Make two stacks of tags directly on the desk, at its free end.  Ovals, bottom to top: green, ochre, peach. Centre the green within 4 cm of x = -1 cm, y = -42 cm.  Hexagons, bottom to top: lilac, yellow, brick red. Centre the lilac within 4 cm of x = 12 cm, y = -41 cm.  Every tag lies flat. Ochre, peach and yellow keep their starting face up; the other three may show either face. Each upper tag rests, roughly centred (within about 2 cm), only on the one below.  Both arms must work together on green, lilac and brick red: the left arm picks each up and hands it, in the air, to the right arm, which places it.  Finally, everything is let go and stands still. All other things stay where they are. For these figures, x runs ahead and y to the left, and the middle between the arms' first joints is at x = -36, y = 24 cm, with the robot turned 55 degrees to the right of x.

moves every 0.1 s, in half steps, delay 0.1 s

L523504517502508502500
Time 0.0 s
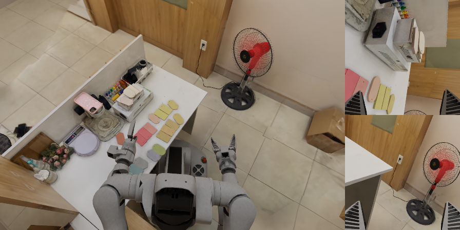C560 R576767374509536593596472502119e537729215 L447763382508537593501407537119e448731218

L548508531504516504500
L560510541504522506500e422556540
L564510542504522506500e413556549
L564508542504522506500
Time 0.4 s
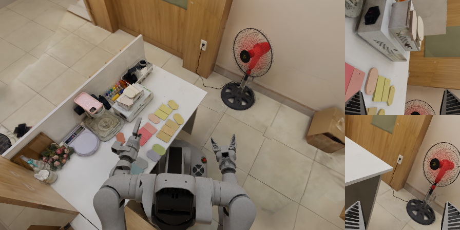C560 R576767374509536593596472502119e537729215 L456765388517535592507406535119e442738222

L538504528504514504500
L542500528504514504500
L554506535502518506500
L564506540504522506500
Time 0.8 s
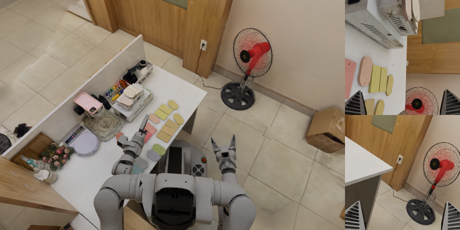C560 R576767374509536593596472502119e537729215 L467767396528535590515406531119e433747232

L542500528504514504500
L542502528504514504500
L556506533502518506500
L566506538502520506500
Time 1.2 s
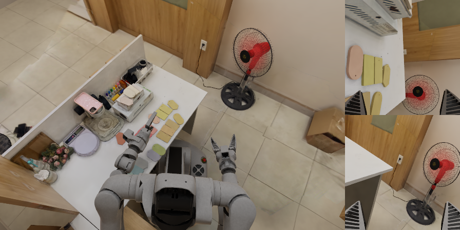C560 R576767374509536593596472502119e537729215 L475768401535534587521406528119e429753242

L542500528504514504500
L540500528504514506500
L554504535502520508500
L564504540504522508500
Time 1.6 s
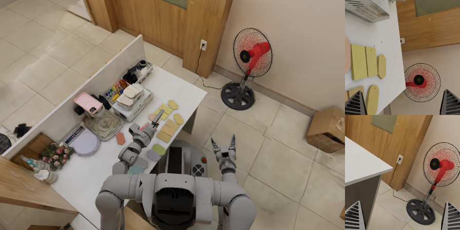C560 R576767374509536593596472502119e537729215 L487770408546534582529407523119e425760256

L538500528504514506500
L536500528502516508500
L552504537503522512500
L552500539505522512500
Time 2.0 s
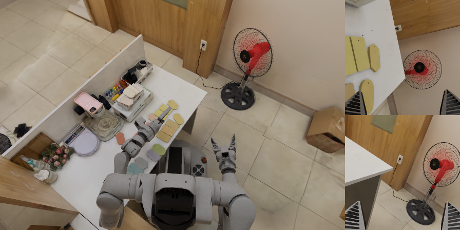C560 R576767374509536593596472502119e537729215 L497771414554536576537409517119e421763271

L548500541505524514500
L554504543503528516500
L538500536503520512500
L534498530505522514500
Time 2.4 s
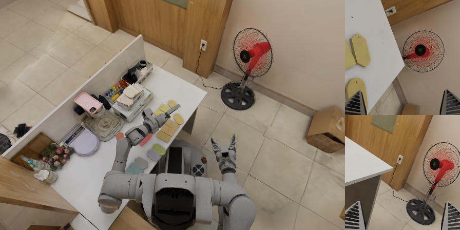C560 R576767374509536593596472502119e537729215 L506772421562539568546412510119e417763289

L546506525505530518500
L539506522505534520500
L529504514505532520500e464450600
L522506507505532522500e467446592
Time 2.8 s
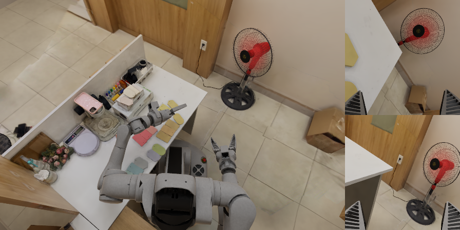C560 R576767374509536593596472502119e537729215 L517775424571547553557418495119e413757310

L516506503505532522500
L516504499505532522500
L514504495503532522500
L512502491501530522500
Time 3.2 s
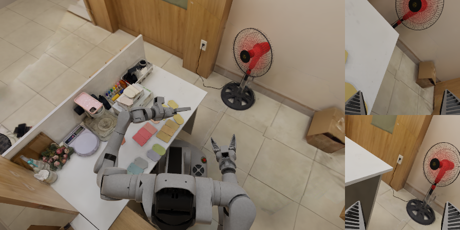C560 R576767374509536593596472502119e537729215 L521778422574556538565427481119e409747325

L508500492501530522500e489416585
L505500486499528524488e489406583
L490496493499526526488
L489496485499526526489
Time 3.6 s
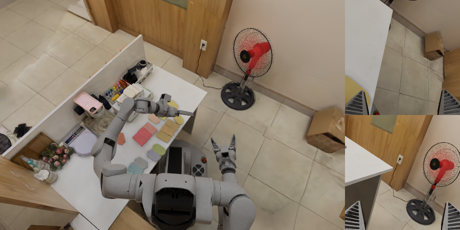C560 R576767374509536593596472502119e537729215 L524781416569570519571439465107e410731343

L493496474500524528495
L488498465498522528500e511408555
L482498461498522528500e509400550
L460490472500516530500
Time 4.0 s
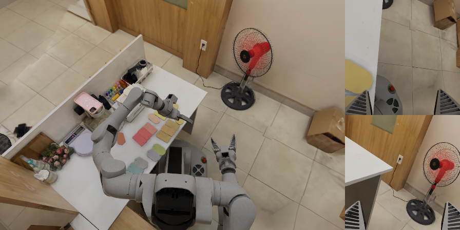C560 R576767374509536593596472502119e537729215 L524784406557582505575451455101e413718353

L458492464500516530500
L473492477501510518500
L471488480503506514500
L458502458501508520500e488422507
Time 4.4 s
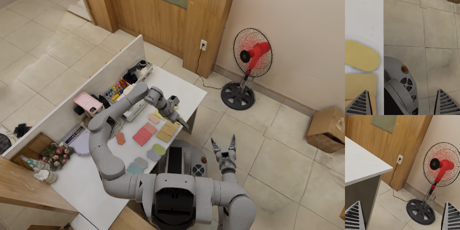C560 R576767374509536593596472502119e537729215 L517785397542591498577463448101e414703359

L452496461501508522500e490412507
L452486469505504518500
L452490467507504514500
L449500457505504514500
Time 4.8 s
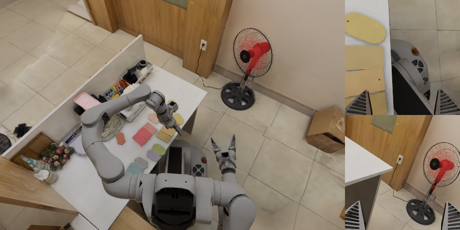C560 R576767374509536593596472502119e537729215 L506787386527596497579476443101e411689358

L469498476504500508500e483452489
L469494480508498506500
L456498470511498509500
L445506455509498512500
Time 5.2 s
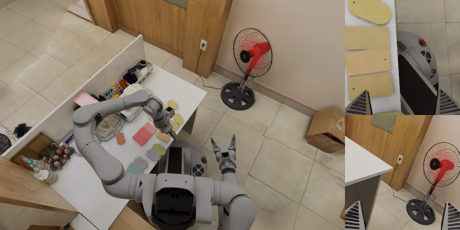C560 R576767374509536593596472502119e537729215 L498789378520598500580483443101e406682355

L469498478506498506500
L469494482510498505500
L460500472512498507500e478456473
L465494476512498505500
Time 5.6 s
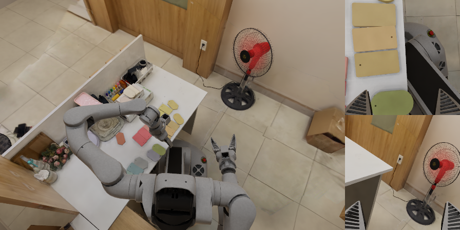C560 R576767374509536593596472502119e537729215 L490790371515599504581490443101e401677351

L475490487512496503500
L479498487508496504500e495468486
L486494493508498504500e499468490
L490490499508500502500
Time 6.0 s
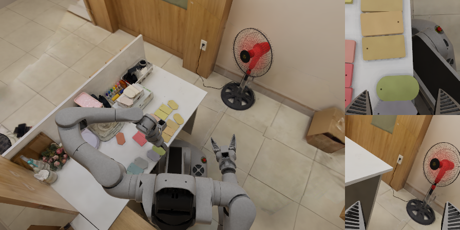C560 R576767374509536593596472502119e537729215 L485790366512599510583496444101e398671347

L490494495506500502500
L490500495
L492498496504498502500e506474496
L492500496e508468498
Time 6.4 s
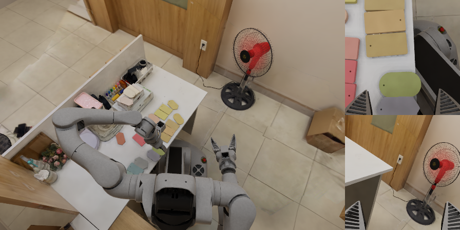C560 R576767374509536593596472502119e537729215 L482790364510599512583499444101e398669346

L498490504506500502500
L494494500
L494500496
Le508478498
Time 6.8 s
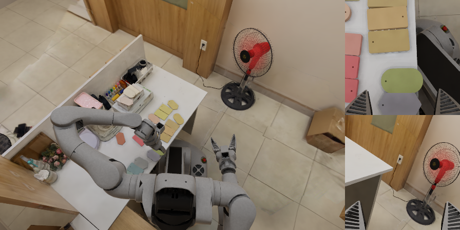C560 R576767374509536593596472502119e537729215 L481790364509599514583501445101e398665345

Le510476499
L505490512
L502496504
hold
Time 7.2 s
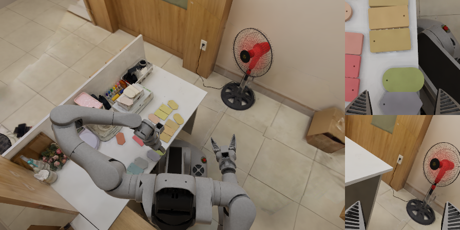C560 R576767374509536593596472502119e537729215 L481790364509599515583501445101e399663345

hold
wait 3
L504528506
L509556512502498500500
L506566508
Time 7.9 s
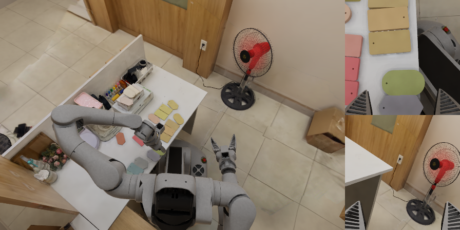C560 R576767374509536593596472502119e537729215 L482794365509598516583502445101e401664347

L504560502e536508532
L502548500e538492528
L507528514
L505522512
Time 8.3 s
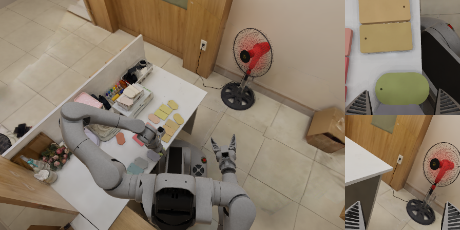C560 R576767374509536593596472502119e537729215 L483804366509598516584501445101e407666352

L500520504
L500516500e527484513
L500512500e531476512
L503502512
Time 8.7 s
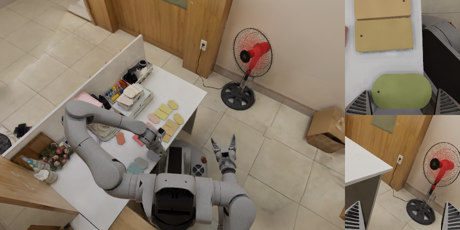C560 R576767374509536593596472502119e537729215 L483808366509598515584501445101e410666355

L500504508
L500502504
Le512490503
Le512490503
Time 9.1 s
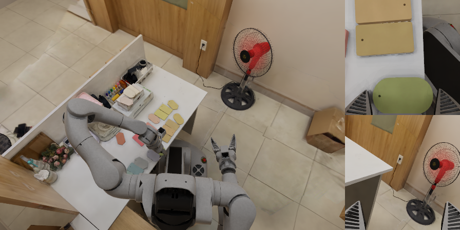C560 R576767374509536593596472502119e537729215 L483808366509598516584501445101e412665355

L500498504
hold
L500502500498500500460
L498502500498500500460
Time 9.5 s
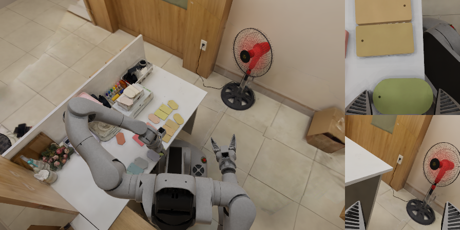C560 R576767374509536593596472502119e537729215 L483808367509598516584501445095e413664355

L500500500500500500460
L500500498500500500460
L500500498500500500460
hold
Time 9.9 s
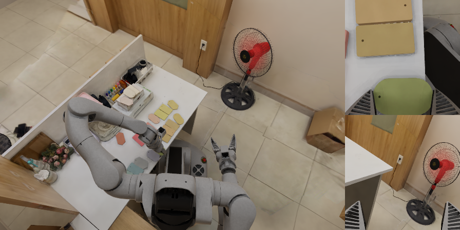C560 R576767374509536593596472502119e537729215 L483808367509598516584501445088e412662355

hold
L500480500
L500458498
L500442502
L500438504e498440470
L498460504e505456482
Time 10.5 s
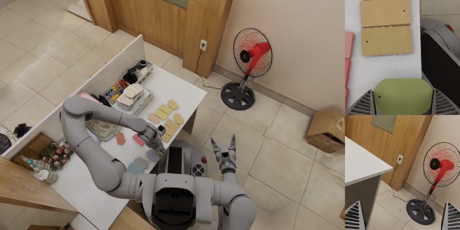C560 R576767374509536593596472502119e537729215 L483799366509599514584500446088e411657352

L500482508
hold
hold
hold
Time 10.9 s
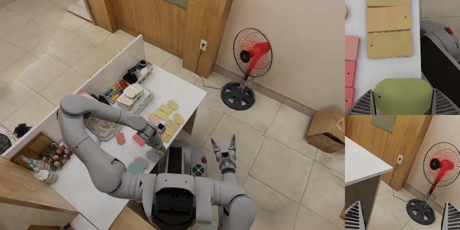C560 R576767374509536593596472502119e537730215 L483797367509598516584501446088e411653350

R486504505502494508500 L507494518506502496490
R474510509505490516500 L512490535510506491490
R467512516509486524500 L515486555515508487490
R459512518510482528500e542536508 L518482567519508485490
R475506513507488518500e550526499 L511486549513504489490
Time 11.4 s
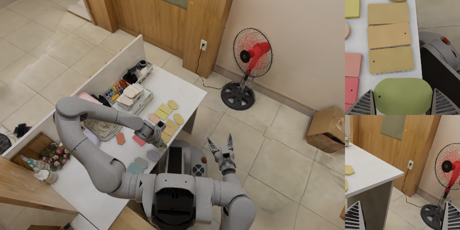C560 R569770377494532594599488511119e539734217 L486794376518595525581500441088e407654347

R471506514505486518500 L513488549513504487490
R463508518507482526500 L522486563519508483490
R477506515505488518500 L515490545513504487490
R477502515503488518500 L518492543513502487490
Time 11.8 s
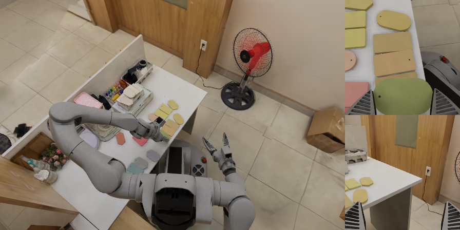C560 R563772379480527594598501520119e546741221 L489791385528590533578499437088e401658344

R465502518504482528500e538542530 L527492557519508483490
R463506522502480532500e542550540 L531492558521510479490
R465504522500480532500 L531492554521508479490
R465500524498480532485 L531492550521508479490
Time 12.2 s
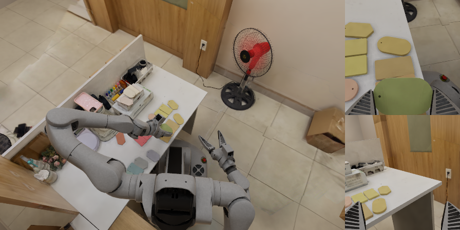C560 R556772382465521591593520532119e551748226 L495789395540582542573499432088e397663342

R465500526496480532485 L529492546521510479490
R465496526496478530476 L526490541519510481490
R468494528496478530483 L524488539519508481490
R468494528494478530480 L522486535521510481490e481548489
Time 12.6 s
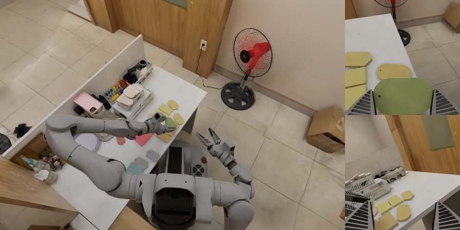C560 R548772386447513584580542544088e558757238 L502786404555568549567500426088e393671341

R468492528492478531489 L518486529521510481490e483548491
R468490528490478531491 L511486525519510479490
R470488528490478529500 L509482522521510481490
R468486528488478529500 L503480518521510483490
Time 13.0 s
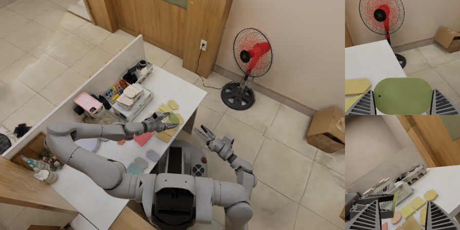C560 R541771391433504574560561552069e565764252 L506781410568551553560503420088e391679340

R462484528488478529500 L505478512521512481490
R461484526488478529500 L501472512521512483490
R463482526486476529500 L496472508521512483490
R465480526484476529500 L494466504523512485490
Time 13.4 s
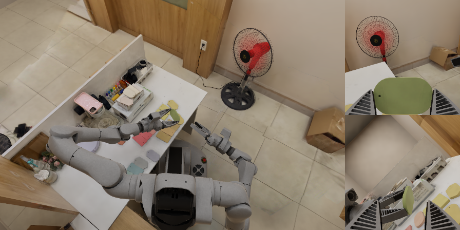C560 R534769396422495562537576552068e570768268 L507775412578533553554508416088e390686340

R467478526486478529500 L492470498523512485490
R467478526485478527500 L490464497525512485490
R467478526483478527500 L488464493525512487490
R469476524481476527500 L485462489523512487490
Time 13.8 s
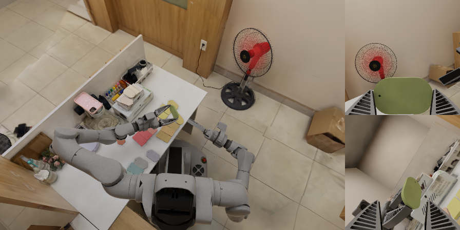C560 R526766401414484549509589546068e574769285 L505765412586512550547520414088e391693341

R471476522483478525500e530486566 L485464489521510489490
R485482517491488515500e532488538 L489480491514508493490
R495494516492492508500 L492482492512506493490
R489490513491490513500 L491478490514506493490
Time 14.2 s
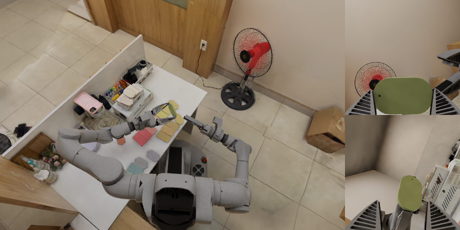C560 R521763404412477541493592537068e578767296 L503759411589500545543527414088e392697343

R487486511491490513500 L491482490512504495490
R488488509493490510500e523488525 L494486494510504495490
R490490505494492508500e529488516 L496488496508502498490
R505500512496498502500 L496492494506502498490
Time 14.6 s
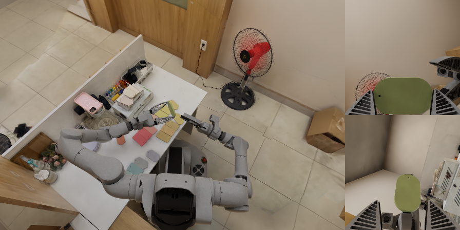C560 R518761405411471536482594531068e579765301 L502756410590495543542532415088e393699343

R498496508496496504500 L494490496
R494492506496496504500 L496492496506502498490
R492492504496494504500e517492513 L496490494506504498490
R492494504496494506500e519490513 L496492494506504498490
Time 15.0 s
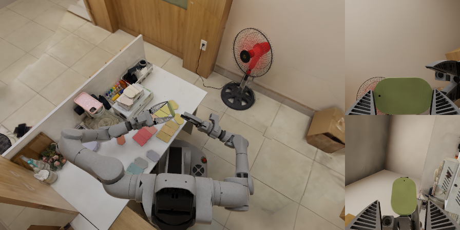C560 R517760406411470534479594528068e581764304 L501754409591492541541534416088e394699343

R505500510 L498494498
R504496506 Le496506494
R500496502 Le494504492
L496508496
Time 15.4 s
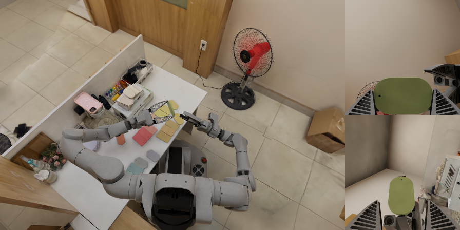C560 R517760407411469533477594526068e583763305 L500752409591490540541536416088e394700344

L498504498
hold
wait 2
R475492511
R453486523
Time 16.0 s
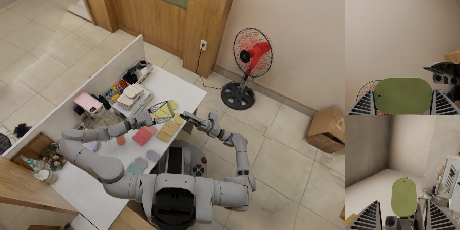C560 R515760408411470534478594526068e582763306 L500753409591490540541536416088e394701343

R463482516
R468482510
R467484510
R470484508e496500500
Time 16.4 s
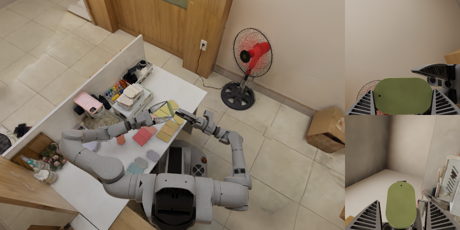C560 R507758411411469533478594526068e579763308 L500753409591490540541536416088e393701343

R478484507e502500500
R482494509
R484492507
R488492503
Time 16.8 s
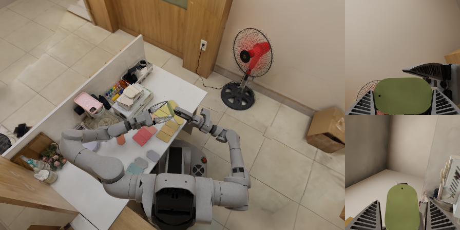C560 R504756413411469534477594526068e578763309 L500753409591490540541536416088e393701343

R490494501
R490494503
R488494503
R488494503e506500498
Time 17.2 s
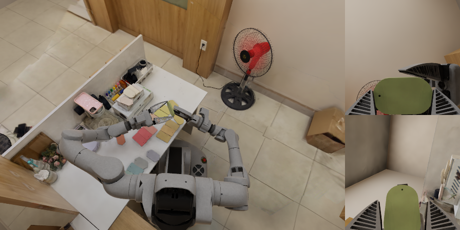C560 R502755413411469533477594526068e577763309 L500753409591490540541536416088e393701343

R490494503e508500496
R498498504
R496496502
R496498500
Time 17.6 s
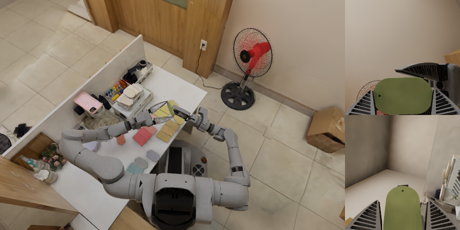C560 R501754414411469533477594526068e577763309 L500753409591490540541536416088e393701343

hold
hold
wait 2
R500498500500502502460
R500498500500502502460
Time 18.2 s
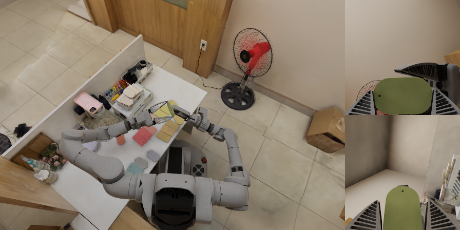C560 R500754414411469533477594527060e577763309 L500753409591490540541536416088e393701343

R500500498500500500460
R502500498500500500460
R502500498500500500460
hold
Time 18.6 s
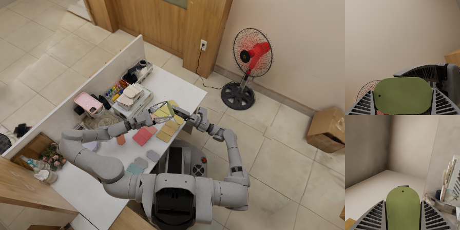C560 R500754414411468534477594527051e577763309 L500753409591490540541536416088e393701343

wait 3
L500500500500500500517
L500500500500500500517
L500500500500498500516
hold
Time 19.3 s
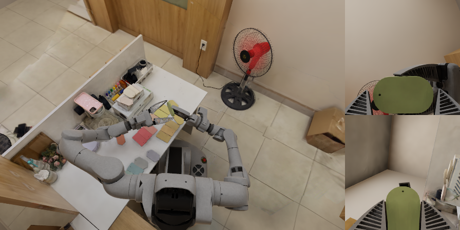C560 R500754413411468533477593527051e577764309 L500753409591491540541536416102e393701343

hold
hold
hold
R525506513 L484500493
R547510521 L467502486
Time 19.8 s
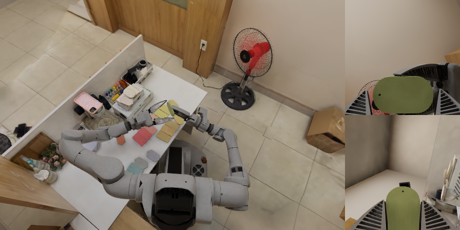C560 R501754414411468534476593527051e577763309 L500753409591491541541536416102e393701342

R546520531505502486490 L454510475498502502500
R534526538511502473490 L450516469498504504500
R526528543514502467490 L464524468497508510500
R521528547516504465490 L484536465493512516500e478484471
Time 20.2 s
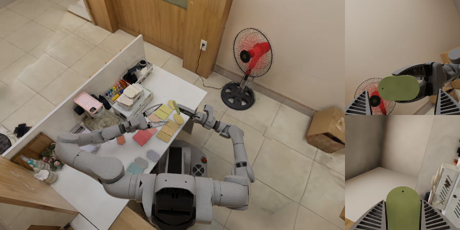C560 R510760421408480534491594532051e583759316 L492758401593495537536536414102e389700338

R521528547516504465490 L494538466493514520500e478478473
R519530545516504463490 L496544462491514521500
R521530547516504463490 L498540464493514520500
R519528545516502465490 L498536464493514520500
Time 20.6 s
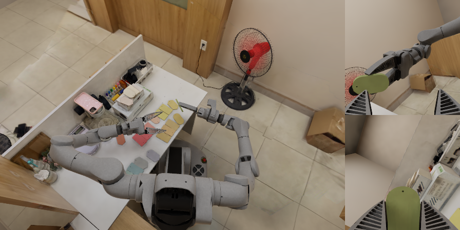C560 R514766429406498535513591540051e587754321 L491766393596510527522535409102e387696334

R521528545516502465490 L496534462493516520500
R523526547516502465490 L496530464495516520500
R523526547516502463490 L494526470495516522491
R523526547518502463490 L490524470495516522491
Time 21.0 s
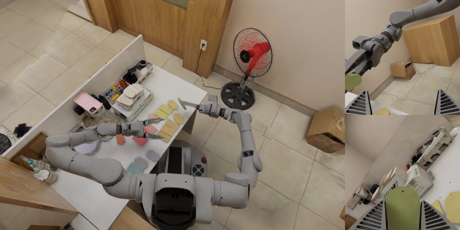C560 R519774438410520538538578549051e590749326 L490775384595528513504531405099e385691332

R523526547518500465490 L489516479497516520482e505462510
R525526547516500465490 L489514481499516520488e511458517
R527526551516502465490 L490502495501518522485
R525526549516502465490 L487506489499518522490
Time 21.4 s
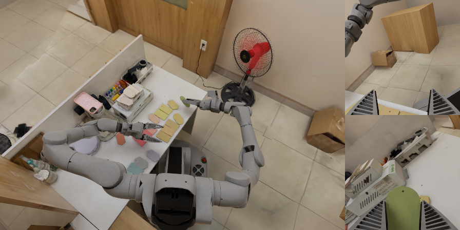C560 R525781447418538542557560556051e591745330 L487780378591542501487528405075e385684333

R525524547518500465490 L483512481497518520490
R525524547518500465490 L479516477497518520495
R525524549516500465490 L475520475495518520500
R523524547516500465490 L470520474495520520500e517472521
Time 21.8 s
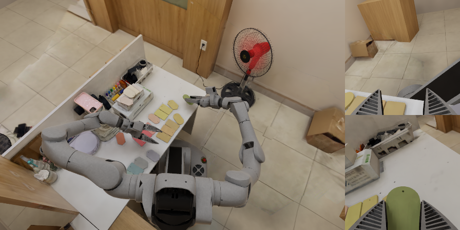C560 R530789456430553547570537561051e591743333 L483783373583555487471522407065e387679335

R523522547518500465490 L466522472495518522500
R523526545516498465490 L465520476495516522500
R518526543514498467490e479498515 L462518470493518520500
R516522541514500471490e477500511 L462518468493518520500
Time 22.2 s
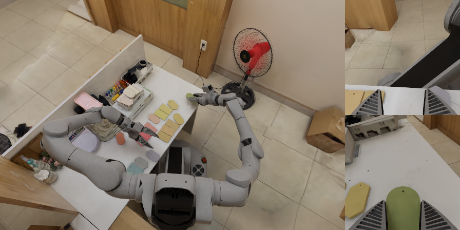C560 R537795465445564554576511564051e590741336 L476788366571565474456512411065e390674338

R501512524509500485490 L475512483497510512500
R493516516504498494490 L481508487499508510500
R491522517502498496490 L477510481497508512500
R489520517502500496490 L479508483497508510500e500498500
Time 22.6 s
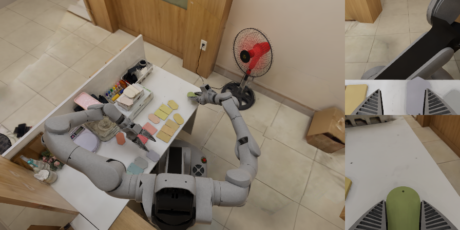C560 R537799469450566556577504564051e587741337 L471790363564570469451507413065e392672339

R491512513 L485506489498506508500e500502500
R492510506 L489508489498504506500
R496510504 L489506489498506506500
R498510502 L489504491498506504500
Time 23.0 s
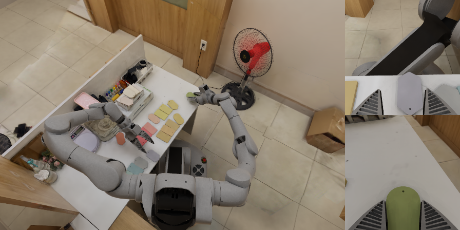C560 R536802470451566556577503564051e584741338 L469791361559573465447503415065e392671340

R498510502 L489504491498504504500
R496508502 L492504494
R496510500 L496502498
R496510500
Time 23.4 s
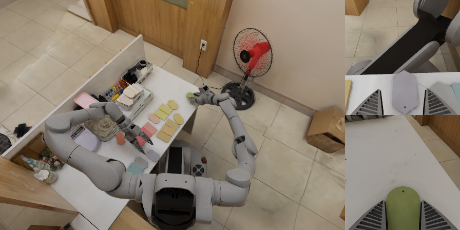C560 R536803471451566557577503564051e584742338 L467792359557574463445501417065e392671340

R498510500
R498510498
R498508498502498498517
R496506498502498498517
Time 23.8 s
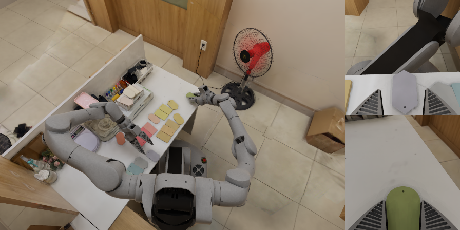C560 R536804471451566557577502564051e583742338 L467792359556574463445501417065e393671340

R496506498500498498516
R498504500500498498505
hold
R498498502
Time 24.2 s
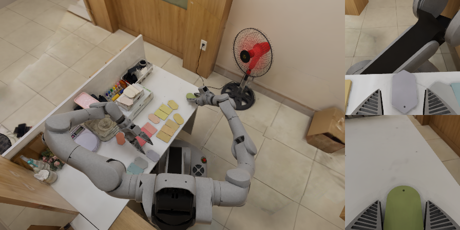C560 R536805470451566557577502564066e583742338 L467792359556574463445501417065e393671340

hold
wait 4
R505476490 L515520487
R513454481 L529542476
R508452461502504504500 L532542470
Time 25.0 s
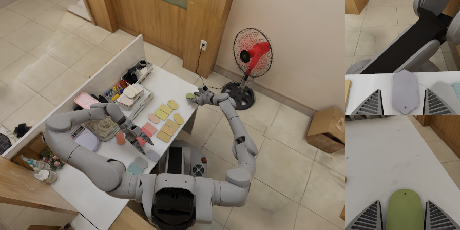C560 R536800469451566557576501565066e586743336 L470796358556574464445501417065e393672341

R499460446502504504500 L527534476
R493478438500502504500 L523526483e498520504
R487490439502504504500 L517520487e496518500
R478500431504504504500 L513518485
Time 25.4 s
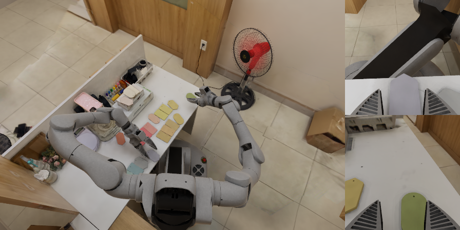C560 R535792461450563560577501563066e592746329 L473801355556575463444501417065e394675343

R472508425502502506500 L513516489
R472510423502504506494 L514512491
R474512423502504504494 L512510493
R472514423500502504500 L510508495
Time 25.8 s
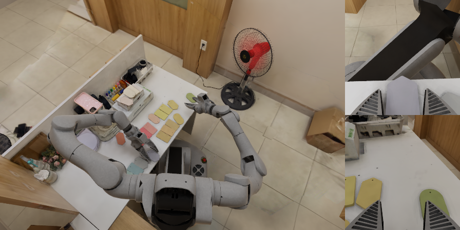C560 R530790449450558564579500561062e594753316 L475804353556574463445500417065e395677344

R474514425500504504500e484538429 L508506496
R476514423500506504500e478540423 L508504498
R472518421500506504500 L508504498
R476520423500506502500 L508502498
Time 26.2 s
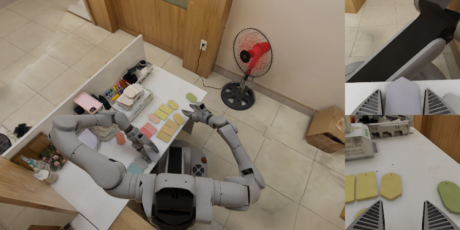C560 R525791435451555567581501559060e592760302 L476805352556574463445500417065e395677345

R478520423500506502500 L506502498
R482518431500506502500 L506502500
R485516439 L504500500500498500495
R485512445500506502500 L504500500500498500495
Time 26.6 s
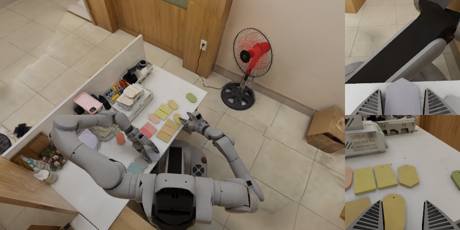C560 R520794421453554569583502556060e590764288 L477806351556574463445500417064e395678345

R494506468 L504498502500500498460
R499502488 L502498502500500498460
R506498502 L502498500500500500460
R506498502 L502500500500500500460
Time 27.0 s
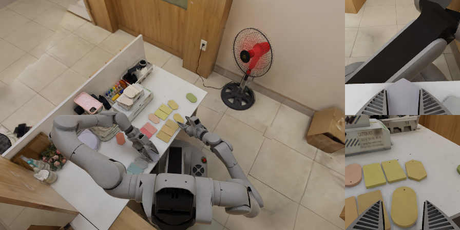C560 R518795416453554570584502554060e588765282 L477806352556574463445500417049e395678345

R506498502 L502500500500500500460
R506498502
R504498500
L500486500
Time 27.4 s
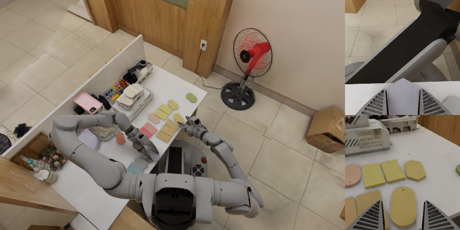C560 R519795416454554571584502554060e588765282 L477806352556574463445500417049e395677345

L500474500
L498466504
L498468504
L498474504
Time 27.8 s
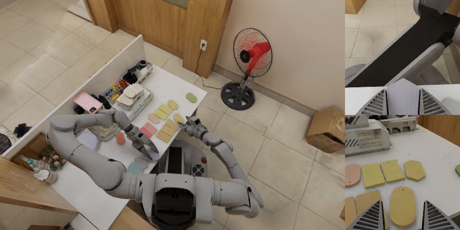C560 R519795416454554571584502554060e588765281 L477801352556574463445500417049e394675343

L498480502
L498482502
L498484502
L498488502
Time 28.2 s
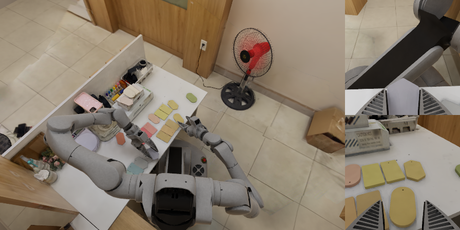C560 R519795416454554571584502554060e588765281 L476797352556574463445501417049e393673341

L498488500
L500488498
L500488500
L500492500
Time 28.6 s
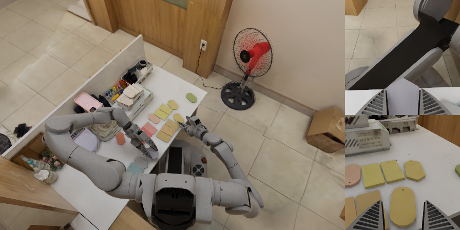C560 R519795416454554571584502554060e588765281 L476795352556574463445501417049e392672340

L500496500
hold
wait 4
R485518521
R472534540
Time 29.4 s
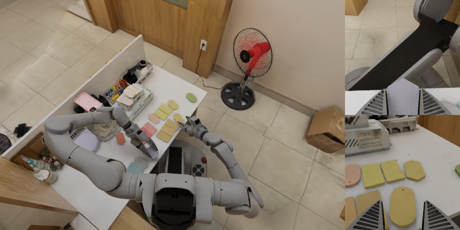C560 R518796417454554571584502553060e587765283 L476794352556574463445500417049e392672340

R469532546
R473524546
R476518537
R480514529
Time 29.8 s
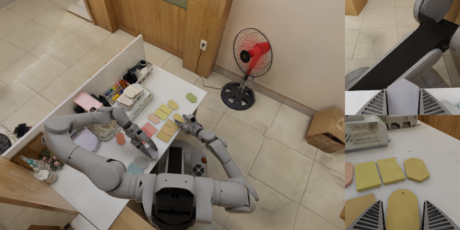C560 R513803425454554571585502553060e584766288 L476794352556574463445500417049e392672340

R483510521
R487508517
R489506513
R488504509
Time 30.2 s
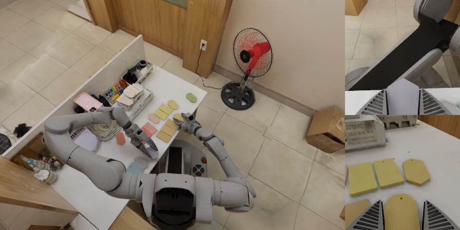C560 R511805428454554571585502553060e582767291 L476794352556574463445500417049e392672340

R490502505
R490502503
R492502500500500500495
R494502500500500500495
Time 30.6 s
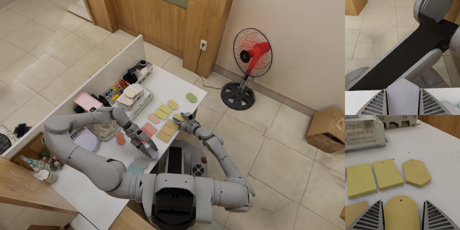C560 R511805429454554571585502553059e581767292 L476794352556574463445500417049e392672340

R494502500
R494502498
hold
hold
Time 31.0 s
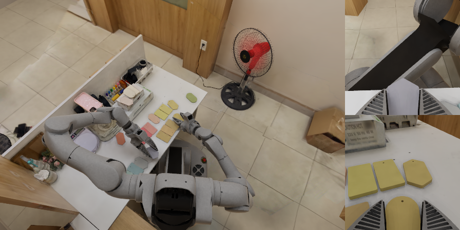C560 R510805429454554571585502553055e581767292 L476794352556574463445500417049e392672340

R498500500500500500460
R500500500500500500460
R500502500500500500460
R500502500500500500460
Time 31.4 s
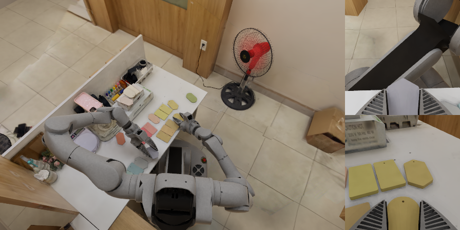C560 R510805429454554571585502553049e581767292 L476794352556574463445500417049e392672340

R500502500500500500460
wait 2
R502488500
R502474498
R504458498
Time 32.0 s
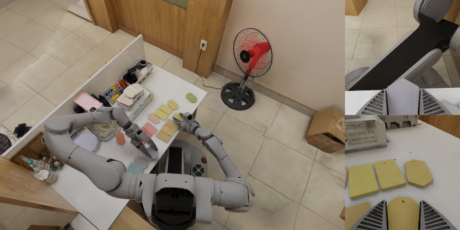C560 R510804429454554571585502553049e581767292 L476794352556574463445500417049e392672340

R504448498
R504452496
R504456496
R502472498
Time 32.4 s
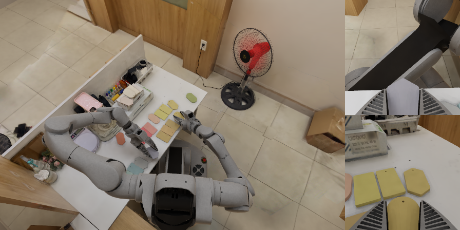C560 R511796428454554571585502553049e581766294 L476794352556574463445500417049e392672340

R500486500
R500494502
R500494502
R500494502
R502494502
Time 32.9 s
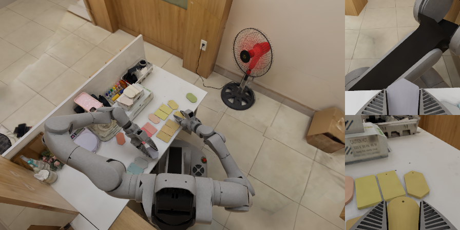C560 R511794428454554571585502553049e581766294 L476794352556574463445500417049e392672340

R500496500
hold
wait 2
R511494523500496500490
R523486549
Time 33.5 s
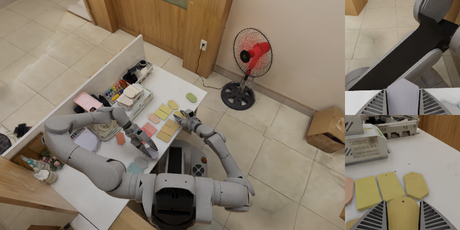C560 R510794428453554570584503554049e582765297 L476794352556574463445500417049e392672340

R538480570504496500490
R534480570504494502490
R538482572504494500490
R523486545
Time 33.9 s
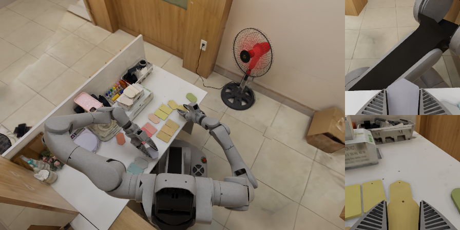C560 R518791442450552569582503557049e585762306 L476794352556574463445500417049e392672340

R522492543502498500490
R527500553500494500490
R538498568
R529494548
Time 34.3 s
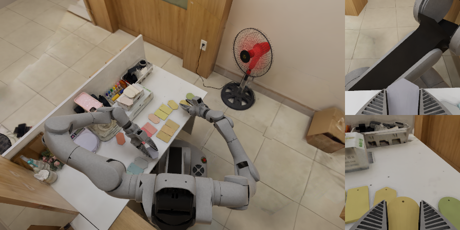C560 R521790450448552567580503560048e587758313 L476794352556574463445500417049e392672340

R527500545502496498490
R533512550500494498490
R548510565500496498490
R529502544
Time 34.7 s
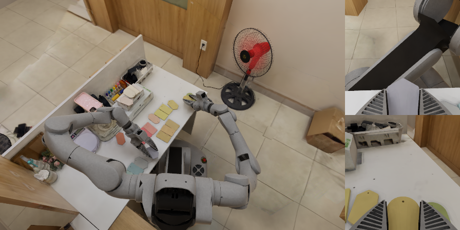C560 R527791459446553566579503562048e588754321 L476794352556574463445500417049e392672340

R528508542e486484533
R524520543500496498490e478482537
R524522543
R512508529
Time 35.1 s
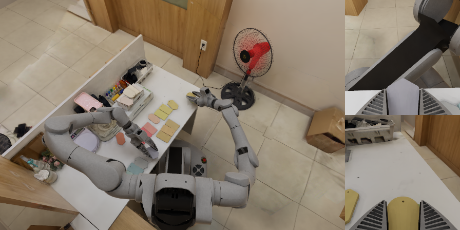C560 R534794468445553565578503563048e586750328 L476794352556574463445500417049e392672340

R501514520
R495524516
R495524514500498498490
R495518512
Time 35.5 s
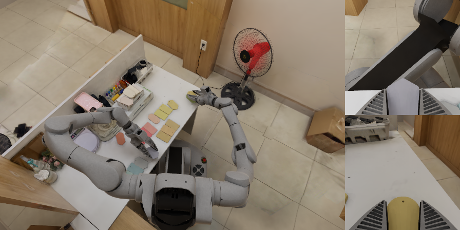C560 R534797473445553565578503563048e583748332 L476794352556574463445500417049e392672340

R496516508
R496516502
R498516498
R498514498
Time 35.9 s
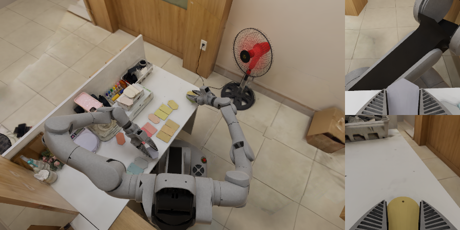C560 R534799474445553565578503563048e581747334 L476794352556574463445500417049e392672340

R500516498
R500516496
R500512496
R498512496
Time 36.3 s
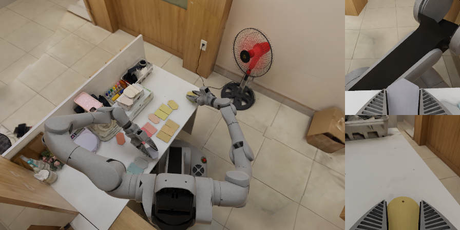C560 R534801474445553565578503563048e580747334 L476794352556574463445500417049e392672340

R498512496500498498516
R498512496500498498516
R500508496500498498516
R500506498500498498505
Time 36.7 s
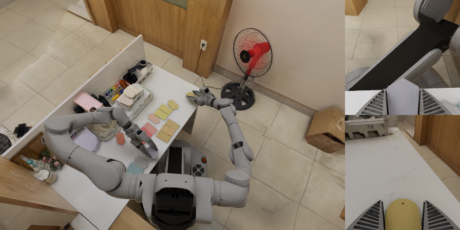C560 R534802474445553564577503563062e580747334 L476794352556574463445500417049e392672340

R500506498
R500506498
R500504498
hold
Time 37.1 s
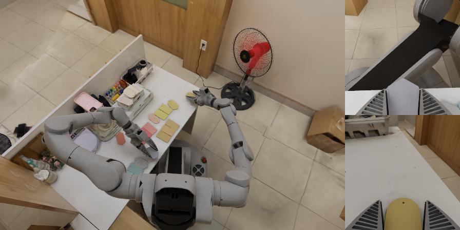C560 R534802474445553564577502564063e581747333 L476794352556574463445500417049e392672340

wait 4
R509476489 L505492522498490496490
R517452479 L510482543494482494490
R514448469495502512500 L511478559492476492490
R506454464491502523500 L514478563492474492490
R502468468493502518500 L509484552494478494490
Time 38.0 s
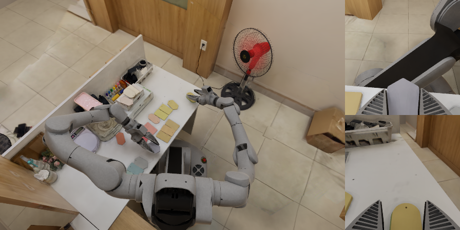C560 R535793470442551563576507564063e585748331 L479790362564570468457499410049e392673340

R496478470491502523500 L513482551492478494490
R488480469490502529500 L521476559489474491490
R493488476491502523500 L515484545492480492490
R489488475491500525500 L516484541492480492490
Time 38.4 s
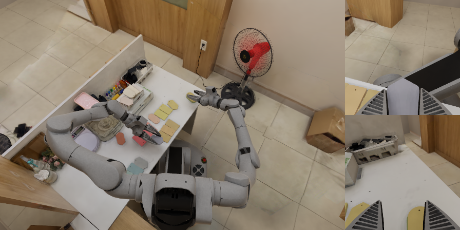C560 R534787464434544561574524562063e587750327 L483784374574563476474495404049e392674341

R484476471490500531500 L529474552489474489490
R491488478491502523500 L520482539492482492490
R491488474491502523500 L520484537490482493490
R486478469490502531500 L533474548487476487490
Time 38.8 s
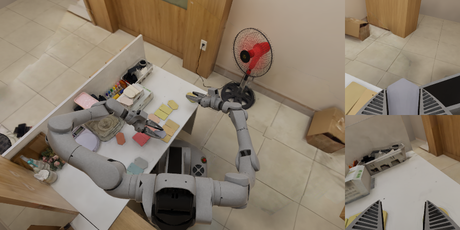C560 R532782460428535560569540560063e587751325 L489779383581556484488489401049e393675342

R489486477491500523500 L522484535491482490490
R487486475491500525505 L522486533489482491490
R488474471490502533505 L533472548487474487490
R491490474491500523500 L522484533491482490490
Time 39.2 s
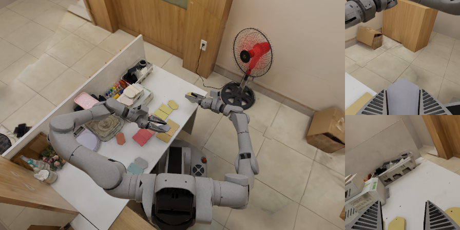C560 R529777455422523558560556557067e586754323 L495773392588547494503481402049e393676343

R491490474491500523500 L524484527489484489490
R488474471490500533500 L532476542485478483490
R486476463488500539500 L531478546483476479490
R486476463488500539500e473522475 L526484543483476479490e498534504
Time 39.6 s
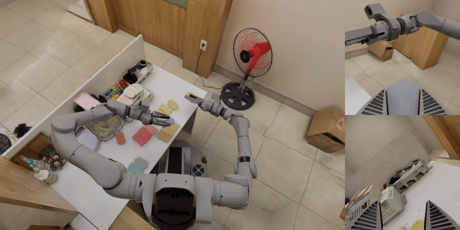C560 R527774450419512557549568555067e584756320 L500768399593538501512472405049e394679344

R486478461488500537500 L524486541483476477490e498538502
R482476461486500539500 L518494537481476477490
R486474461488500539500 L516496537483478475490
R486474461490498539500 L514492539485478475490
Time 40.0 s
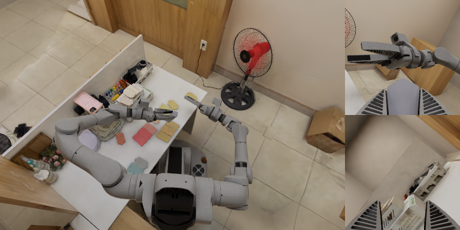C560 R525768443418495557529582549067e579760315 L505764408597522514522458412049e394686345

R488474463490498539500 L510496535483480475490
R492476464488500537500 L508494540482480473490
R492482470490500531500 L506496540484480473490
R493486474493498524500 L504498540484480473490
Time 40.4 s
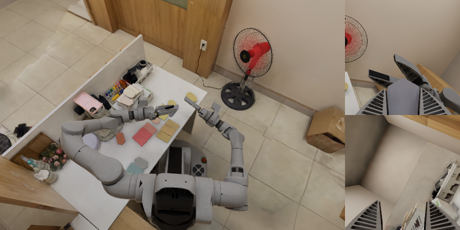C560 R523763436421478557506590544067e575763310 L506760418596505527525443422049e397694347

R499490486497500514500 L500496542484480473490
R504498496 L500496542484482473490
R504498500 L500496542484482473490
R504496500 L500496542482482473490e512548499
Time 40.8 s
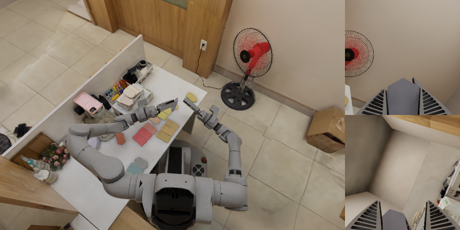C560 R521762434423473557499591542067e572765308 L506757429589488543522428434049e400703349

R504496500 L498496540482482473490e512548497
L496508538482482473490
L498502538484482473490
L500498536487484475490
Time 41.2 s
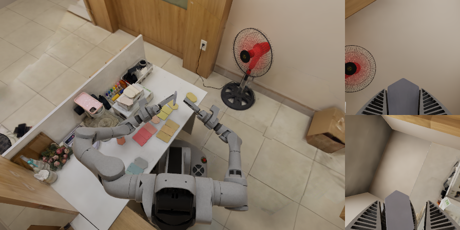C560 R522762434423473558499591542067e572765308 L504755438580477555515418444049e403710350

L501500520491490482490
L499500516493492486490
L495498522493490486490
L497498520493492486490
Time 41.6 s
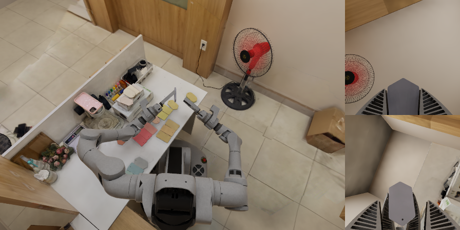C560 R522761434423472558499591542067e572765308 L504754443572471563508413451048e406715350

L499500514493494488490
L499500510496494492490
L500500508498496494490
L501498510498496494490
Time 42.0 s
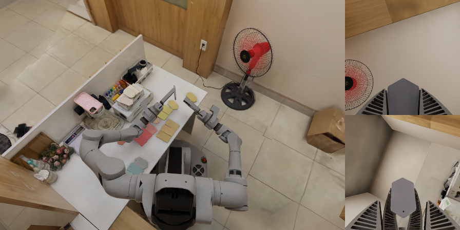C560 R522761434423472558499591542067e572765308 L503753446567468568503411455048e408718350

L499498510498496494490e502516494
L499498510498496492490e502518492
L498510504496496494490
L500508502
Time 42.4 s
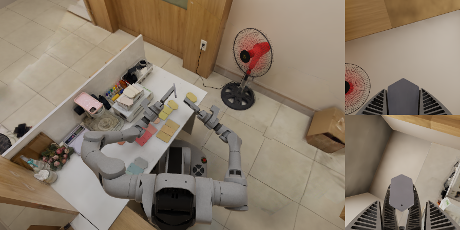C560 R522761434423472558499591542067e572765308 L503752448563467570500410456048e408720350

hold
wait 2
R481492515
R462486530
R467484524
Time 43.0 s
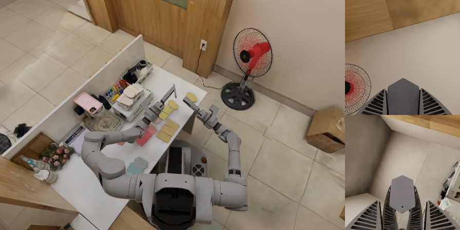C560 R519760437423473558498591541067e571764309 L503753448563467570500410457048e409721350

R469486522
R467490522
R469490520
R475494517
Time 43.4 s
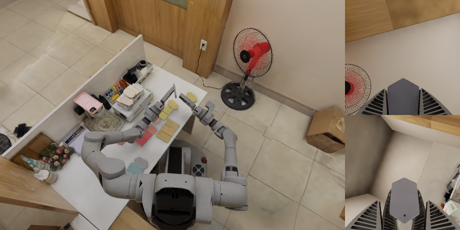C560 R514758440423472558498591541067e568763312 L503753448563467570500410457048e409721350

R477496515
R481496513
R486498509
R488500507
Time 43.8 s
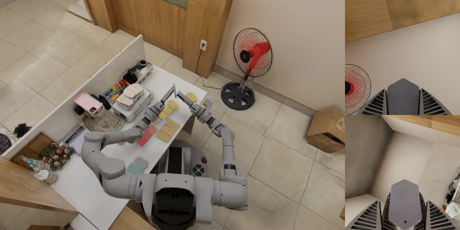C560 R511757442423472558498591541067e566763314 L503753448563467570500410457048e409721350

R486502507
R486502509
R486500509
R486500507
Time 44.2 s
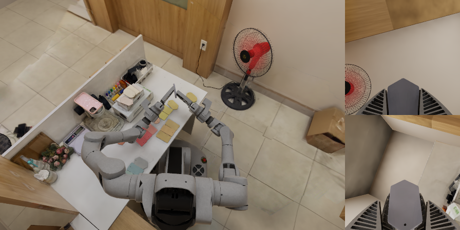C560 R510756444423472558498591541067e565762315 L503753448563467570500410457048e409721350

R488500505
R490502505
R492502504
R494504502
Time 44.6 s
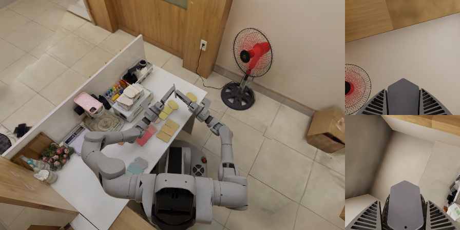C560 R509756444423472558498591541067e564762316 L503753448563467570500410457048e409721350

R494504502
R494504502
R496502502
R498500500502500498460
R498502500502500498460
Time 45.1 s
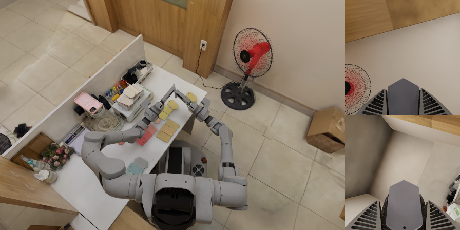C560 R508756445423473558499591542049e564762316 L503753448563466570500410457048e409721350

R498498500500498500460
R500500498500498500460
R500500498500500500460
hold
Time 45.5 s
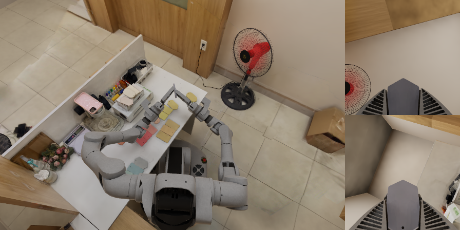C560 R508756445423473558499591542049e564762317 L503753449562466571500410457048e409721350

hold
hold
hold
L500502500500500500517
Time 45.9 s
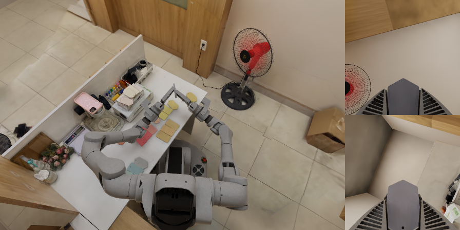C560 R508756445423473558499591542049e564762317 L503753449562466571500410457048e409721350

L500502500500500500517
L500500500500502500516
hold
hold
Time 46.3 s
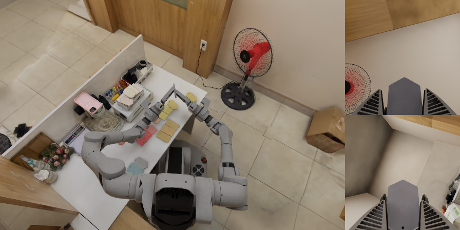C560 R508756445423473558499591542049e564762316 L503753448563467570500410457063e409721350

hold
hold
R526500503 L487506485
R552500503500500498490 L476514471
R549512521501502484490 L472524462500500506500
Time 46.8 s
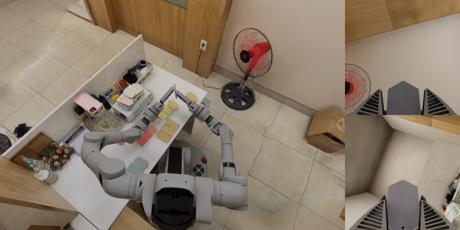C560 R510757444423473557499591542049e566761317 L501753447563466570500410457063e407720349

R530522532502502472490 L470530458501502510500
R510530539502500464490 L486528473501504518500
R498534540502500462490 L503524486503504526500e477484487
R496532542504502462490 L510514497506504528500e479480491
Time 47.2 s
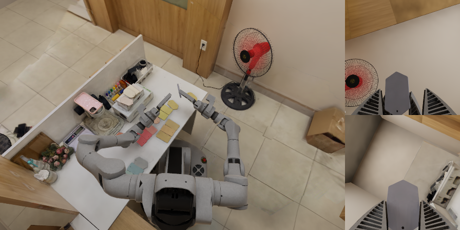C560 R515763451419491558520589542049e572758322 L498760440569474568510411456063e402718346

R496530542504502462490 L508520500506504528500
R498526544506502462490 L508518502506506528500
R498526542506502462490 L508514504506506528500
R498526542504502462490 L506514504506506528500
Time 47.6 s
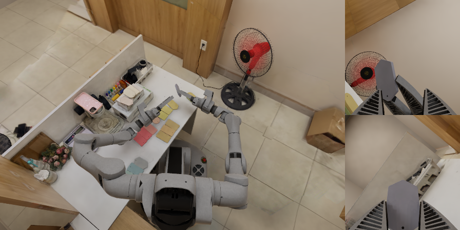C560 R514771458420510559541581543049e573755327 L500765439575486565524415453063e400714345

R498526542504502462490 L504514504506506528500
R498526540506500462490 L502514506506506528512
R498524540506500462490 L502514506506506528512
R502524540504502462490 L500516506506506528522
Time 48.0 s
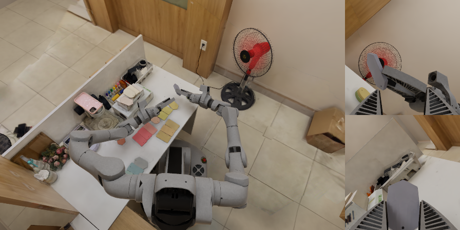C560 R513778465425530560562565544049e573751332 L501769440579499561539424449071e398708346

R500526538504504462490 L498516506506506528518
R498524536506502462490 L496518508506506528521
R496522534506502464490 L496518508506506528514e490478495
R500522536506502464490 L496518506506506528511e490480493
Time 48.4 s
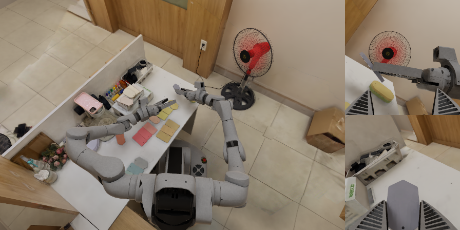C560 R513786473440549562580542544049e570746338 L501774441580515557553437443101e396702346

R498526532506502464490 L494524502506506528506
R502526532506504464490 L494524502506506528500
R500528528506504462490 L496520506506506528500
R499528524504502466490 L496520506508506528500
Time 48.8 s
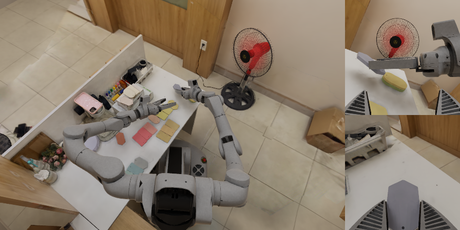C560 R513794478457562566589517543049e564743341 L500780442578530555562451439106e395698345

R497526524504502470490 L496518504508506528500
R498532528505502480490 L496520502508506528500
R489530527503500490490 L496516504508506528500
R495516520 L500510502503504516500
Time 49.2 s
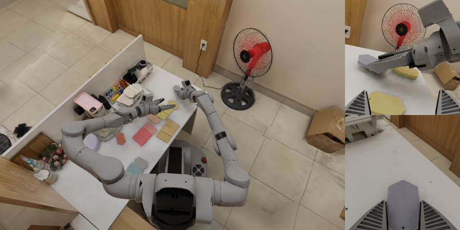C560 R513802482467567567591503542049e558740344 L498785443572543554568468434106e395693346

R495508512e480492503 L500510502505506516500
R498512508e484498499 L494522500507506526500
R496514502 L492520502508506528500
R502510502 L498514500505506524500
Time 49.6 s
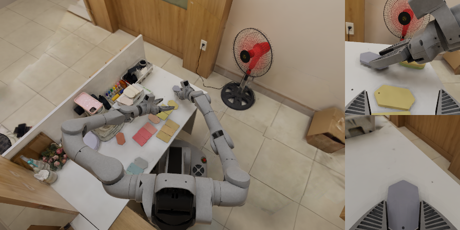C560 R512804483467567567590502543049e555739344 L496789443567551554570481431106e396690347

R502504504 L500510502505504518500e500496502
R502502504 L502508500505504514500e500500500
R502502504 L496520492503504512500
R502500504 L496516494503504512500
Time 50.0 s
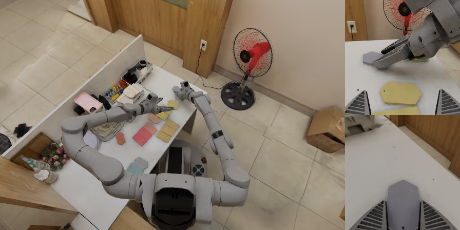C560 R512805483467566567591502542049e555739344 L495792444562557554570491429106e397689348

R502500504 L498508500503504512500
R502500502500500498517 L500508500503504512500
R504500502500500498517 L500508500503502512500
R502500502500500500516 L502506498502502508500
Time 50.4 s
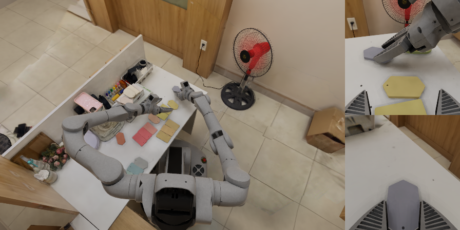C560 R512805484467566567591502542055e554739344 L494793444559560554569497428106e398688349

L504502498
hold
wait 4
R504482492 L519518513
R509462483 L536534526500502502500
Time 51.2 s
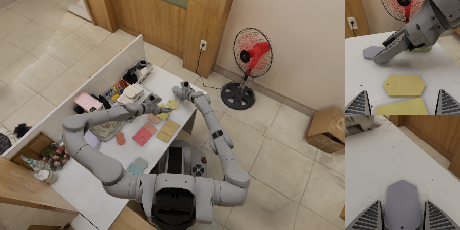C560 R512803484467566567590501543064e556740344 L496795445558561554568500427106e400688351

R522456469500500502500 L538536530
R534458460502500502500 L535532524
R530476466 L525522517
R538490462500498504500 L519516511
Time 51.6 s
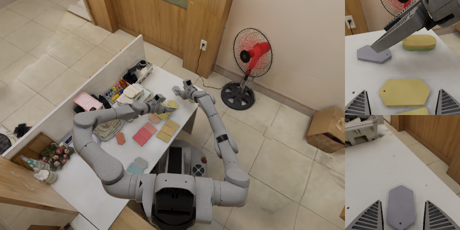C560 R516794478467565569590501543064e563745339 L502802450557562553567501426106e407692356

R547488453502494508500 L517512513
R550496457502496506500 L515510511
R549500453502498504500 L513506509
R549494447504496504500 L510506507
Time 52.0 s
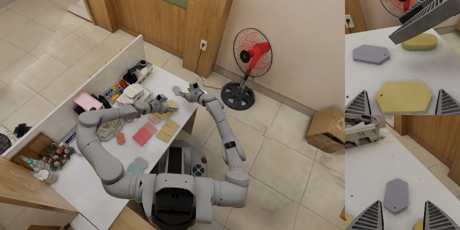C560 R523790472462561569589503546064e572750334 L504804451557562553567501426106e410694358

R543498453 L510504507
R543496453502498502500 L508504506
R547490445502496504500 L506502506
R541496452 L504500506
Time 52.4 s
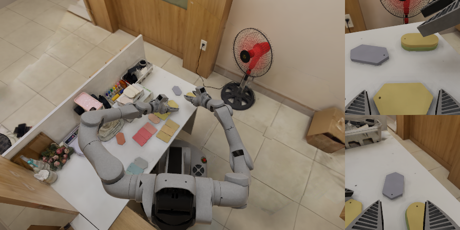C560 R532787463459558570587503549064e582754325 L505805452557562553567501426106e412695359

R539494452500498502500 L504498504
R543488446502496502500 L504498504
R539496452 L504500504
R537492450 L504498504
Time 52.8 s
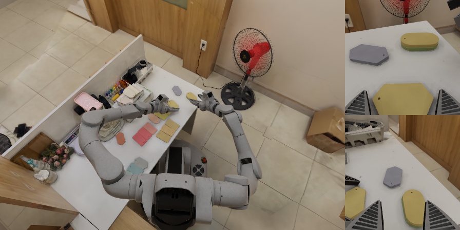C560 R540785454457557570586503551064e590755316 L506806453558562553567501426106e413695360

R539484444500498500500 L502498502
R533492450
R535494448498498498500 L500498502500500498460
R539486442 L500498502500500498460
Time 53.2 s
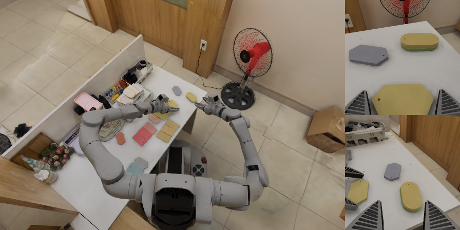C560 R548780444456556570586502552064e598755307 L506806453558562553567501426090e413695360

R529494454498498498500 L498500502500500498460
R520500463 L500500502500500498460
R522492465 L500500500500500500460
R515498473 L500486500
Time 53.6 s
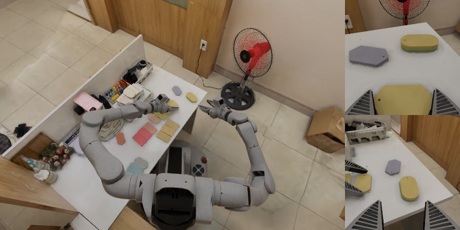C560 R553777437456556570585501552064e602754302 L506806453558561553567500426090e413695360

R503506486 L500474500
R500504494 L498466500e479486489
R500502496 L496466498e479488489
R500502496 L492480494
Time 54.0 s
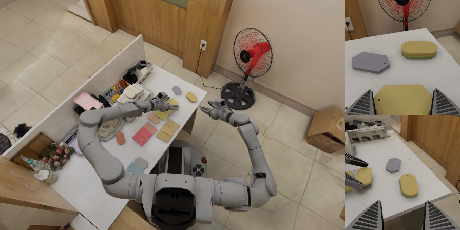C560 R554778435456556570585501552064e603754300 L506800453559561553567500426090e411693359

R500502496 L496484496
Re512492497 L498484498
Re512490497 L498486498
L498486498
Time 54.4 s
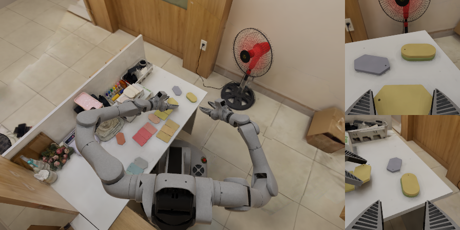C560 R555777435456557570585502552064e604753300 L505797453558561553567500426090e409691357

R498502498 L498488498
L498488498
L498488498
L500490500
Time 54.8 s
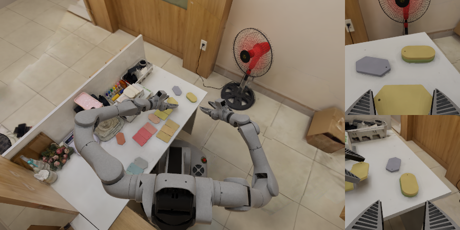C560 R555777435456557570585502552064e605753300 L505795452558561553567500426090e408690357

L500494500
hold
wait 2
L505494522500496500490
L508488544500490500490
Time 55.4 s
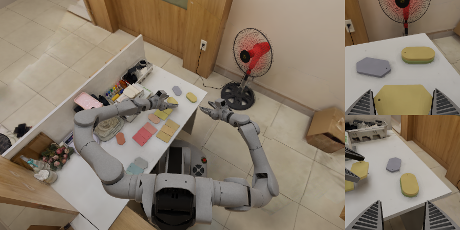C560 R555777435456557570585502552064e605753300 L505794453558561553568500426090e408689357

L513486559500486500490
L518490565500486500490
L515494553500490500490
L515504553500488500490
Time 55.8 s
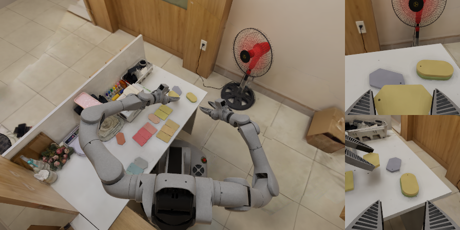C560 R555777435456557570585502552064e605753300 L507791465553561559574500433090e415690361

L516514563500484500490
L519516553500486500490
L519522545498488502490
L516526543498488502490
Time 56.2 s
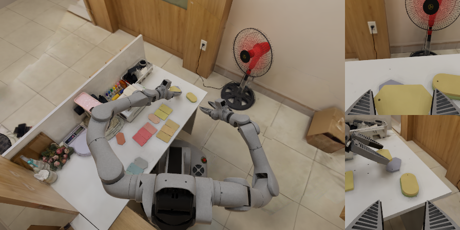C560 R555777435456557570585502552064e605753300 L509792477547561564581500441090e424693365

L516524535500490500490e543532510
L513526521e532532504
L507536512
L509528510
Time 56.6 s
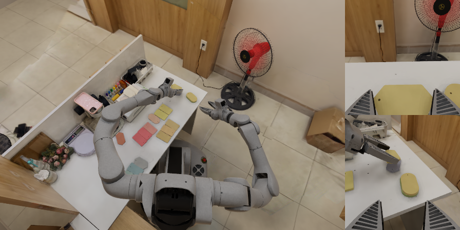C560 R555777435456557570585502552064e605753300 L512797484543561567584500446090e433698367

L508516508
L506512504
L504512502
L502512502
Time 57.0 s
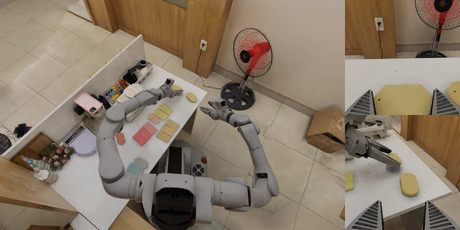C560 R555777435456557570585502552064e605753300 L512800485543561566584500446090e437700367

L502510502
L502510500
L502512500
L500510500
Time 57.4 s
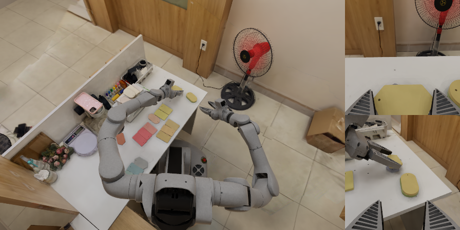C560 R555777435456557570585502552064e605753300 L513801485543561566584499446090e438701367

L500508500
L500504500500500500514
L502502500500500500514
L502502500500500502513
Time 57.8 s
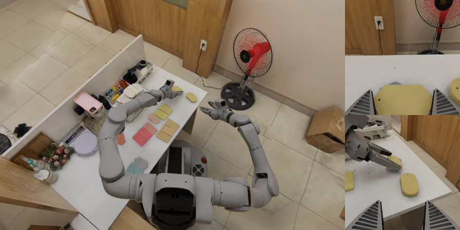C560 R555777435456557570585502552064e605753300 L513803485543561566584499446099e438702367

hold
hold
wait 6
L491476490
L485452479
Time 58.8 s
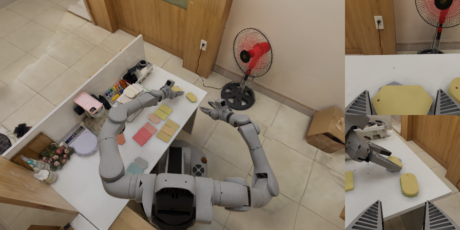C560 R555777435456557570585502552064e605753300 L512802484542562566584501446101e436700367

L474450461500504502500
L465458450498508506500
L461468450496508508500
L461476450496510508500
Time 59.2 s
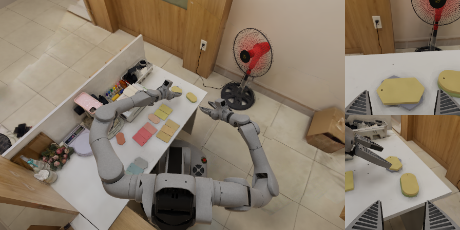C560 R555777435456557570585502552064e605753300 L508795476542564564582502443101e425694365

L459488444497512510500
L459492442497510510500e442482473
L459492442494508508500e442486469
L454500438492506508500
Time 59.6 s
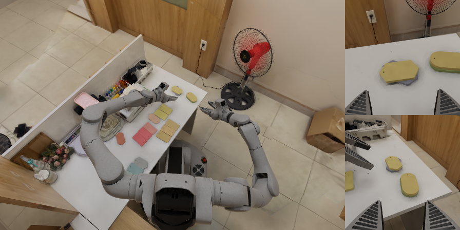C560 R555777435456557570585502552064e605753300 L499793463542569558577507437101e413687360

L456500438494506508500
L457496442494504506500
L455496442494504504500
L455494442494502504500
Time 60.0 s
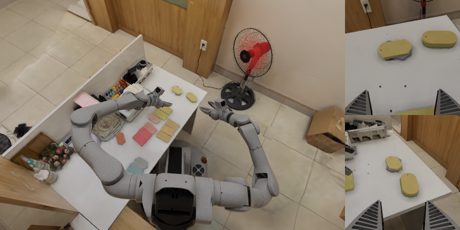C560 R555777435456557570585502552064e605753300 L491793452540574554574508434101e405685354

L457494440494500502500
L457494442494500502500e453498455
L455496442492500502500e455502452
L454502436492498502500
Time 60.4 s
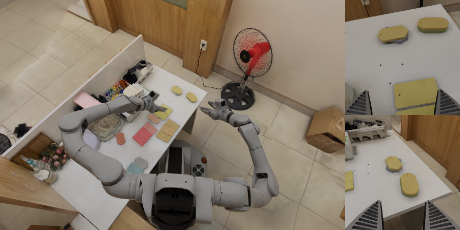C560 R555778435456557570585502552064e605753300 L483792441539577551574507433101e396683346

L456502434492496500500
L458496438492496500500
L459494442494494498500
L467494448496494498500
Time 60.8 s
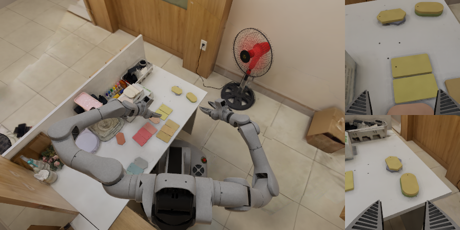C560 R555778435456557570585502552064e605753300 L473792427537580548575504434101e388682336

L471496456496496498500
L480496465496496498500
L484496473
L489498477496498498500
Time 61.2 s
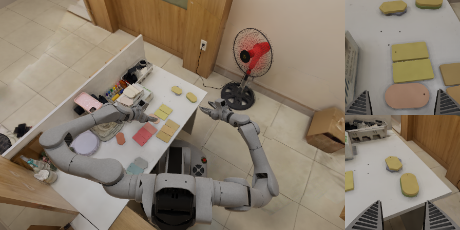C560 R555778435456557570585502552064e605753300 L468791420536581547577503437101e383681329

L491498480
L495498482
L497498482
L497498486498498500500
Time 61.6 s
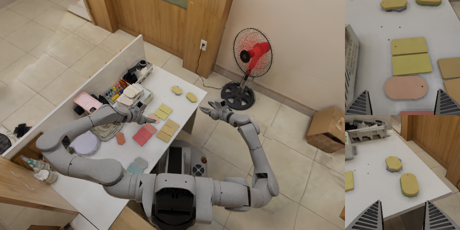C560 R555778435456557570585502552064e605753300 L466791417536581546578502437101e382681326

L497498488
L497498488
L497498486
L499500490
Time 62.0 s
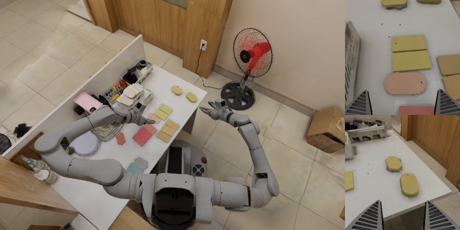C560 R555778435456557570585502552064e605753300 L465791416535582546578501438101e381681324

L500500494
L502500496
L504500496
L504500496
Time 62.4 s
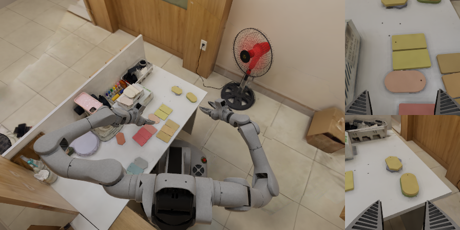C560 R555778435456557570585502552064e605753300 L464791415535582546578502438101e381681323

L504500496
hold
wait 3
L513524511
L523548525
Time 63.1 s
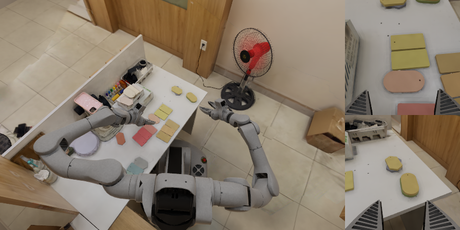C560 R555778435456557570585502552064e605753300 L465792415535582546578501438101e381682324

L526554529
L524548527
L517538521
L513530517
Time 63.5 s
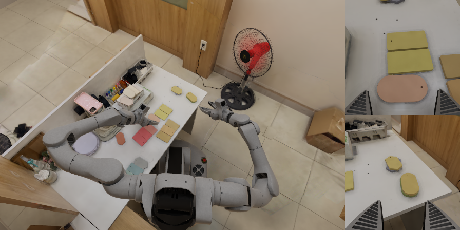C560 R555778435456557570585502552064e605753300 L470801420535582545578501438101e385685332

L509522514
L507516514
L505512512
L503510510
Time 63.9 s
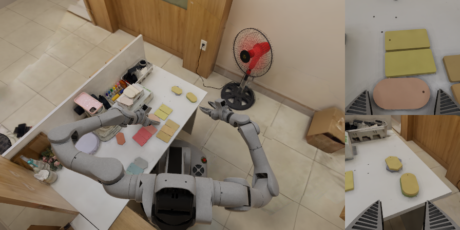C560 R555778435456557570585502552064e605753300 L472805422535582545578501437101e387687336

L500506506
L500504506
L500502506500498498495
L498502506500498498495
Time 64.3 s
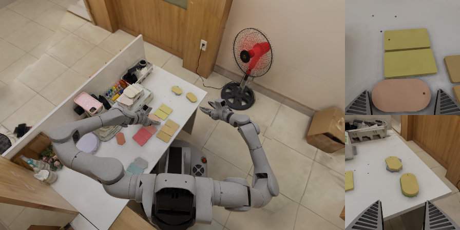C560 R555778435456557570585502552064e605753300 L472807422535582545578501437101e388687337

hold
hold
hold
hold
L500498502500500500460
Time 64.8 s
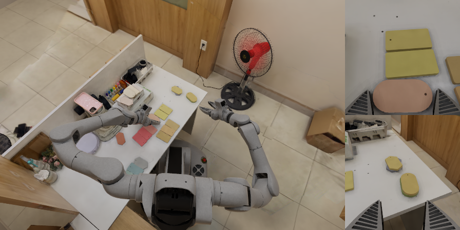C560 R555778435456557570585502552064e605753300 L472807423536582545578500438097e388687337

L500498500500500500460
L502500498500500500460
L500500500500500500460
L500500500500500500460
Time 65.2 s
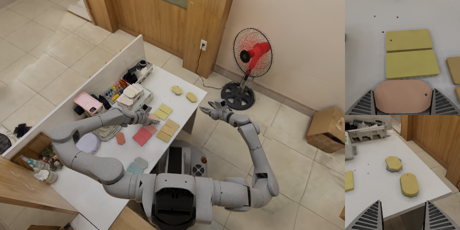C560 R555778435456557570585502552064e605753300 L472807423536582545578500438087e388687337

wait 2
L500488500
L500474498
L498460498
L496452500
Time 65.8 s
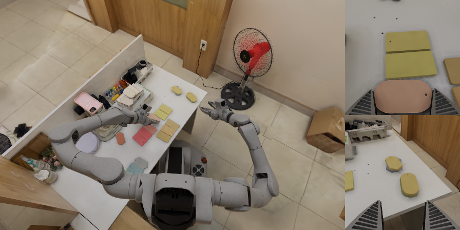C560 R555778435456557570585502552064e605753300 L472804422536582545578500438087e388686336

L494454500
L494458500
L496474502
L498488504
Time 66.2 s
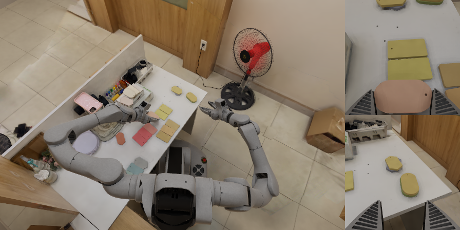C560 R555778435456557570585502552064e605753300 L471796422536582545578500438087e386683334

L500496502
hold
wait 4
L519494515
L540490532
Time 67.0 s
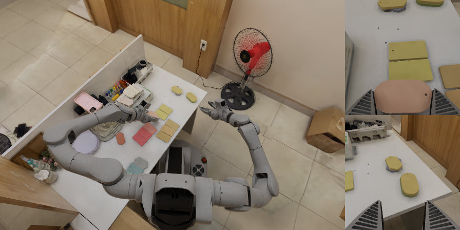C560 R555778435456557570585502552064e605753300 L472795422536582545578500438087e387682335

L551486545498498500490
L555488547
L555488545
L556492543500498500490
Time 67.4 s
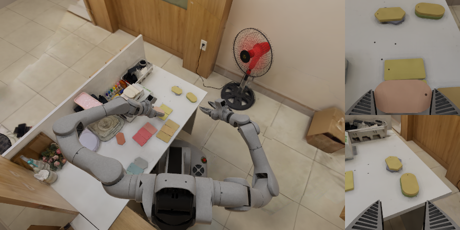C560 R555778435456557570585502552064e605753300 L482792431535582545579499439087e394682344

L557492545
L558494543498498498490e547514543
L560498541498496500490e551518543
L558514533
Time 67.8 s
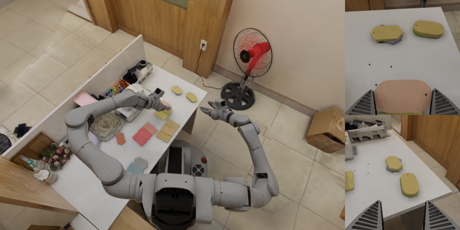C560 R555778435456557570585502552064e605753300 L494789441534582546581499442087e405682354

L560510533498498500490
L560504539498494500490
L562504539498494500490
L564502536500496500490
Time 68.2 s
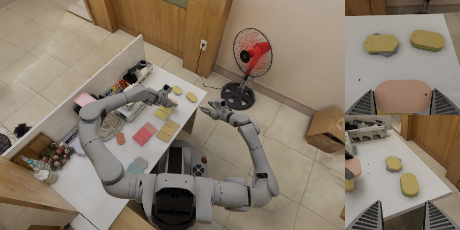C560 R555778435456557570585502552064e605753300 L506790449533583546583498444087e417684362

L564504534500494502490
L566504536500492502490
L566504534500494500490e573522520
L568508530502494500490e573526516
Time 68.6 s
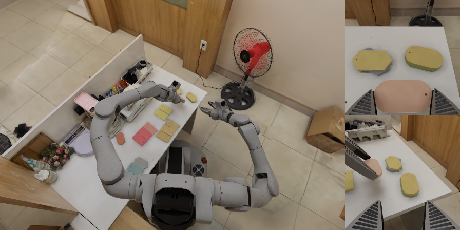C560 R555778435456557570585502552064e605753300 L517790456530583547585499448087e430685367

L563522524500492502490
L566516526500492502490
L568512528502490500490
L563514524504490500490
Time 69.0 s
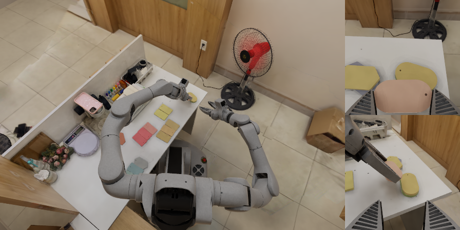C560 R555778435456557570585502552064e605753300 L528792462526583550588500453087e446688369

L555516519502492500490
L533512512
L519516511
L511524513
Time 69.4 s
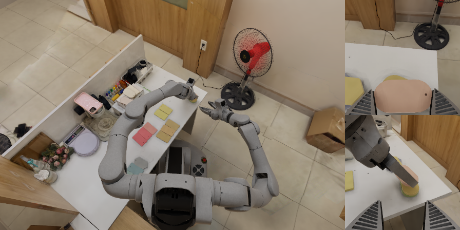C560 R555778435456557570585502552064e605753300 L537794466524582552590500457087e460690368

L511524511
L510520507e528514492
L504518504e514514495
L500526494
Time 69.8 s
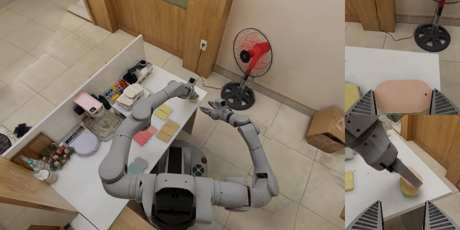C560 R555778435456557570585502552064e605753300 L540797469524582552591500457087e467692366

L498518498
L498512502
L498512502
L498512502
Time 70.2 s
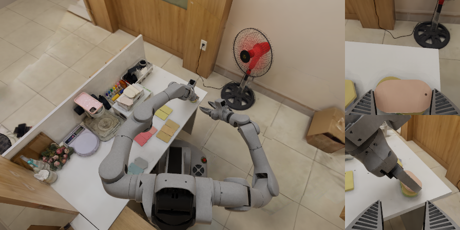C560 R555778435456557570585502552064e605753300 L540800468524582551590500457087e469693366

L496512502
L496508504
L496506504502498500515
L498504504502498500515
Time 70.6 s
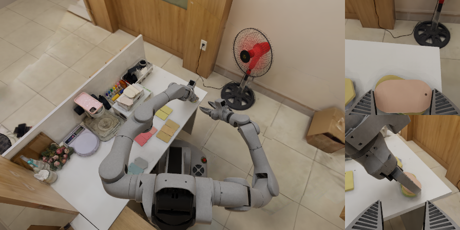C560 R555778435456557570585502552064e605753300 L539801468524582552591500458087e469694365

L500502502502500500514
hold
hold
hold
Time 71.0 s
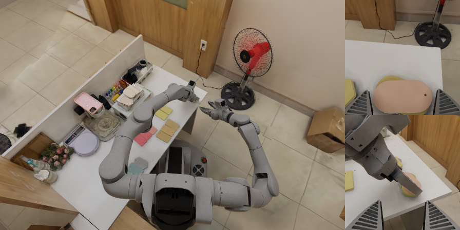C560 R555778435456557570585502552064e605753300 L539802468524582552591500458099e467694366

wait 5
L496472492
L491444482
L471446476500516504500
L453460475500530508500
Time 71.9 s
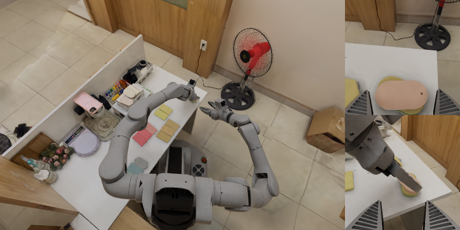C560 R555778435456557570585502552064e605753300 L538794465526582552589501454099e458692368

L439482479501534512500
L441496483503536512500
L441502479503536512500
L441500477501536510500
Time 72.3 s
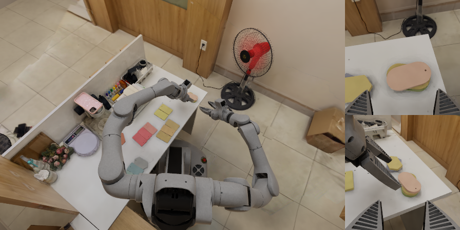C560 R555778435456557570585502552064e605753300 L529793460531583546575508434099e446687369

L438496473501536510500
L438494473501536510500
L440492471501536510500
L438490467503536510500e443480485
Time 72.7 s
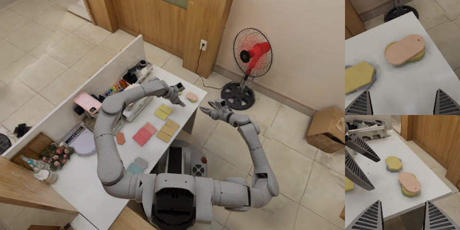C560 R555778435456557570585502552064e605753300 L517795453536586537553513417099e435681367

L440488465503534510500e441482483
L438494461500534508500
L461494476500522504500
L461490478500520504490
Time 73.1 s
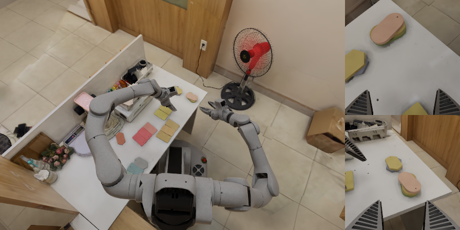C560 R555778435456557570585502552064e605753300 L505795445538588528530517406099e425677364

L450494465500528508490
L459492476500522506495
L461490476500522506484
L450494465500528508483
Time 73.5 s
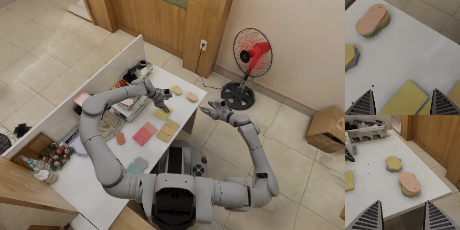C560 R555778435456557570585502552064e605753300 L496794439538590522513518403085e419674362

L458492472500522504493
L458490472500522504491e465494480
L448494461500528508491
L456496466500522506500
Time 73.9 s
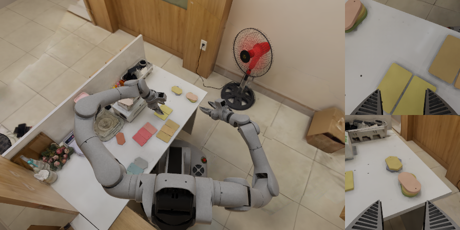C560 R555778435456557570585502552064e605753300 L485794430536592514491518402062e413672358

L456492468500522504500
L448492461500528506500
L452492467500522506500
L454490467500522506500
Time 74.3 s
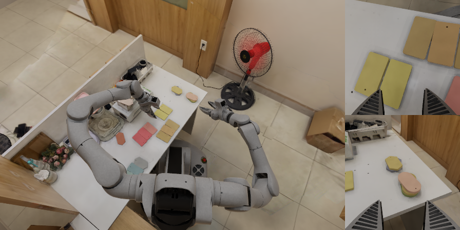C560 R555778435456557570585502552064e605753300 L476794424534594508475518405062e407671354

L448492461500528506500
L454492465500524504500
L454490465500522506500e469502476
L446490459500526506500
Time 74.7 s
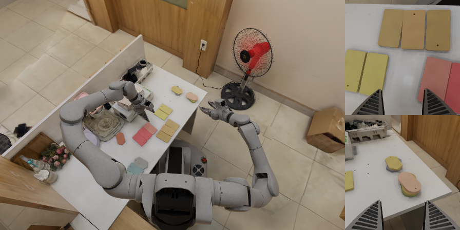C560 R555778435456557570585502552064e605753300 L465793415530595502455516412062e402670350

L452496461498524504500
L450496463498524506500
L444492463500526506500
L444492465500522506500
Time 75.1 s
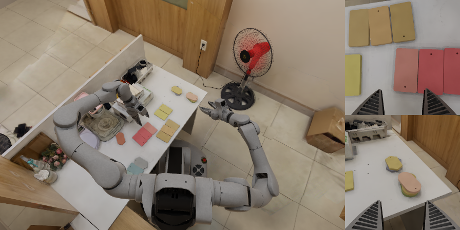C560 R555778435456557570585502552064e605753300 L456792407527596497440514421062e397670346

L444492465500522506500
L442494461500526506500
L444494463498524506500
L442494463498524506500e491484484
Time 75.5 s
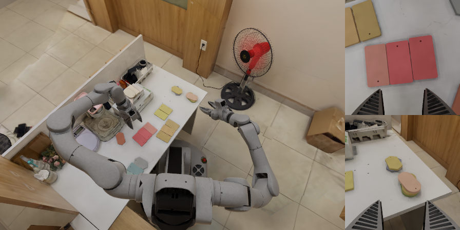C560 R555778435456557570585502552064e605753300 L443792398521597491425510434062e393669340

L438492465500524506500e493480484
L443482477502524504500
L447484477500522504500
L446492471498520506500
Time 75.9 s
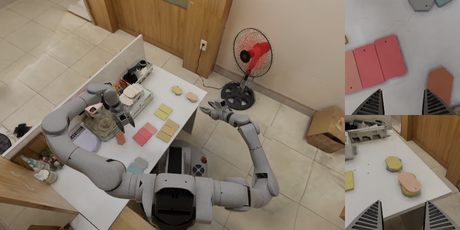C560 R555778435456557570585502552064e605753300 L431791390515598487414506449062e391668337

L455492477500516504500
L463494482500514504500e504478494
L473496487498510504500e510472503
L482482505502508502500
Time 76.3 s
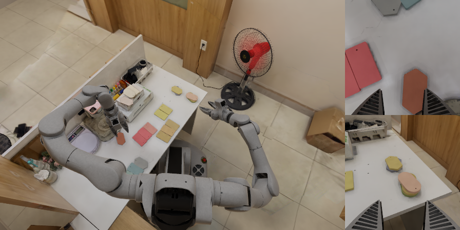C560 R555778435456557570585502552064e605753300 L423791384510598484409503458062e390666335

L484490497502506502500
L482496493500506502500e508480500
L488496495e514474505
L488488509504504502500
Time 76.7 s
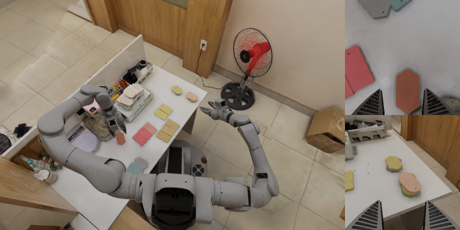C560 R555778435456557570585502552064e605753300 L420790382509598483408502462062e391663335

L488492505502504502500
L492496496500504502500e510482503
L490498497e512480505
L492490506502504502500
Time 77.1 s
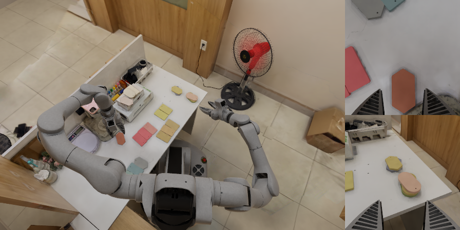C560 R555778435456557570585502552064e605753300 L418790381508598483407501464062e392661336

L496494504
L496498504
L496498504
L498498504
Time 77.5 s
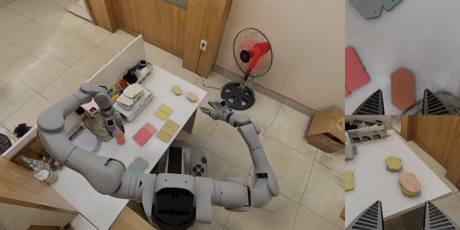C560 R555778435456557570585502552064e605753300 L418789382507598483406501465062e393660336

L498498504
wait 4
L504528496500498500500
L508556494500494500500
L507564488
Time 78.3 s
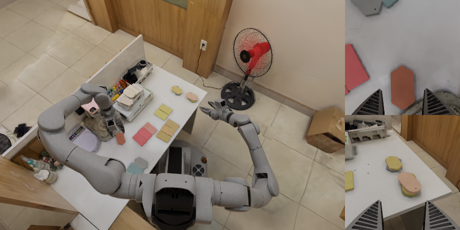C560 R555778435456557570585502552064e605753300 L418794382507599484407501464062e393661337

L505560486
L503548488
L503538488
L504528492
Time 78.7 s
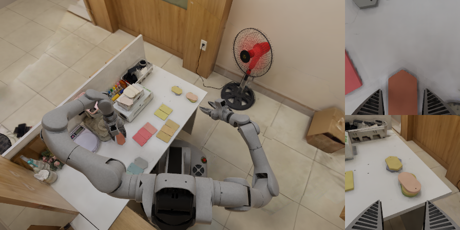C560 R555778435456557570585502552064e605753300 L418803380507598484407501463062e393665339

L504522494
L504516496
L502512498
L502508500
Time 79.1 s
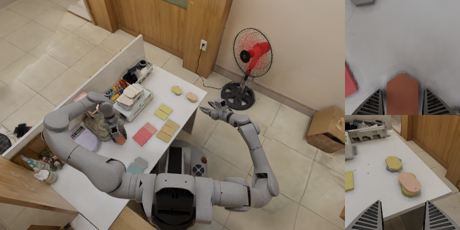C560 R555778435456557570585502552064e605753300 L419807379507598484407501463062e394667340

L502506500
L500504500500500500494
L500502500500500500494
hold
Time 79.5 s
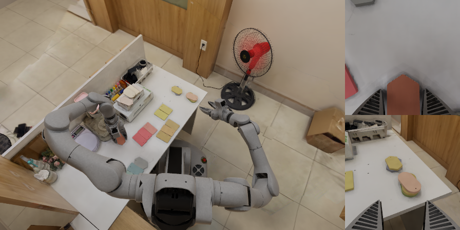C560 R555778435456557570585502552064e605753300 L419808379508598484407501463059e394667341

hold
hold
hold
L500502500500500500460
L500502500500500500460
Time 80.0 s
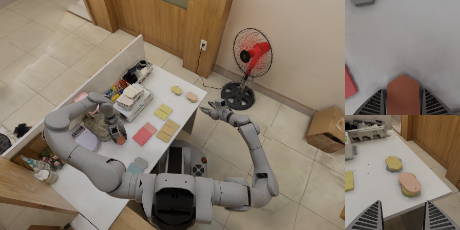C560 R555778435456557570585502552064e605753300 L419808379507598484407501463052e394667341

L500500500500500500460
L500500500500500500460
L500500500500500500460
hold
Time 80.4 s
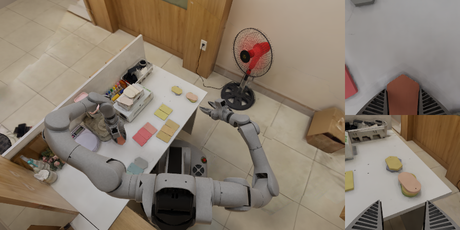C560 R555778435456557570585502552064e605753300 L419808379507598484407501463047e394667340

hold
L500480500
L500458502
L504442502
L502438502
L504460502
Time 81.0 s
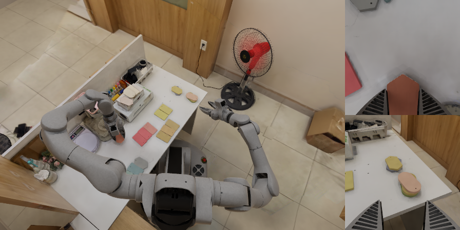C560 R555778435456557570585502552064e605753300 L418800380507598484407500463047e393664338

L504484502
L504498496
L504498494
L504498494
L504498496
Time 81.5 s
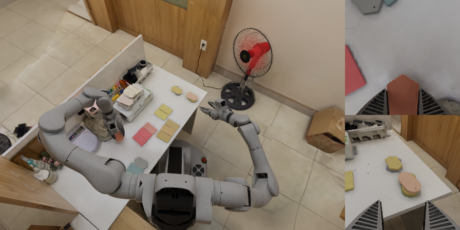C560 R555778435456557570585502552064e605753300 L418796380507598484407501463047e392662337

hold
hold
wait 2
R490500499496496508500 L523494513506502492490
R480498495493494516500 L548488527509502485490
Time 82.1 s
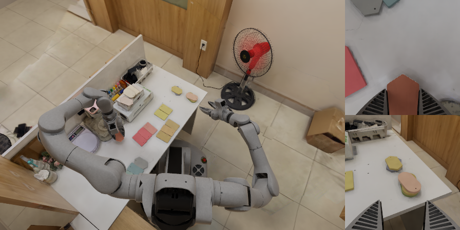C560 R554778434455557569585503553064e605753300 L420796380508598484407502463047e392662336

R478492497491494521500 L558486537511504481490
R476490497491494523500 L560488537511504481490
R478488499491494523500 L554490535511502481490
R476488499491496523500 L556490535511502481490
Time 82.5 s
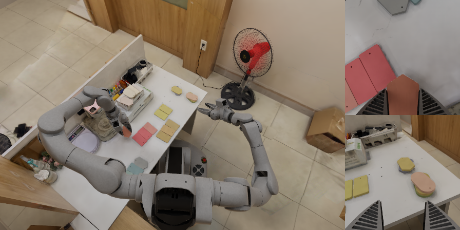C560 R549778432442554562580521556064e604753303 L434793388523597492408519466047e392663336

R476486499491496523500 L558490535511502479490
R474488495489494525500 L558492535513504479490
R476490495489494525500 L558494531513502479490
R474490493489494525500 L562494529511502477490
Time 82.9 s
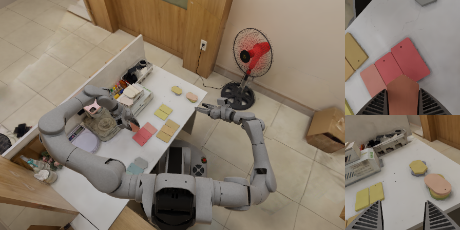C560 R544777431432548555573538557064e603753306 L447790395538593500412536471047e391665336

R474488493491494523500 L558496529511502479490
R474488493489494523500 L554496527511502479490
R472488494487494525500 L558492529513500477490
R476490493489496521500 L549494525511500481490
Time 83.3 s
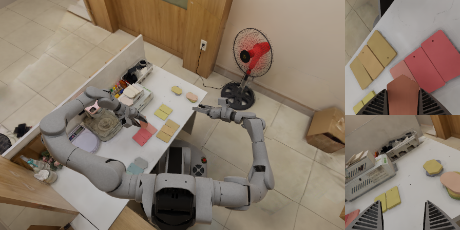C560 R539775430422540549563554556064e601753309 L460788401553585507419553476047e390668336

R473490491489496523500 L551492525511500479490
R467488488485494527500 L560488529515500475490
R475490491489496521500 L545492521511500481490
R475486491487496523500 L547490517511500479490
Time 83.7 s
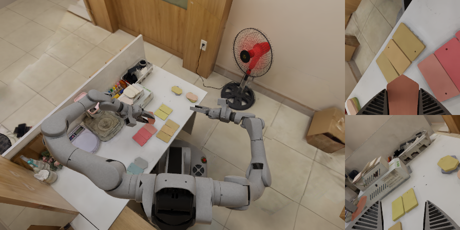C560 R535773428416531544552567553064e598753312 L471785406565575514428567482047e389672337

R469486488484494529500 L557482525517500475490
R477490491489496521500e497496514 L539492516511498483490
R475486491489496521500e497496512 L539488514511498481490
R473484491483494527500 L553476521519500473490
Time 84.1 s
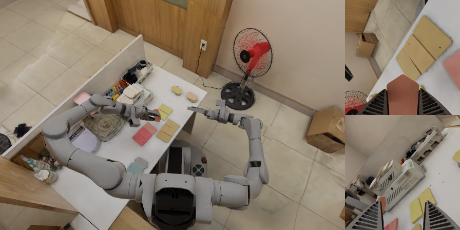C560 R529772425410520538538580547064e596753315 L481781410576562521439578488047e389675337

R467482488480492531505 L555476517520500469490
R467478488480494533500 L553476513518498469490
R467476486480494533500 L547474509518496471490
R467480486480492529500 L540474506520498471490
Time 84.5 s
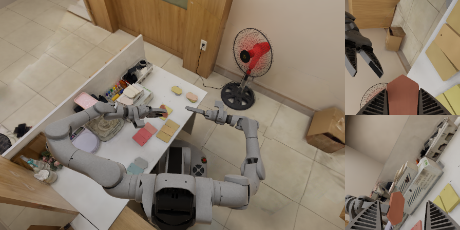C560 R523769422405504532516592536068e592753318 L493774414587540529459591500046e388681337

R480486493489496519500 L522486503513498483490
R482484493489496519500 L518490499511498483490
R479482489485494523500e497494512 L522478501515498479490
R479486491487494519500e503494510 L516488499513498483490
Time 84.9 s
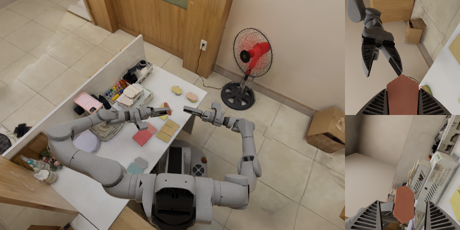C560 R518766419404492528499597526068e589753321 L497770414591523533473596509046e389686338

R496488502493500510500 L514488497511500485490
R496488502494500508500 L512486497511500485490e511516517
R494492498494498508500 L508490500509498487490
R494492496496498506500 L506490502509498489490
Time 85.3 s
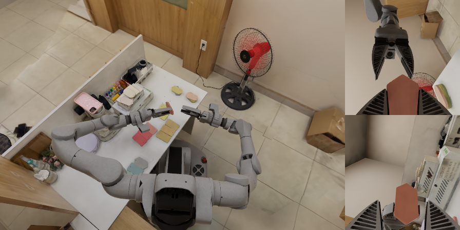C560 R517765419405487528493597521068e589753322 L500767413593510535483597516046e390689340

R494494496496498504500 L504494502508500492490
R496496498e512494501 L504496500506500494490
R496496500e516492499 L506494500508500494490
R506498508 L506492500508500492490
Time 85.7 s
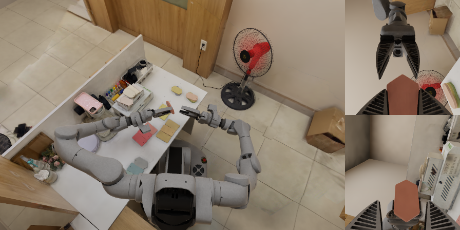C560 R516764418405485527490598519068e589753322 L501764414593503536489597520046e391692341

R504498504 L504494500506500494490
hold
hold
hold
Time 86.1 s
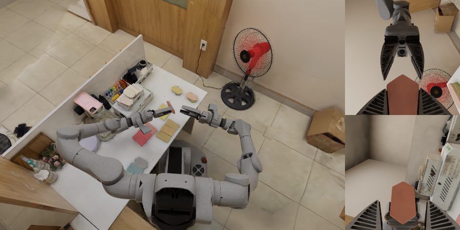C560 R516764418405486527491598519068e590752322 L502764413593500536492597522046e392693342

hold
hold
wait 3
R473494512
R449490519
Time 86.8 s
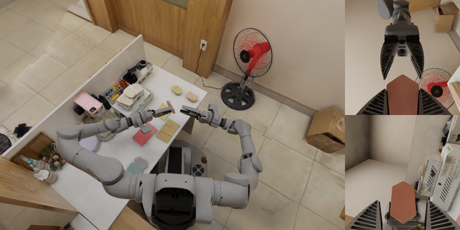C560 R515765419405486528491598519068e589752323 L502764414593499536492597523046e392693342

R457488514
R465486510
R465486512
R467486510
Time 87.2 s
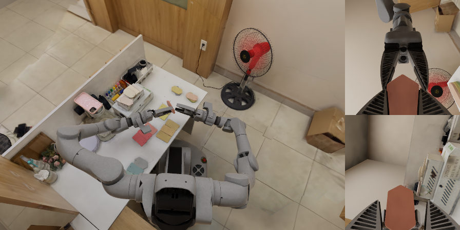C560 R507764422405486528491598519068e586753324 L502764414593499536492597523046e392693342

R472488508
R478488507
R482488507e502498502
R490490505e508498500
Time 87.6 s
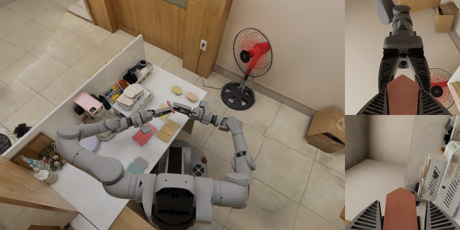C560 R502762423405486527491598519068e583753325 L502764414593499536492597523046e392693342

R494498504
R490498505
R486498503
R486498503
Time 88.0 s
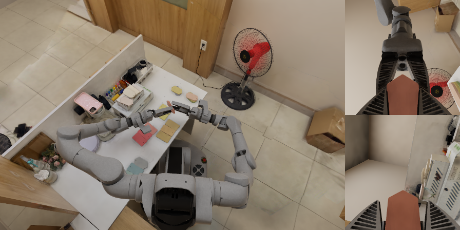C560 R500761424405485528491598520068e583753326 L502764414593499536492597523046e392693342

R488498501
R492498500
R492498500
R494498500
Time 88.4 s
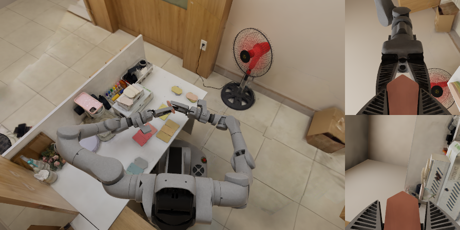C560 R498761424405486528491598519068e582753326 L502764414593499536492597523046e392693342

Re508498498
Re510498497
R504498504
R500498500
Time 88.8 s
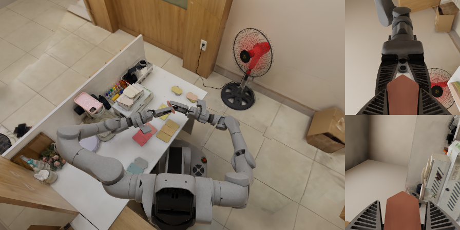C560 R498761425405485528491598519068e583753326 L502764414593499536492597523046e392693342

R498500498500500500460
R500500498500500500460
R502500500500500500460
R500500500500500500460
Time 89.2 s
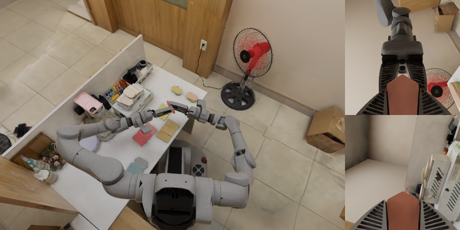C560 R498761424405486527491598520048e583753326 L502764413593499536492597523046e392693342

R500500500500500500460
R500500500500500500460
hold
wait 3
L500500500500498500517
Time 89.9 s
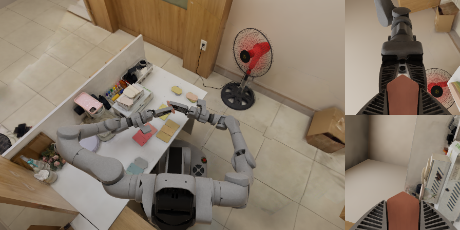C560 R498761424405486527491598520048e583753326 L502764413593499536492597523046e392693342

L500500500500498500517
L500502500500500500516
hold
hold
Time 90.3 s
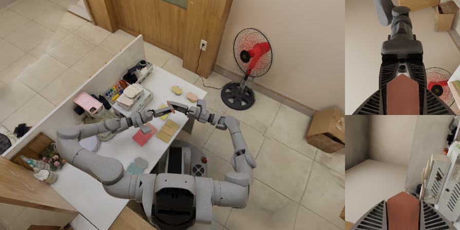C560 R498761424405485528491598520048e583752326 L502764414593499536492597523061e392693342

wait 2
R525500513 L488500493
R549502523 L475500489
R543514546505504484490 L463498486
R525522559510506471490 L455496484
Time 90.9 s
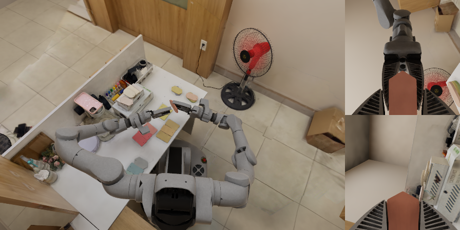C560 R504763429405489528495598520048e584749330 L498764411593499536492597523061e390693340

R511526561514506467490 L453490485
R506528564514508465490 L455484486
R502526564514508463490 L465480492
R499526562516506463490 L476478493
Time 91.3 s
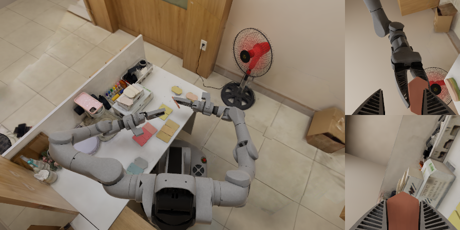C560 R506769439406508532517595527048e585744335 L490762409593500536492597523061e387692335

R499522562516506463490 L488486495
R497524560514506463490 L496494498
R497522560514506465490
R497522560514506465490
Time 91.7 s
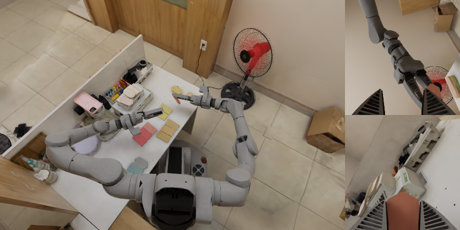C560 R507776453414531539546582535048e583739340 L488760408593499536492597523061e385690332

R497522560516506463490
R497520558516506463490
R497518556514506465490
R497518556514506465490
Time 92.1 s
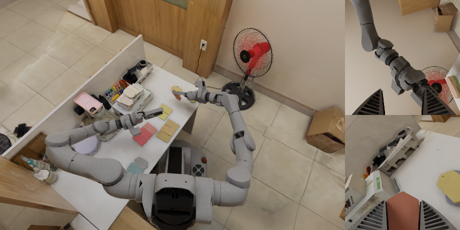C560 R508783465427549547567563539048e579736344 L488760408593499536492597523061e385690332

R499516556516508463490
R497516554516508465490
R497516548514506465490
R499516548514508465490
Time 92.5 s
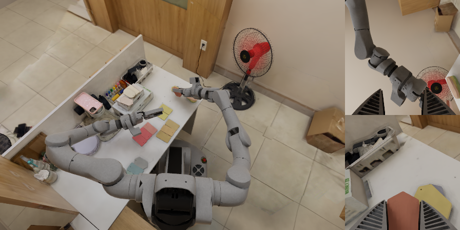C560 R509788475444561556583539540048e573734347 L488760408593499536492597523061e385690332

R501514548516508465490e450498509
R498514542516508465490
R494514534512508469490
R496520530512508471490
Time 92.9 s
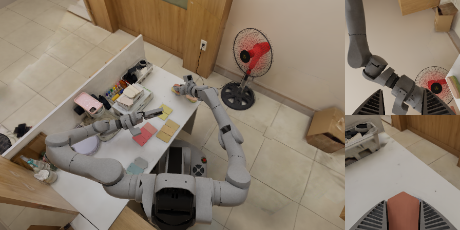C560 R510791483463566565592516537048e565734349 L488760408593499536492597523061e385690332

R494516530511506481490
R489520523506502492490
R495518520
R495512516
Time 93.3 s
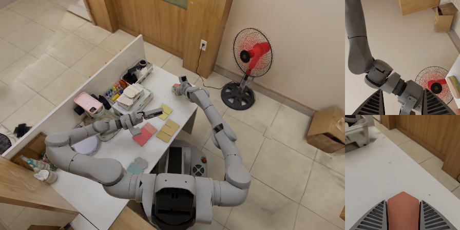C560 R509796488473567569594503534048e558733349 L488760408593499536492597523061e385690332

R497502510
R498502506
R500508504
R500510502
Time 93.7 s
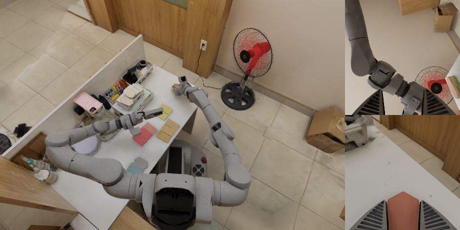C560 R509798489473566570594503534048e555731350 L488760408593499536492597523061e385690332

R500508502
R500508502
R500510502
R500508502
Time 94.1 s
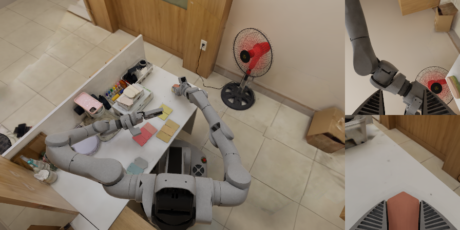C560 R509800489473566570594503534048e554731350 L488760408593499536492597523061e385690332

R500504502
R500502502502500498517
R498500502502500498517
R498500500500500498516
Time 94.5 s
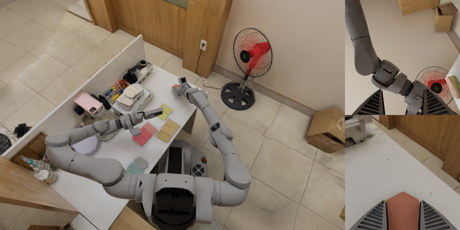C560 R509801490473566570594503534060e554731350 L488760408593499536492597523061e385690332

hold
hold
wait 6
R504480492
R507458482
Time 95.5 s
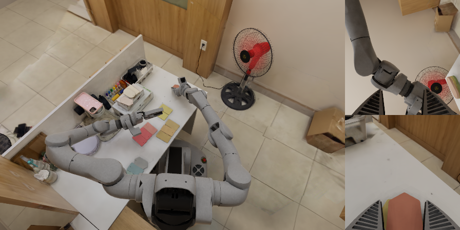C560 R509800489474567570594501534063e554731350 L488760408593499536492597523061e385690332

R510436469
R516426463
R516422461
R516424461
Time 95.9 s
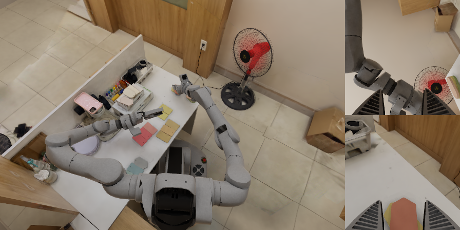C560 R512784483474566570594501534063e563734349 L488760408593499536492597523061e385690332

R510440469
R507454476
R503476486
R500494494
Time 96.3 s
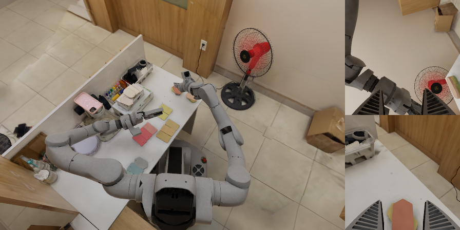C560 R513774479474566570594501534063e566734348 L488760408593499536492597523061e385690332

R498502496
hold
hold
hold
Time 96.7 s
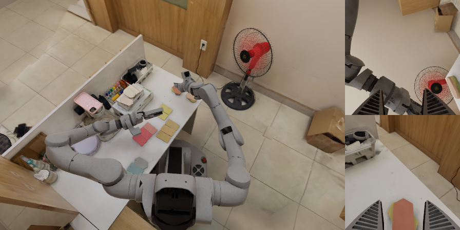C560 R513774478474567570594501534063e566734348 L488760408593499536492597523061e385690332

hold
hold
hold
hold
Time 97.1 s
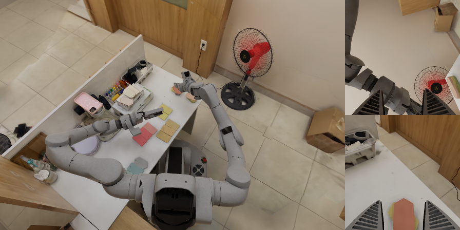C560 R513774478473567570594502534063e566734348 L488760408593499536492597523061e385690332

hold
hold
hold
hold
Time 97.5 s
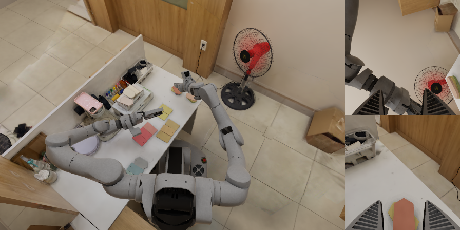C560 R513774478473567570594502534063e566734348 L488760408593499536492597523061e385690332

hold
hold
hold
hold
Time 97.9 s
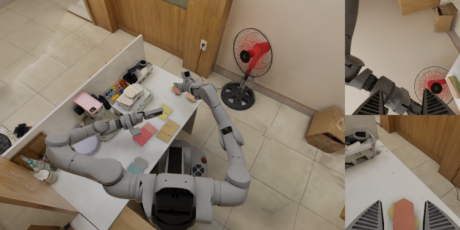C560 R513774478473567570594502534063e566734348 L488760408593499536492597523061e385690332

done
